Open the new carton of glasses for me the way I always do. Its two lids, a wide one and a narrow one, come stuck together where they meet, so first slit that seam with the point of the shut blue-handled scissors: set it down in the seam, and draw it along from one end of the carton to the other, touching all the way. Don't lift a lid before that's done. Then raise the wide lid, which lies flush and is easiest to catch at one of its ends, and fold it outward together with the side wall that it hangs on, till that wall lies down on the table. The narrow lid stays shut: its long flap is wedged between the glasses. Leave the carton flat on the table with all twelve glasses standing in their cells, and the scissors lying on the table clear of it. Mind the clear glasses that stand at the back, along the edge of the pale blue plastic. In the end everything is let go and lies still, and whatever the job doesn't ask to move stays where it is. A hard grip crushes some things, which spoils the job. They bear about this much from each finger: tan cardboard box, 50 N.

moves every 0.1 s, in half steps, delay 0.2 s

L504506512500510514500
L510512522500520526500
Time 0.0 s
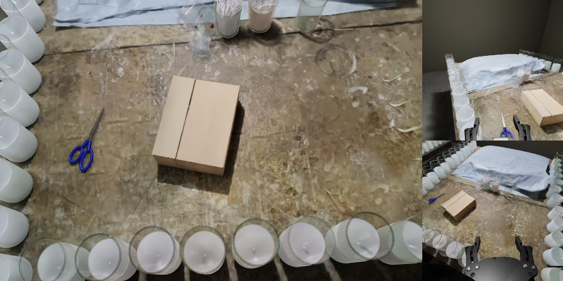C569 R599609285462559571589503546070e611617175 L392641299535527590593496465070e412649176

L513514529500524531500
L511514528500524531500
L513514529500524531500e437454515
L513514529499524532500e437448515
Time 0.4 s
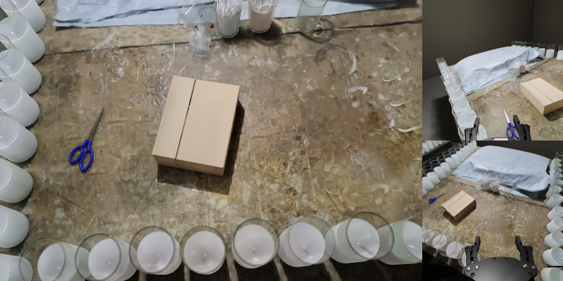C569 R599609285462559571589503546070e611617175 L393643303541533585587513453070e405646178

L512522526498524534500
L512520526499524532500
L512516526500526531500
L511514528500526531500e448444531
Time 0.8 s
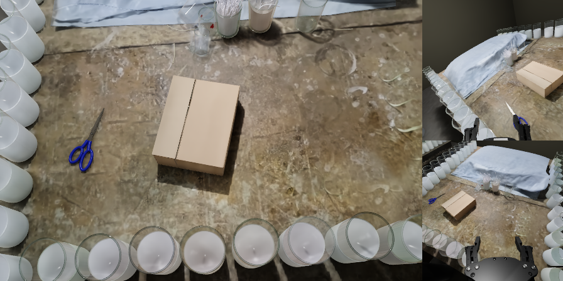C569 R599609285462559571589503546070e611617175 L396646309545543578573532440070e394637182

L510514530499524532500e449438532
L510518525498524534500
L509518527501524533500
L510516530502524532500
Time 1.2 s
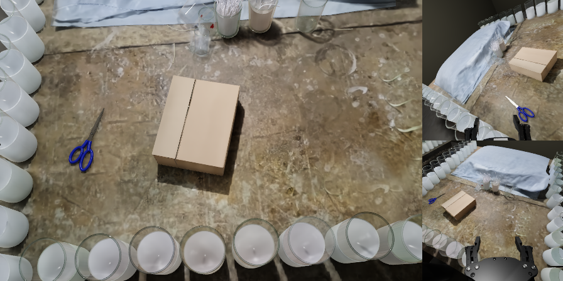C569 R599609285462559571589503546070e611617175 L398649314548553570552547429070e384627189

L511514528499524532500
L509514527499524532500
L508514526501524533500
L507516523501522533500
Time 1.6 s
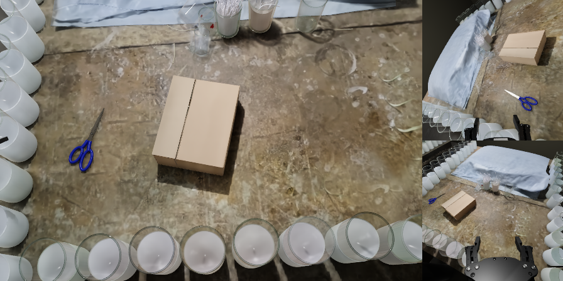C569 R599609285462559571589503546070e611617175 L400652320546564562527557422070e378616198

L508516521501524533500
L506518520498524534500e495322572
L498522515496524537500
L504530512496524537500
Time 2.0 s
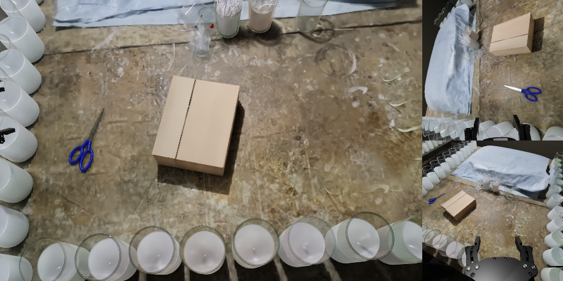C569 R599609285462559571589503546070e611617175 L403654326541571557502562422070e374597208

L508528514498524534500
L511520516499524532500
L509518515499524532500
L509518515499524532500e512492538
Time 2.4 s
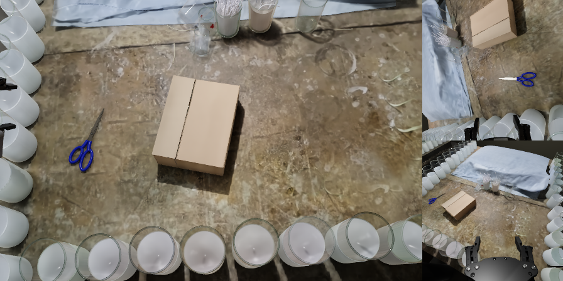C569 R599609285462559571589503546070e611617175 L404658329531581551473558423070e376576220

L511518516499526532500e508504536
L514518518499526528500
L516522517496530521493
L516526517492534516493e518506554
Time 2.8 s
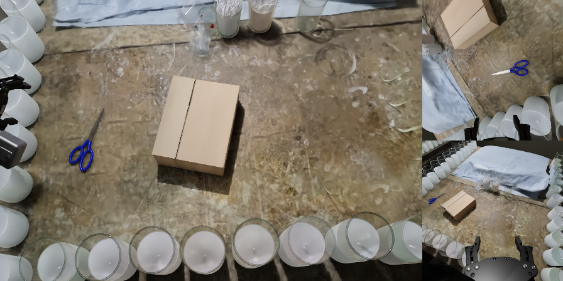C569 R599609285462559571589503546070e611617175 L405662332520587546447549430070e379573229

L513528517491536515490e516518554
L516528517490534513493
L517530515490534513490
L514530511492536514493
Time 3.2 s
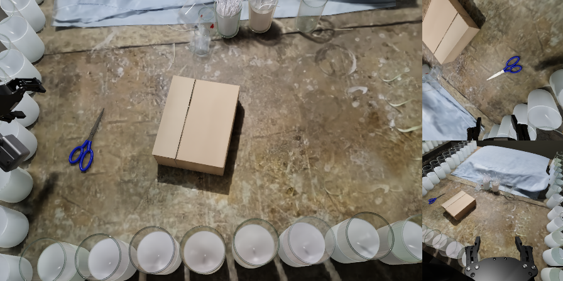C569 R599609285462559571589503546070e611617175 L408666335519591536426538444061e383574239

L515530509492536514491
L518530509490534513494
L522530506491534511490
L523532500496532510493
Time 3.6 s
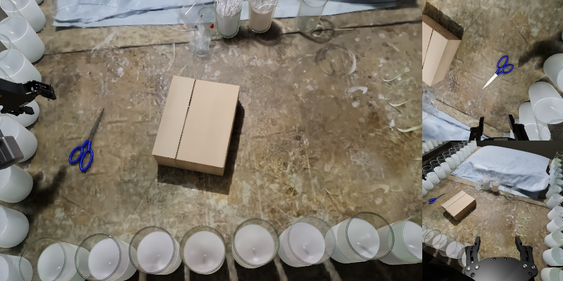C569 R599609285462559571589503546070e611617175 L410672337517595525410525464050e385581247

L517522499499518502500
L511510497
hold
hold
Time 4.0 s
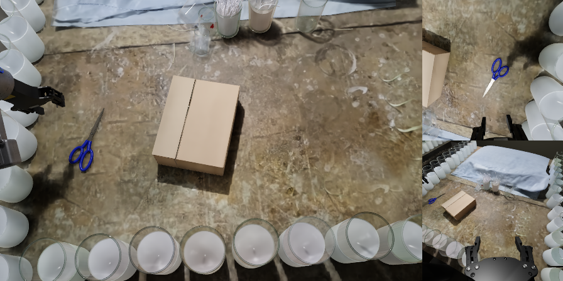C569 R599609285462559571589503546070e611617175 L413676337515597520404519480042e385594250

hold
hold
L515478491513506498477
L527454479526512495477
L532440471532512494485
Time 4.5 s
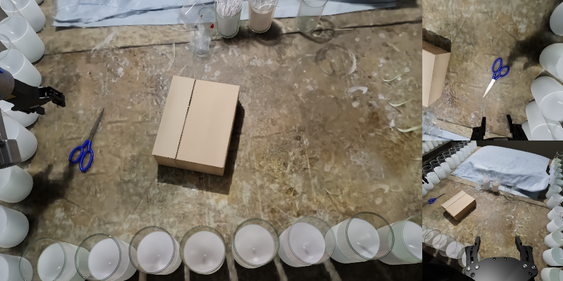C569 R599609285462559571589503546070e611617175 L414676337516597521404520481038e384594248

L531440470532512494500e465476420
L535440470530514493500e473476422
L529442469529514495500
L531442470532514494500
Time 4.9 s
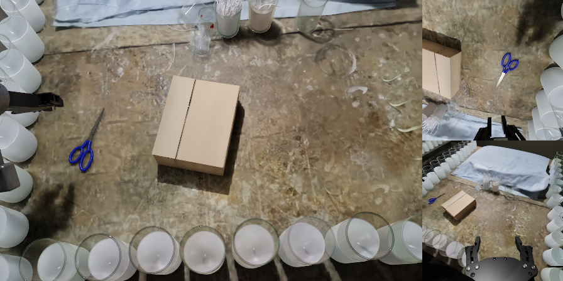C569 R599609285462559571589503546070e611617175 L421665332522589540404526495020e378593234

L532442468532514494500
L520464479519508495500
L505486491
hold
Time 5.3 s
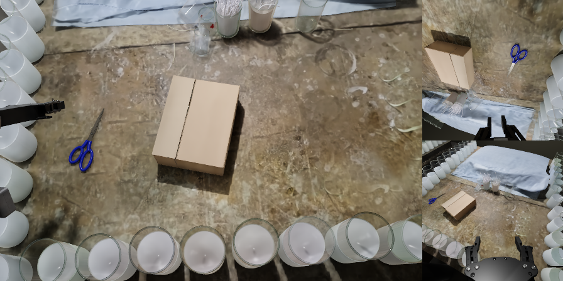C569 R599609285462559571589503546070e611617175 L427655326530579554405529510020e374593220

hold
hold
L497498501e500500500
L494498501499498502500e500498500
L488500500e499496497
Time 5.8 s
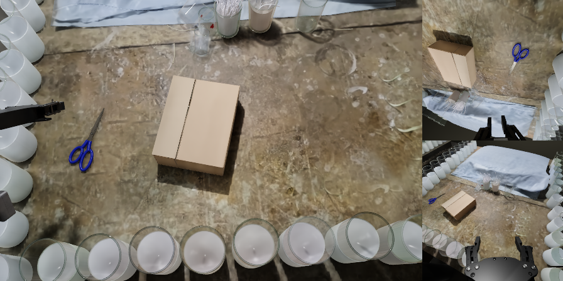C569 R599609285462559571589503546070e611617175 L427654326530577555405529511020e374593218

L483500497500498504500e499496494
L477500495e499494490
L473500495500498504500e498494487
L468500494500498507500e498494487
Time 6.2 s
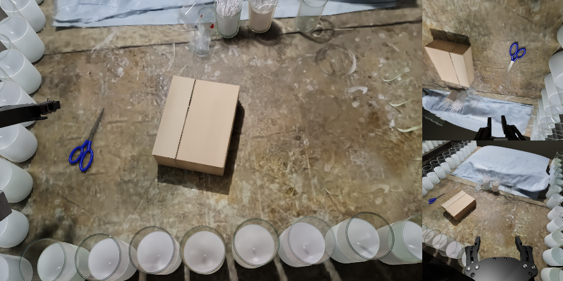C569 R599609285462559571589503546070e611617175 L425653326528578556404528510020e374592217

L465498492500498507500e500496486
L463500491499496506500e499496483
L463500491500496504500e499498483
L461500490500496504500e500500481
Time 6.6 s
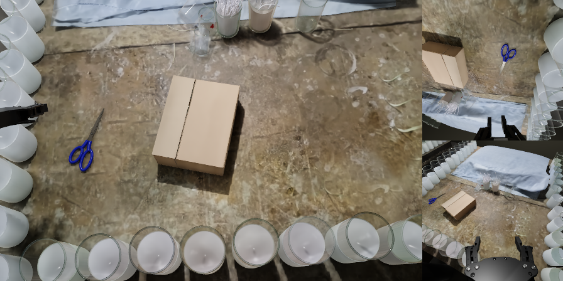C569 R599609285462559571589503546070e611617175 L419653324524579556403523509020e373591214

L462500488500496504500e498502480
L464500490e500504481
L470502488499498502500e499506483
L473504490499496502500e500508486
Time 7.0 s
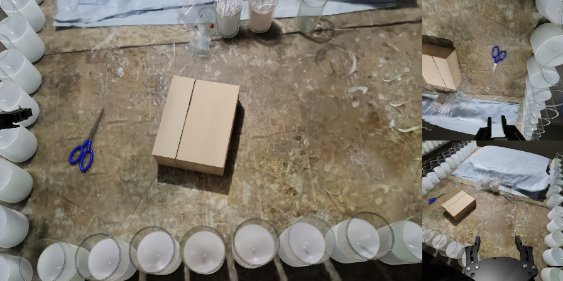C569 R599609285462559571589503546070e611617175 L411653322520580556402520507020e373592211

L479506492e500510488
L485510491499500502500e499514490
L492512490e500514493
L498512492497502498500e499516497
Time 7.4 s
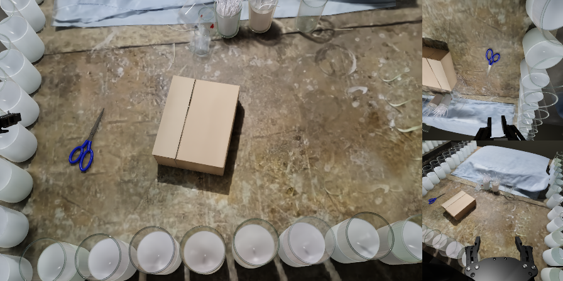C569 R599609285462559571589503546070e611617175 L407654320518581556402519505020e373594208

L504514493497504498500e500520500
L507512497497506501500e500526504
L513512498497506501500e500534507
L517516499497508501500e503544511
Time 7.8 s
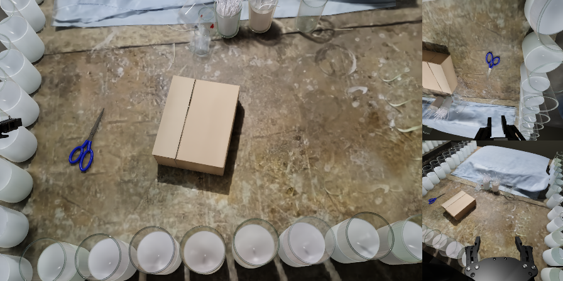C569 R599609285462559571589503546070e611617175 L407656319520581555402519507020e373595207

L523522498494510501500e503552514
L529522499494512501500e503556518
L533524499494512501500e503560521
L532520498494512501500e505560519
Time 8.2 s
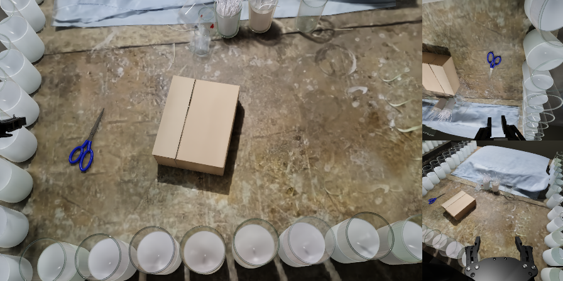C569 R599609285462559571589503546070e611617175 L409657320522582554402518512020e373594209

L525510501496510502500e504560517
L522504506498510503500e504560517
L520504505500510504500e504560517
L518502504500508504500e505560515
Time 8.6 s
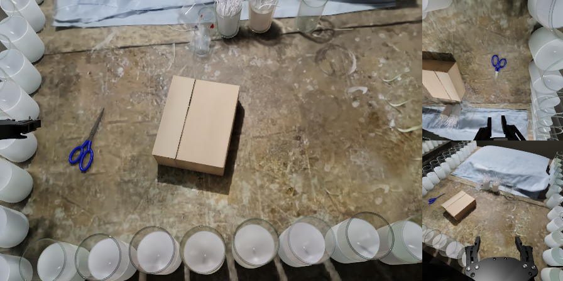C569 R599609285462559571589503546070e611617175 L414659320525583550403517519020e373595213

L517502503498508503500e503560514
L514500504498506503500e504560512
L510500504500504504500e504558509
L508502503e504558505
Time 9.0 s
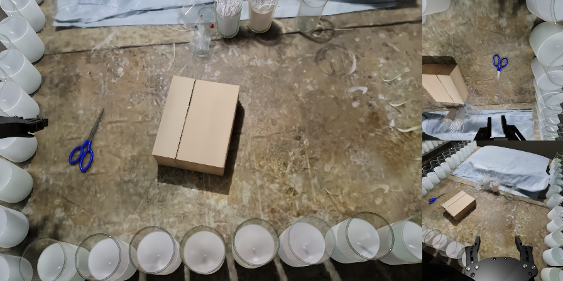C569 R599609285462559571589503546070e611617175 L417659321525584548404515524020e374595216

L507502500e503558502
L504502500e503558502
Le502558501
Le503558499
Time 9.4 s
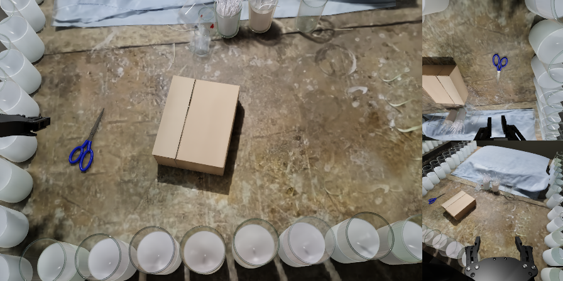C569 R599609285462559571589503546070e611617175 L418659321524585548404513525020e374595217

Le503558499
Le503558499
Le503558499
Le503558499
L494496482507502497500
L491492469513500494500
L487496464512498496500
L493500477507498497500
L494500482505498496500
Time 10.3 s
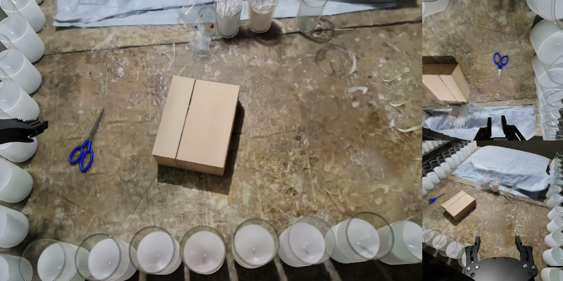C569 R599609285462559571589503546070e611617175 L418658318526581553405514527020e373595211

L494498482507500497500
L493498481506500499500
L494498482504498498500
L495500485504498498500
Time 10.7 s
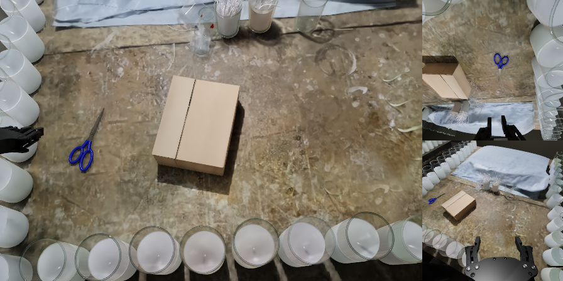C569 R599609285462559571589503546070e611617175 L417657315528578556405514527020e373595204

L495500485504500498500e503522472
L495500485504500498500e505526473
L498492492507500497500
L499492497506500499500
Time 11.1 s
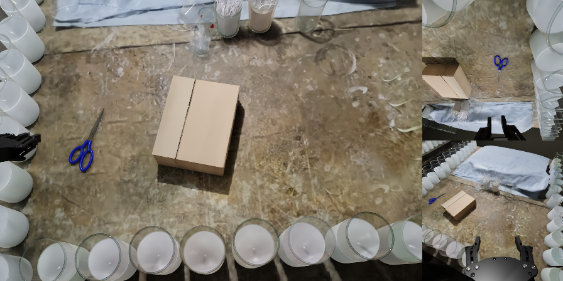C569 R599609285462559571589503546070e611617175 L416658312528576558405515527020e374596199

hold
hold
hold
Le503526495
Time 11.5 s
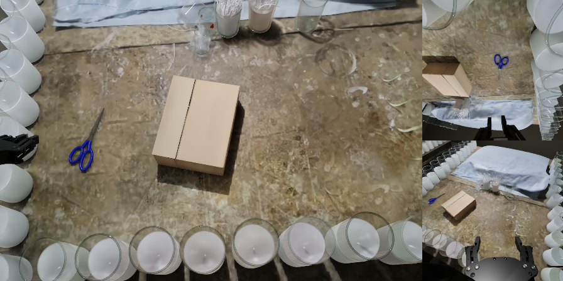C569 R599609285462559571589503546070e611617175 L416657311529575560405515527020e375599197

Le506556494
L504492505e511572497
L504492505e516580501
Le520588503
L507508497e525592509
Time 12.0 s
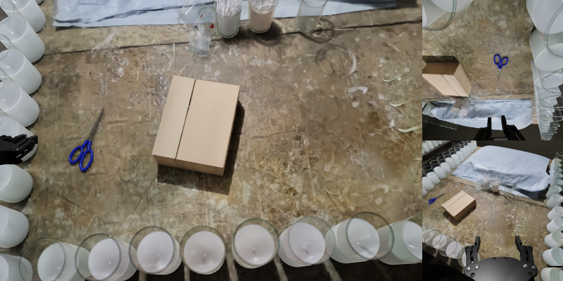C569 R599609285462559571589503546070e611617175 L415656311528574561405514527020e376607196

L512514496
L514510500
L508508498e514544508
L504506498e513540506
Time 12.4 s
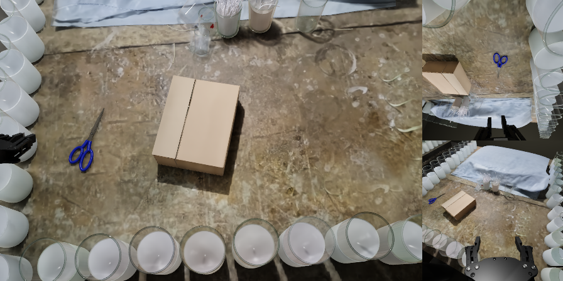C569 R599609285462559571589503546070e611617175 L415656311529574561405515527020e378615196

L507504500
L507506500
L504502500
hold
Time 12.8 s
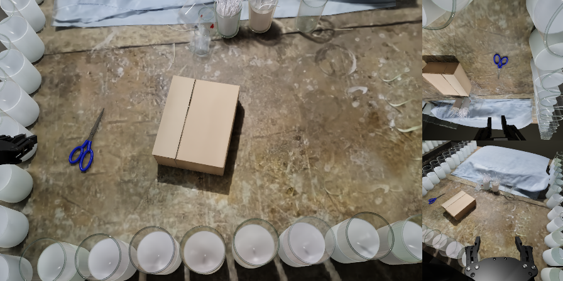C569 R599609285462559571589503546070e611617175 L415657311529574561405515527020e378618196

hold
hold
hold
hold
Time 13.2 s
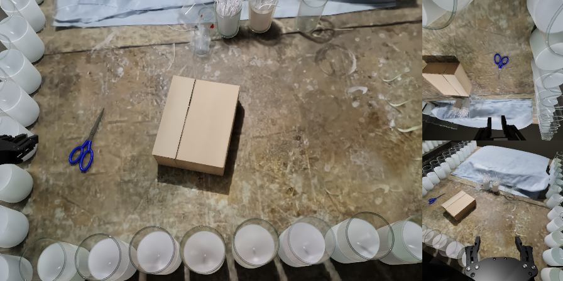C569 R599609285462559571589503546070e611617175 L416657311529574560405515527020e379619197

hold
L510516525
L519530549
L519536557
L516534557e484456563
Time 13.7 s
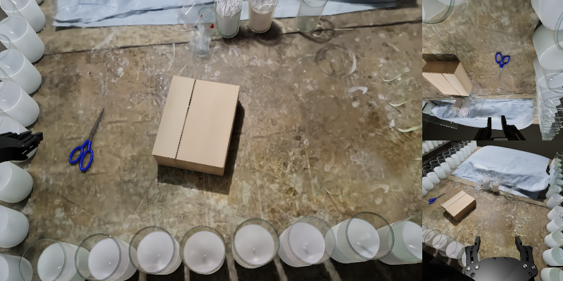C569 R599609285462559571589503546070e611617175 L418659314530574561405516527020e378618200

L517530560e506522563
L517526564
L530526566
L528532562
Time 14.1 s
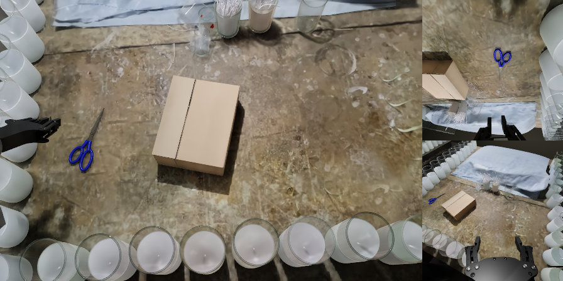C569 R599609285462559571589503546070e611617175 L421667325528575560405514527020e377615212

L525534558
L519540545492500502500e523520559
L512546531481502507500e520506566
L501540517474504515500
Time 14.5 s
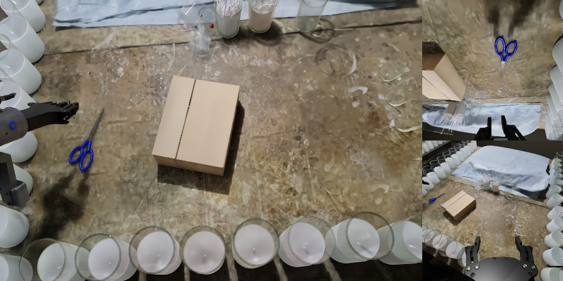C569 R599609285462559571589503546070e611617175 L426674337528576559405514527020e383627224

L500534512472504515500
L499532506472504515500
L496534500471504517500e502430572
L485536498470504522500
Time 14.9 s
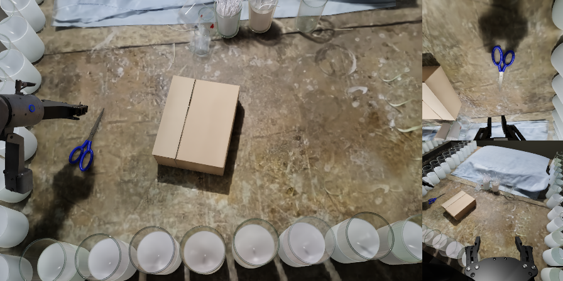C569 R599609285462559571589503546070e611617175 L427683339522588543404511528020e387627238

L477534500472504523500
L483534497471504520500
L483534497470504522500
L484536499470506522500
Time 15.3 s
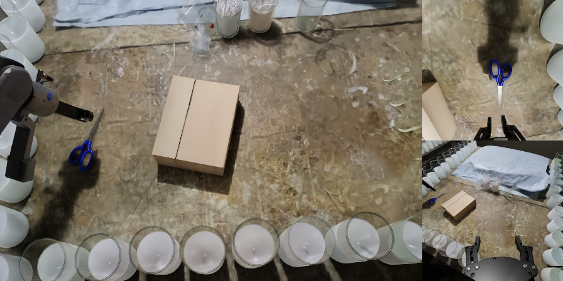C569 R599609285462559571589503546070e611617175 L426692337513597521404506529020e391613253

L483536501471506520500
L483536504484502514500
L487534506497500508500
L494534499e517498511
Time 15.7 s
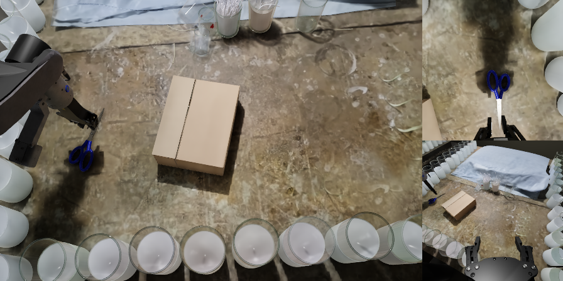C569 R599609285462559571589503546070e611617175 L425700336502600500405502531020e403602267

L498532496e516492512
L490522501
L496516502
L498516499
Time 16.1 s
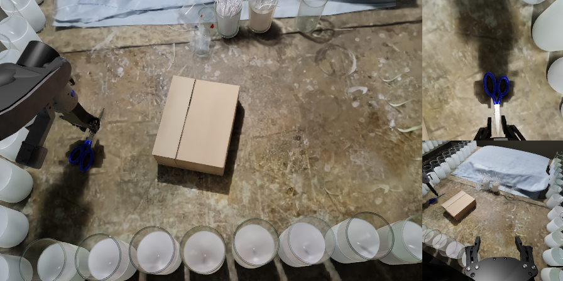C569 R599609285462559571589503546070e611617175 L424706336500600500405500531020e407602271

L499516497
L499514497e514492508
L501514498e515488509
L492510502
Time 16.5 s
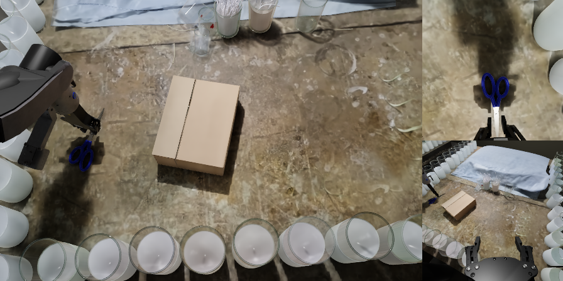C569 R599609285462559571589503546070e611617175 L424709336501600500405501531020e409603271

L496506502
hold
hold
hold
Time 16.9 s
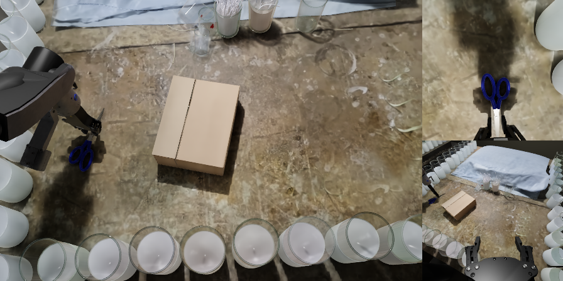C569 R599609285462559571589503546070e611617175 L423710336500600500405500531020e411602273

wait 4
L498504499
L496508500500498500500
L496508500
L498508499
L501510498
L501510498
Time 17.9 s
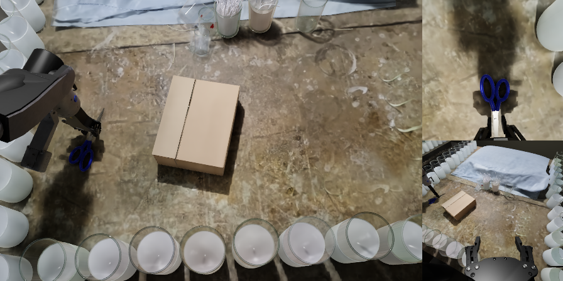C569 R599609285462559571589503546070e611617175 L423712336500600500405500530020e411603273

L500508500
L500506500
L500506500
L500506500
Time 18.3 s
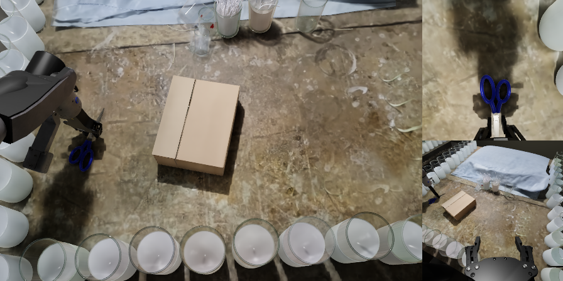C569 R599609285462559571589503546070e611617175 L423713336500600500405500530020e411604273

L499508497
L500500500
hold
hold
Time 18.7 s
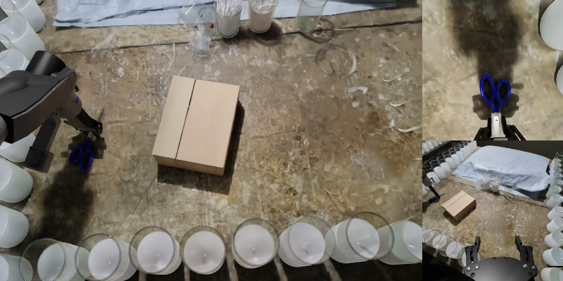C569 R599609285462559571589503546070e611617175 L423714336500600500405500530019e412604273

hold
L500502500500500500493
L500504500500500500493
L498504499500500500482
L498502499500500500486
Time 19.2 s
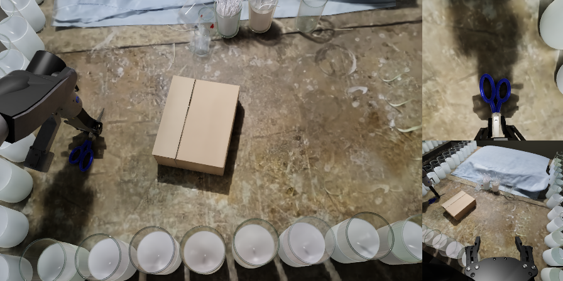C569 R599609285462559571589503546070e611617175 L423714336500600500405500530015e412604273

L498502499500500500488
L498502499500500500488
L498502499500500500488
hold
L498456499
L498408499
L504376509
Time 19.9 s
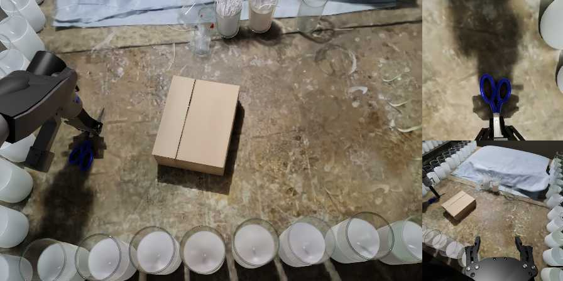C569 R599609285462559571589503546070e611617175 L423713336500600499405500531012e412603273

L510374511
L517414506505486496490
L520450505507472493490
L523476498506466490490e485468486
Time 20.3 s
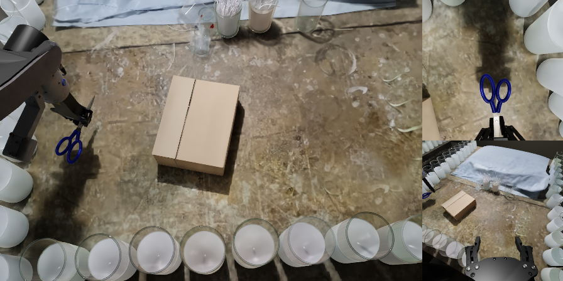C569 R599609285462559571589503546070e611617175 L424693336500600500404500528012e406592270

L521480501508464491490e487464487
L513484498507466497490
L518488497506466494490
L524488496505464491490
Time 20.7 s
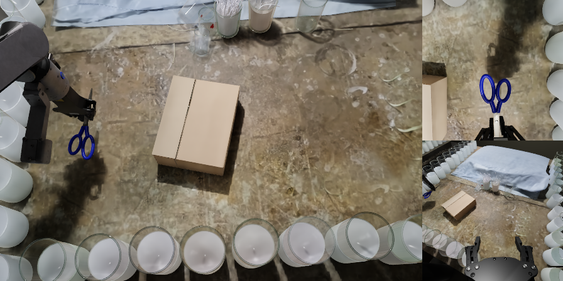C569 R599609285462559571589503546070e611617175 L429688336506600505400505504012e402586267

L524488496505464491490
L524488496507464493490e471508478
L524488496507464493490e471514475
L532488494505464489490
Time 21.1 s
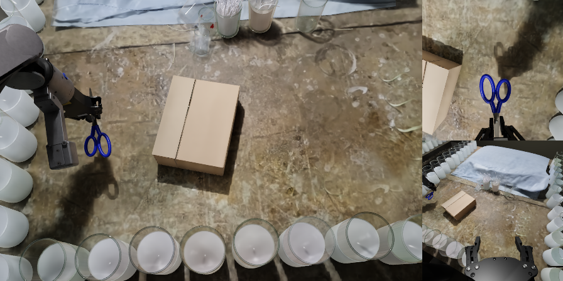C569 R599609285462559571589503546070e611617175 L433687335508599511403510478012e399584264

L531488496506466490490
L530488497506466490490
L530486497506464490490
L530486497508464491490
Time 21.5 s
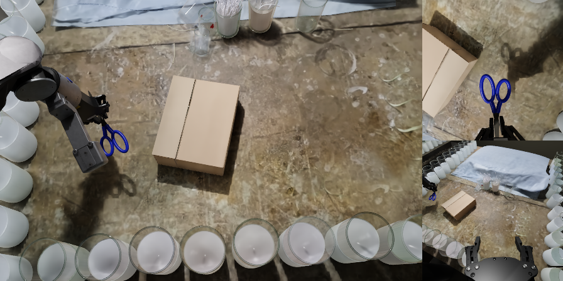C569 R599609285462559571589503546070e611617175 L439686334510598517413517453012e395586260

L530486497505464491490
L530486497505466491490
L530486497508466491490e487520490
L532490494504466486490e485524486
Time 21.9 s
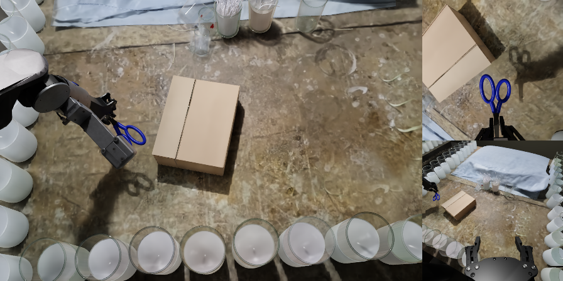C569 R599609285462559571589503546070e611617175 L444684334510596524430524433012e392586258

L532490494502466482490
L530488497503468480490
L530488497503468480490
L528488496503466480490
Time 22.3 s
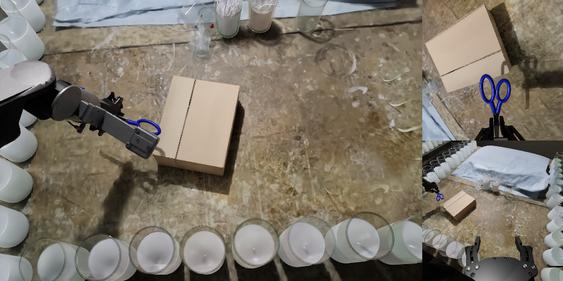C569 R599609285462559571589503546070e611617175 L449682333512595530452532418012e390590256

L530488497504468482490
L528488496504468482490
L529490495503468480490
L529490495503468480490e491536488
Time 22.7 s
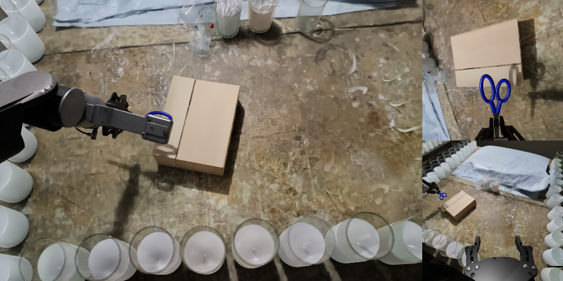C569 R599609285462559571589503546070e611617175 L455681332516592535478538410012e389593254

L528488496503468480490e493540489
L531490496502468478490
L530490497503468480490
L528490496503468480490
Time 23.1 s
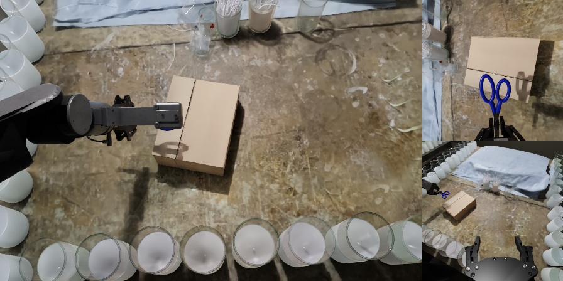C569 R599609285462559571589503546070e611617175 L460679332520589541505541409012e388600253

L531488496503468480490
L532490494503468480490
L535490493503468480490
L535494493501470479490
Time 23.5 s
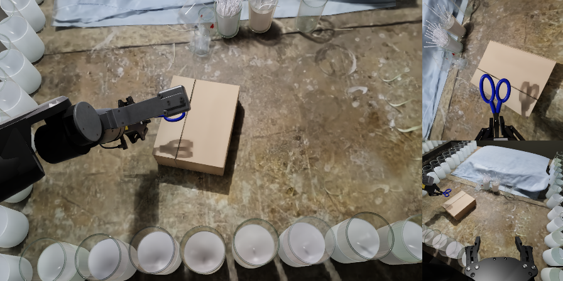C569 R599609285462559571589503546070e611617175 L465678331520586548533540415012e388608251

L534496495501470479490
L531498496502470478490
L535500493502472473490
L532504494501472472490e514538490
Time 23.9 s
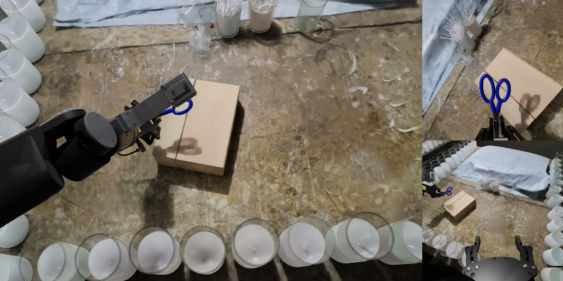C569 R599609285462559571589503546070e611617175 L470677331519582554557536426012e391621250

L532506494499472471490e510524495
L525506497501472475490
L528506496500472474490
L528508496499474476490
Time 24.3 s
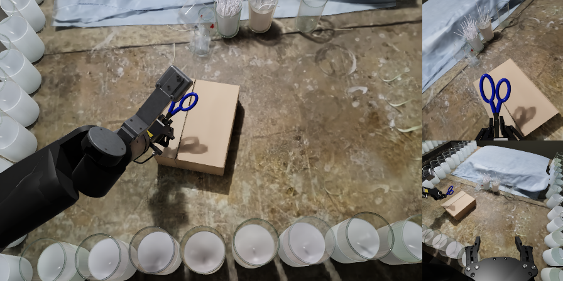C569 R599609285462559571589503546070e611617175 L475678330522578559577523440012e394630247

L523504498501478479490
L518504497502484482490e510516492
L513500498502492489490e504504498
L508500498500492493490
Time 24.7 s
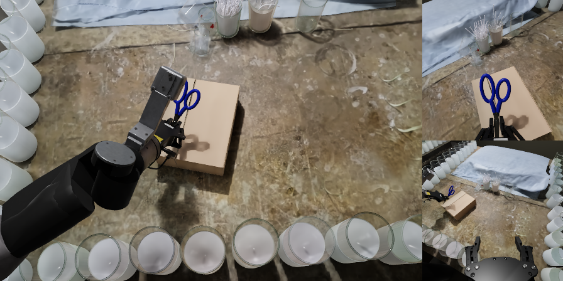C569 R599609285462559571589503546070e611617175 L480680329523574563589510455012e398637244

L510500499499490490490
L514500500500488488490
L513500501501488487490
L512500500500490488490
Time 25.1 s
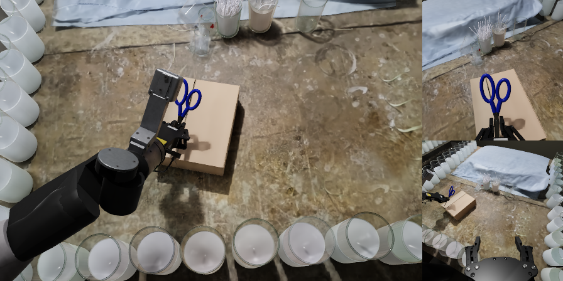C569 R599609285462559571589503546070e611617175 L482681328524573564592505461012e399639243

L503498502501494494490
L502496504
L501496503
L501494503
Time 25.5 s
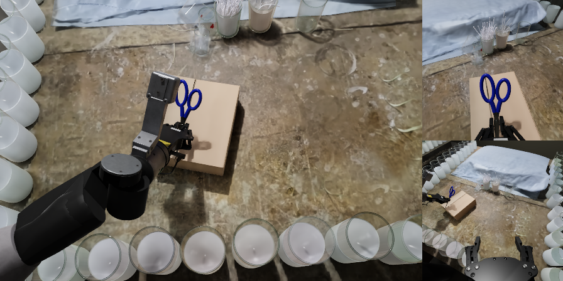C569 R599609285462559571589503546070e611617175 L483681328524571566594500466012e401641242

L501494503
L501496503
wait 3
L500504500
L499510497499500502490
L500518496
L500520496
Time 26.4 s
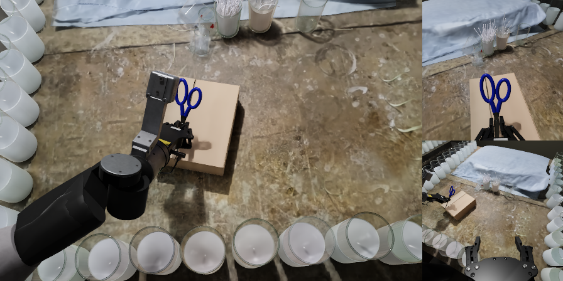C569 R599609285462559571589503546070e611617175 L483681328524570567594499466012e401641242

L499518497
L501514498
L502512504
L504508509
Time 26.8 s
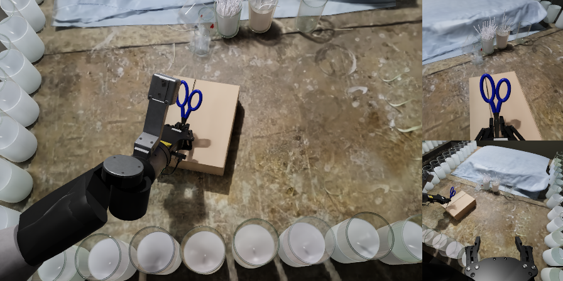C569 R599609285462559571589503546070e611617175 L483683328524571566594500466012e401642242

L503506518502500501490
L506504525503500499490
L508506533504500498490
L508506540
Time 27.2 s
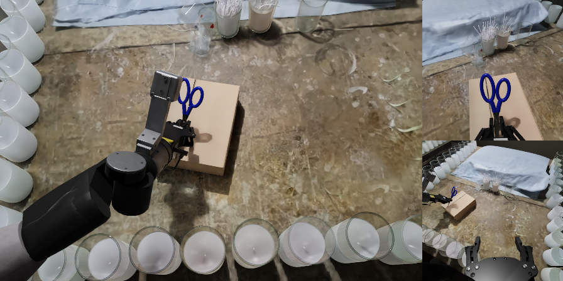C569 R599609285462559571589503546070e611617175 L484684331524570567594500466012e403642243

L508508540504500500490
L510506541506500499490
L508508540503500499490
L507506542504500500490
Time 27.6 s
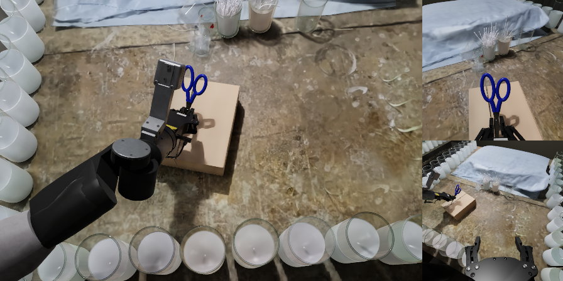C569 R599609285462559571589503546070e611617175 L486685339525568569594499466012e406642247

L507504542506500499490e523508512
L508508540504500498490e523508512
L508508540503498499490
L507506542504498500490
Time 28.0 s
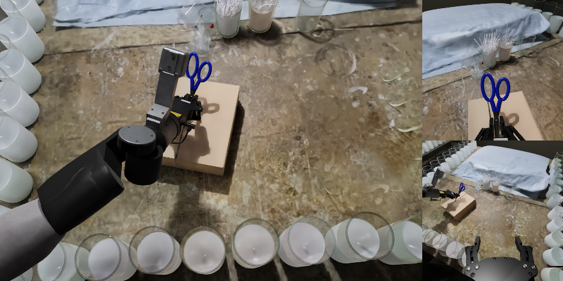C569 R599609285462559571589503546070e611617175 L488685348526565571594500466012e409643250

L510504541506500499490
L508508540
L507508542503500499490
L507506542506500499490
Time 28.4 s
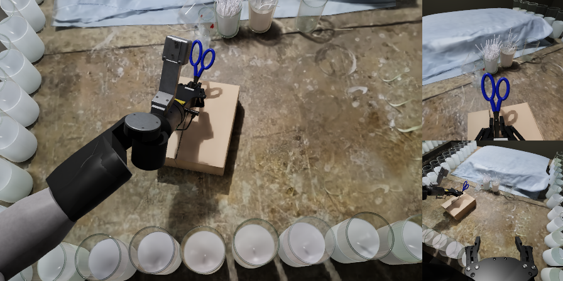C569 R599609285462559571589503546070e611617175 L490686356527562574594499466012e414643253

L507506542
L508508540504500500490
L507504542506500499490e529502513
L508508540506500499490e530502512
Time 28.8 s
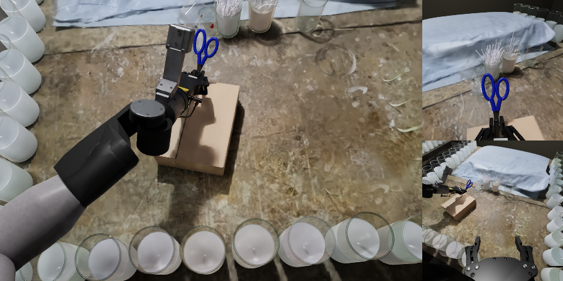C569 R599609285462559571589503546070e611617175 L491686365528559576594499466012e418642257

L507508542
L507508542503498499490
L507504542506500499490
L508506540
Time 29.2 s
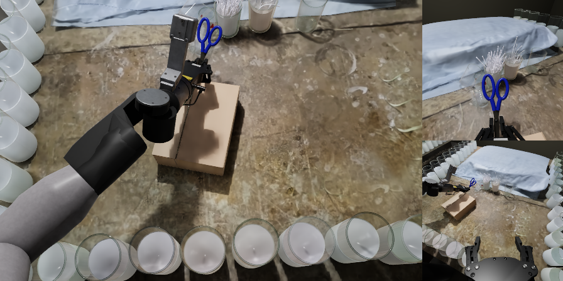C569 R599609285462559571589503546070e611617175 L493687373528556578594499466012e424641261

L507506542504500500490
L507504542
L502506523
L500498514
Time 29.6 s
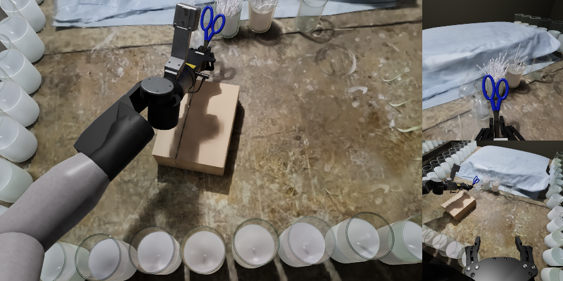C569 R599609285462559571589503546070e611617175 L495688382529553580594499466012e430639264

L502494513
L502472508
L501454503
L496462502
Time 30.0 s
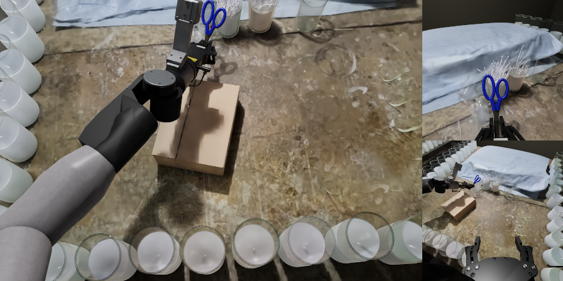C569 R599609285462559571589503546070e611617175 L496687385529553580594500466012e433638266

L492486505e498506496
L493504500e501508494
L499506497
L499504497
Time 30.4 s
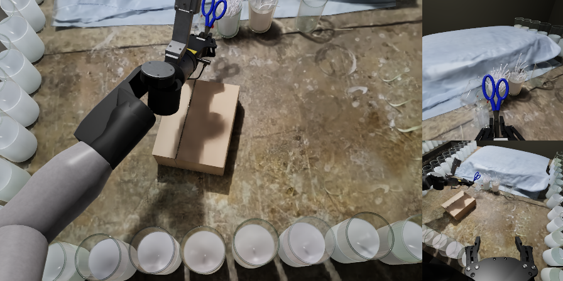C569 R599609285462559571589503546070e611617175 L496681386529553580594500466012e432637267

hold
hold
hold
hold
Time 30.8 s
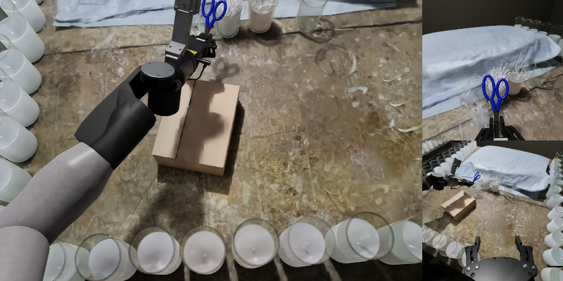C569 R599609285462559571589503546070e611617175 L496681385529553580594500466012e431637266

L473504483492494502490
L446508469482488503490
L439504469483486501490
L442500469483488501490
L440504463479488503490
L441502470482488503490
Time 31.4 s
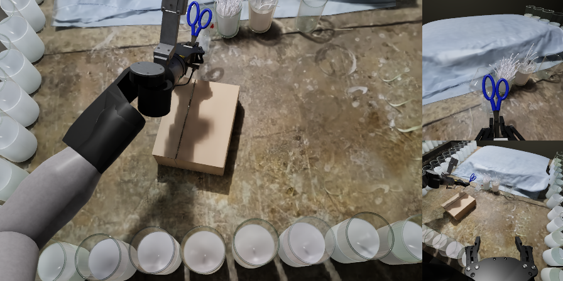C569 R599609285462559571589503546070e611617175 L487683379522562575596498473012e427639264

L442500469482486503490e490516482
L438504464479486503490e493516481
L446504466481488500490
L442502469481488500490
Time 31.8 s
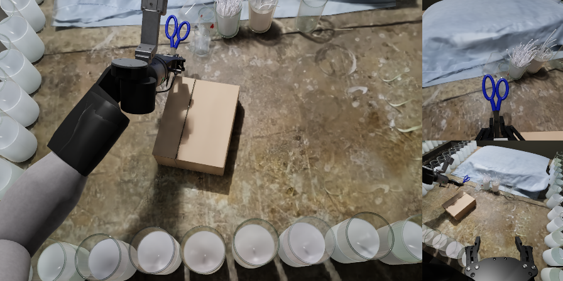C569 R599609285462559571589503546070e611617175 L475684372513574566598498483012e423640261

L437504465480486502490
L441502470482486503490
L446516469479486503490
L445526468475484503490e488486509
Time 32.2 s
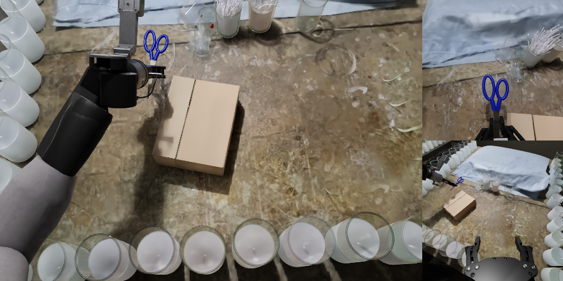C569 R599609285462559571589503546070e611617175 L463685365506583556600498492012e422642259

L466522479483488501490e479478511
L470532495495494504490
L481556493
L480572487
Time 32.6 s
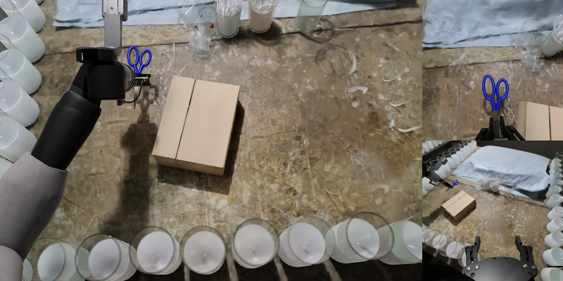C569 R599609285462559571589503546070e611617175 L455690360501589545600499501012e420641259

L486566489
L493554496e491496499
L498544496e492494502
L493532500
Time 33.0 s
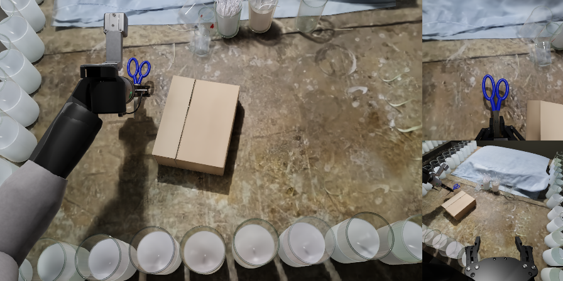C569 R599609285462559571589503546070e611617175 L453702358500590544600499501012e418642257

L494524501
L497520501
L502516501
L503514499
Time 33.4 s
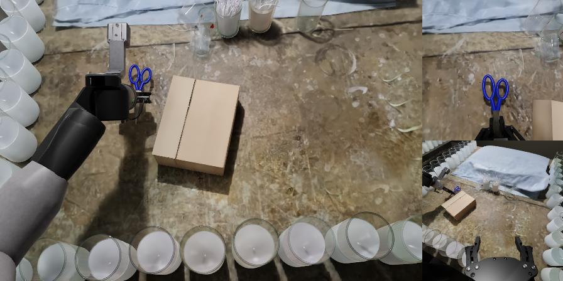C569 R599609285462559571589503546070e611617175 L452708358500590544600500501012e418641258

L503514499
L503514499
L503514499
L503512499
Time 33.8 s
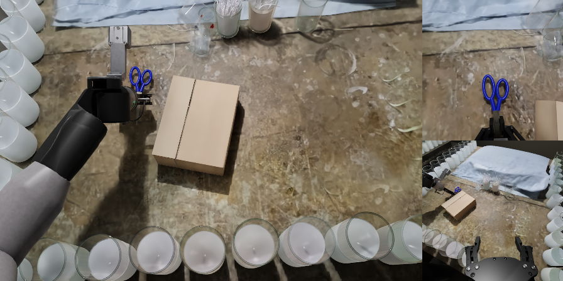C569 R599609285462559571589503546070e611617175 L451710358500590544600500501012e418641258

L503508499
L503504499
hold
hold
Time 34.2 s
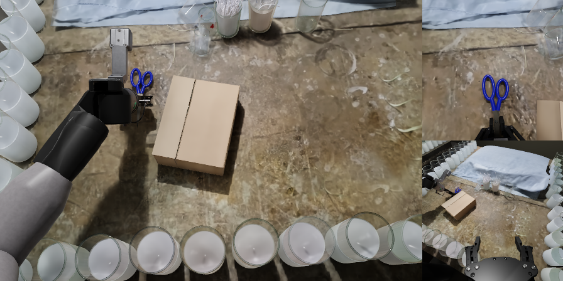C569 R599609285462559571589503546070e611617175 L452712358500590544600500501012e419641258

L503502499500500500514
L501500498500500500509
L500500500500500500507
hold
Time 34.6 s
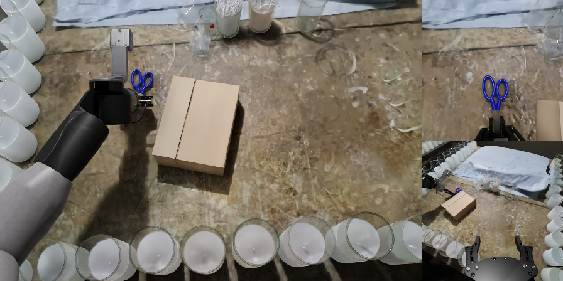C569 R599609285462559571589503546070e611617175 L452712358500590544600500501017e419641258

hold
hold
L500456500
L500410500
L503384502
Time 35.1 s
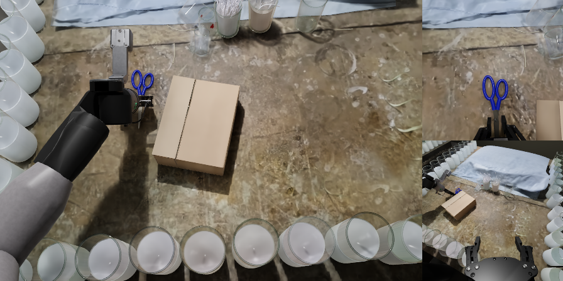C569 R599609285462559571589503546070e611617175 L452712358500590543600500501020e418641258

L505384496
L520426472506506499500
L530462455510512499500
L533490438506514499500e454500467
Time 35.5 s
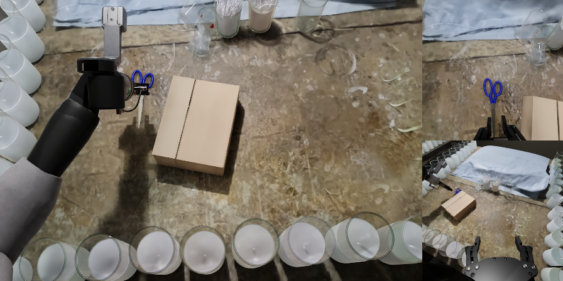C569 R599609285462559571589503546070e611617175 L454692356500590544600500500020e416640257

L533496438506514499492e452494471
L530498441506512501492
L536502435506512499494
L539504433506512499495
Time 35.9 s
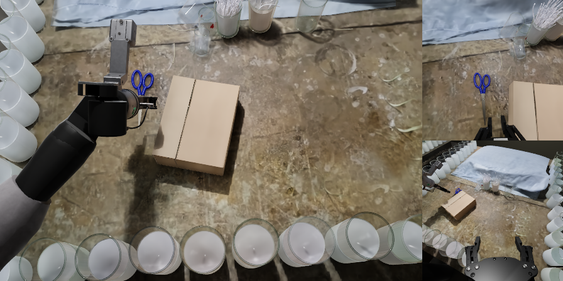C569 R599609285462559571589503546070e611617175 L461688345505587548600499492016e409641252

L537504433506512499500
L538504434504514500500e476498474
L536504435504514500500e477496476
L536502435506514499500
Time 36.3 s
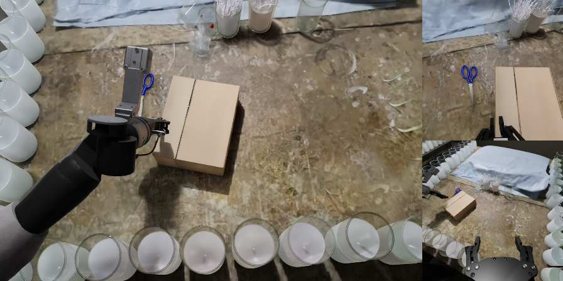C569 R599609285462559571589503546070e611617175 L469688332510585552599498483009e405643245

L537504433506512499500
L539506433504512500500
L538506434504512500500
L534506441506512499500
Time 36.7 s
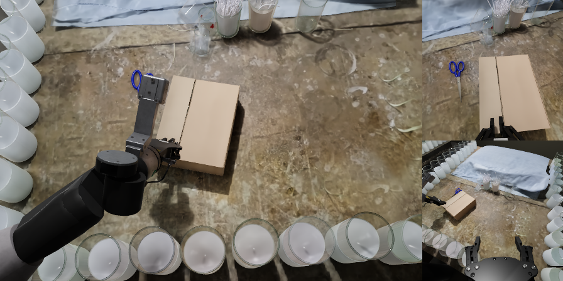C569 R599609285462559571589503546070e611617175 L476688320515583554597499474009e402644240

L521506459503508499500
L514520478500504500490
L510528492500502500490
L510534492
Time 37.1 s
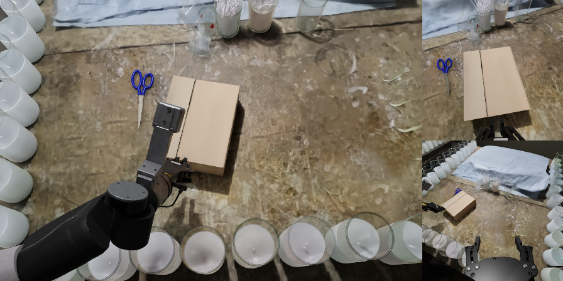C569 R599609285462559571589503546070e611617175 L482689311519581556595500468006e401645236

L509526494
L508522495
L508518495
L505514496
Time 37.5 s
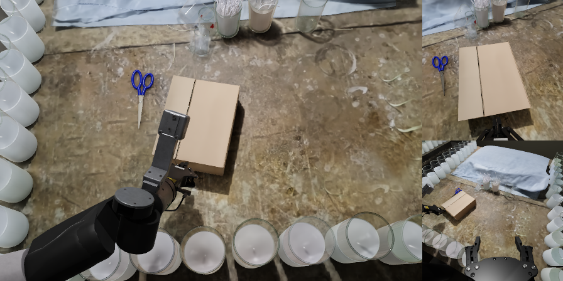C569 R599609285462559571589503546070e611617175 L484694310520581556594500467000e402646235

L505512496
L504512498
L506514499
L504510498
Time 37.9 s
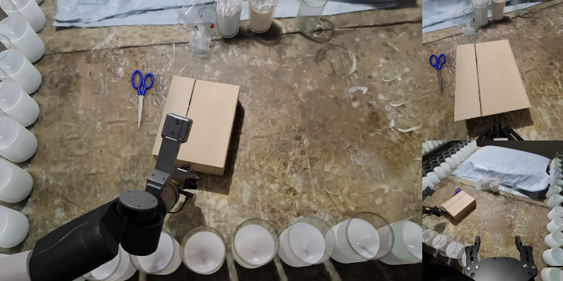C569 R599609285462559571589503546070e611617175 L485697309520581556594500467000e402647235

L504506498
hold
hold
hold
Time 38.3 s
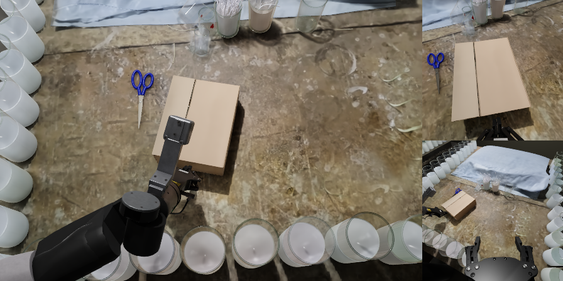C569 R599609285462559571589503546070e611617175 L485699309520581555594500467000e403647235

hold
L501502506500502500500
L499502513
L497498517
L499496516
L502494513
L501492510
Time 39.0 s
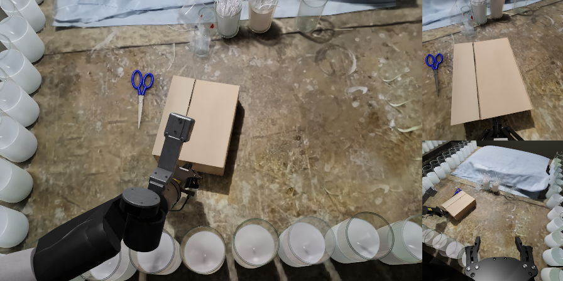C569 R599609285462559571589503546070e611617175 L486699311520581555594500466000e403647236

L501486510
L501482510
L503472511
L504466512
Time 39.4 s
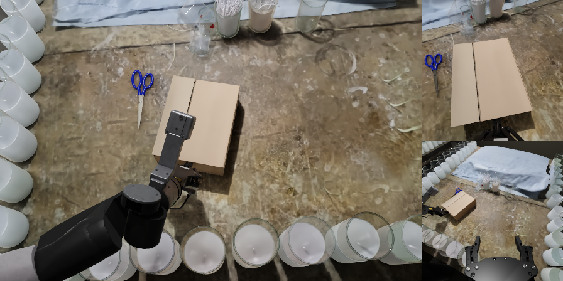C569 R599609285462559571589503546070e611617175 L486699311520582554594499466000e404647237

L508464514
L508462514
L509460512
L510460514
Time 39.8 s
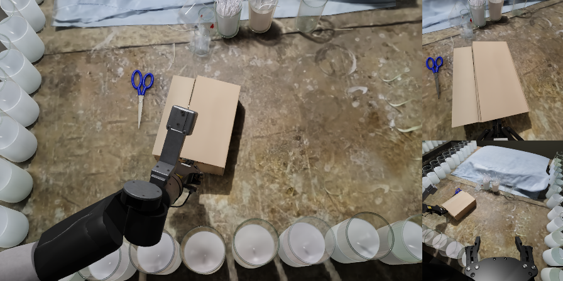C569 R599609285462559571589503546070e611617175 L487695311520582554594499466000e405647238

L506470513e511506502
L500480512e504506498
L495490504
L493492500
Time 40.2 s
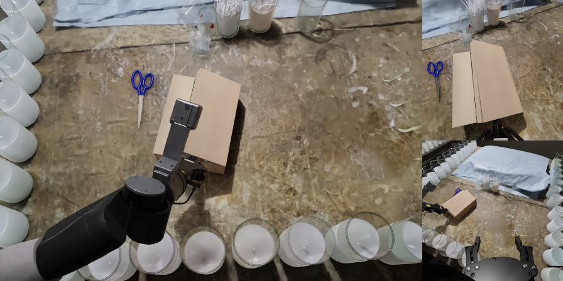C569 R599609285462559571589503546070e611617175 L489690312521582554594499465000e407648239

L494494499
L494498499
L496498500
L494500501
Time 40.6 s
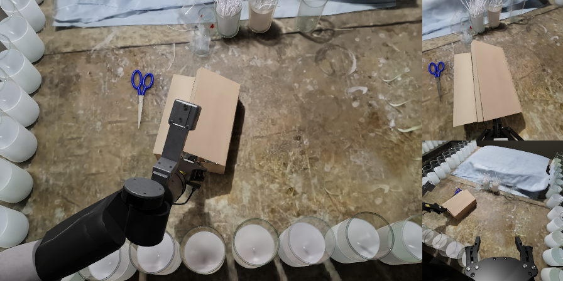C569 R599609285462559571589503546070e611617175 L489689311521581555594499466000e407648239

L494500501
L494500501
L496498502
hold
hold
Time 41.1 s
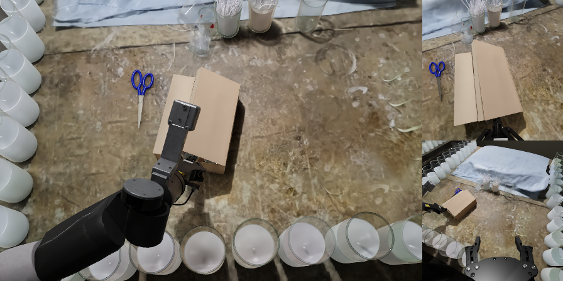C569 R599609285462559571589503546070e611617175 L489689311520581555594499466000e406648238

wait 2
L490506501
L483512501
L483516504
L490516508
L496510514
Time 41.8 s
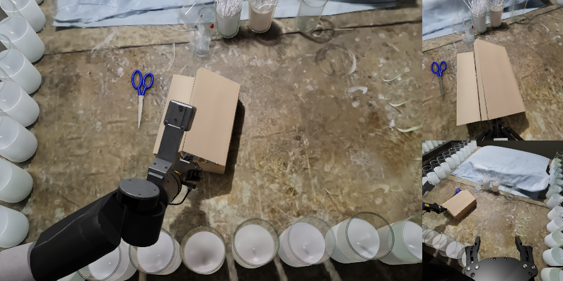C569 R599609285462559571589503546070e611617175 L487690312520581555594499466000e405648238

L500502519
L521482511497506486500
L541466502493510470500
L545466500491510466500
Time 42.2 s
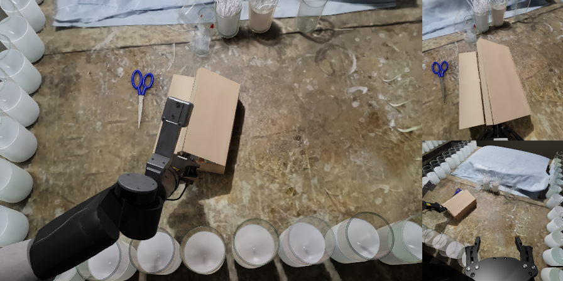C569 R599609285462559571589503546070e611617175 L487691314522581554594497466000e404647238

L549472500491510466500
L559486499492510467500
L563496497492510467500
L569510491494512472500
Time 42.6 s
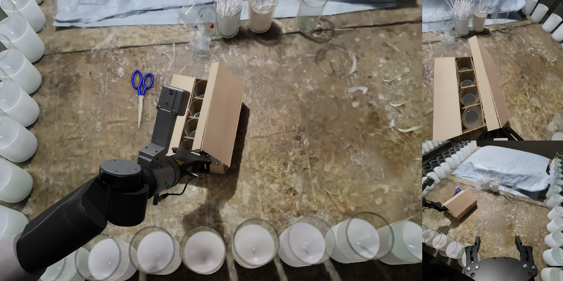C569 R599609285462559571589503546070e611617175 L498685313546576546587473459000e403646238

L570516494495510481500e535526500
L555514494496506488500e534524502
L555516494496508495500
L561526496496512502500
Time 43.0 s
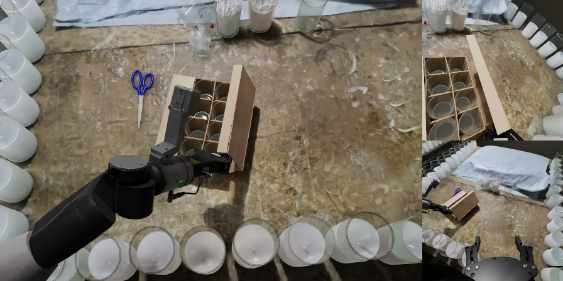C569 R599609285462559571589503546070e611617175 L510687312561569539577457454000e407648239

L568528493495514504500
L560534495495514504500
L550540491494514506500
L541540490494512506500
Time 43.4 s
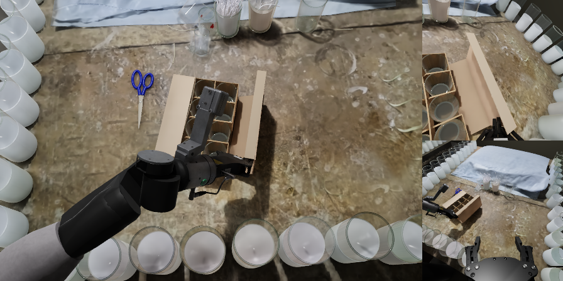C569 R599609285462559571589503546070e611617175 L522692311564570532574456449000e415651243

L535530493495512504500
L519518495498506503500
L514516497498504503500e517504503
L515520495498506503500
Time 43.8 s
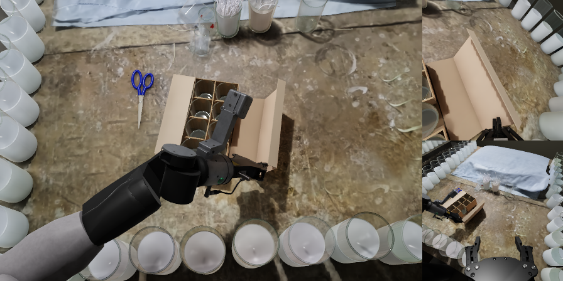C569 R599609285462559571589503546070e611617175 L529698310563573525572456445000e421651248

L515520495
L510516495499504502500
L510512495
L509512496497504501500
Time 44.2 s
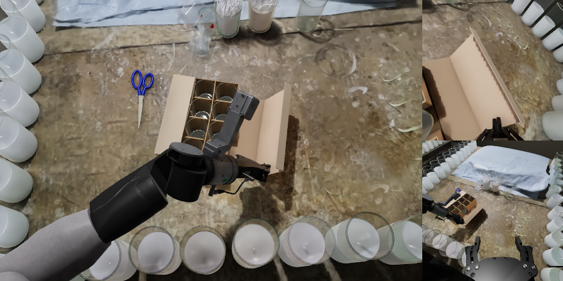C569 R599609285462559571589503546070e611617175 L530702310563575522571457444000e424652249

L510512495
L509512496
L510510495499504502500
L508506495
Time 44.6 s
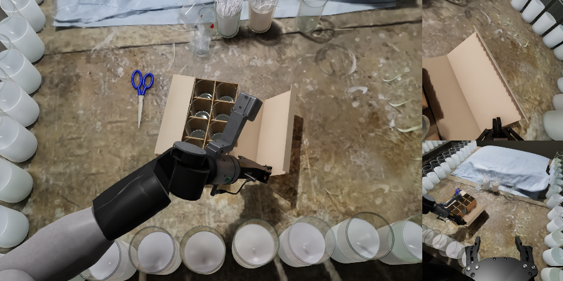C569 R599609285462559571589503546070e611617175 L531704309563575521570457443000e425651249

L506502499
L504502498
L505502496
L505500496
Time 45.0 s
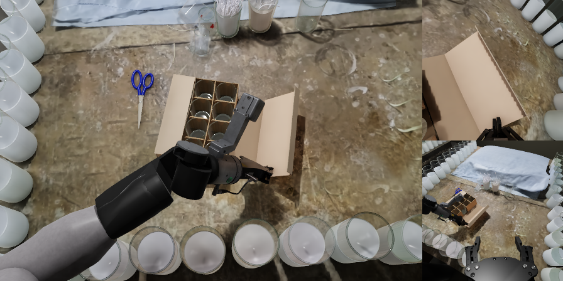C569 R599609285462559571589503546070e611617175 L532705309562576520570457443000e426651250

L505500496
hold
hold
hold
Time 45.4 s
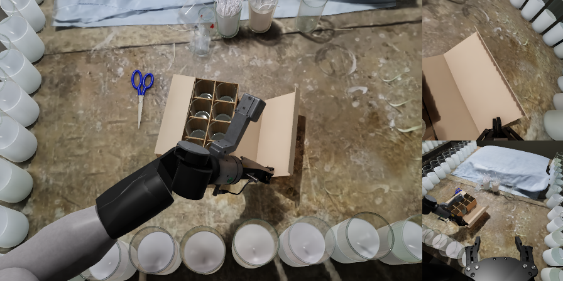C569 R599609285462559571589503546070e611617175 L533705309562576519570457443000e426651250

hold
hold
L486466496
L474432493
L471412498501498498521
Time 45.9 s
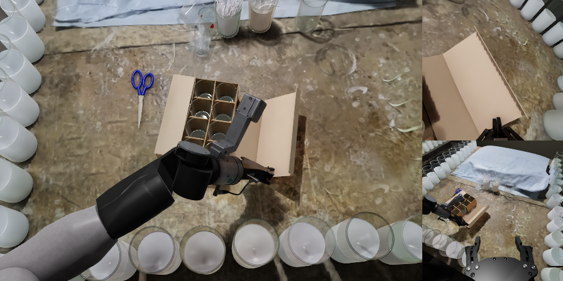C569 R599609285462559571589503546070e611617175 L532704308562576519570457442000e425651250

L472410499503498499521
L478408498503500499540
L478408501501500498528e472468523
L477406502504498498540e467458531
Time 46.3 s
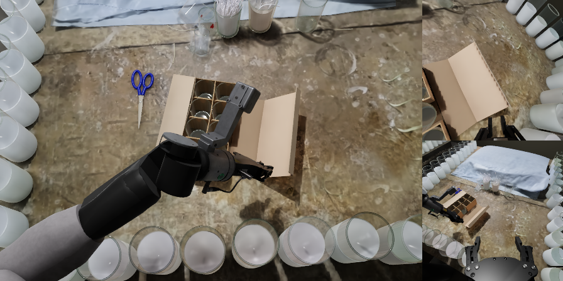C569 R599609285462559571589503546070e611617175 L528688306562576518570457443022e421650250

L474408505504498500529
L486444500503500499517
L493478507
L496500502
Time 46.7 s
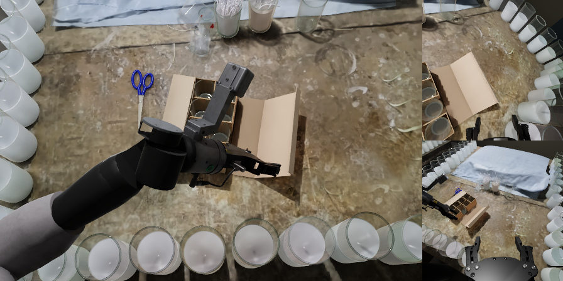C569 R599609285462559571589503546070e611617175 L524671305563576519570457443067e417644254

hold
hold
hold
hold
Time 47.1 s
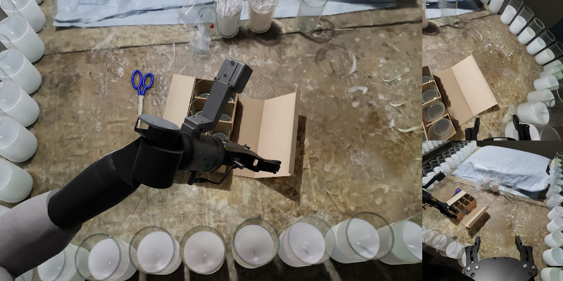C569 R599609285462559571589503546070e611617175 L524670306563576519570457442069e417643255

hold
hold
hold
hold
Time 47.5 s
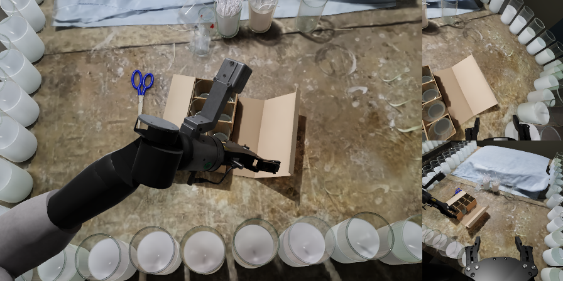C569 R599609285462559571589503546070e611617175 L523670306563576519570457442069e417643255

hold
hold
hold
hold
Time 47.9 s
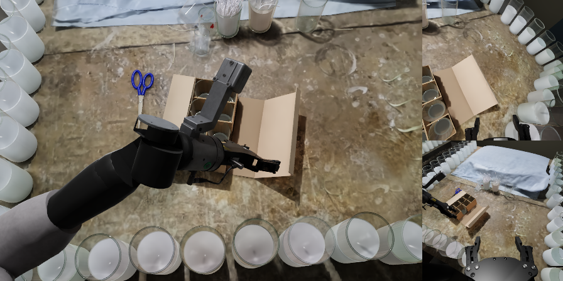C569 R599609285462559571589503546070e611617175 L523670306563575519570457443069e417643255

done
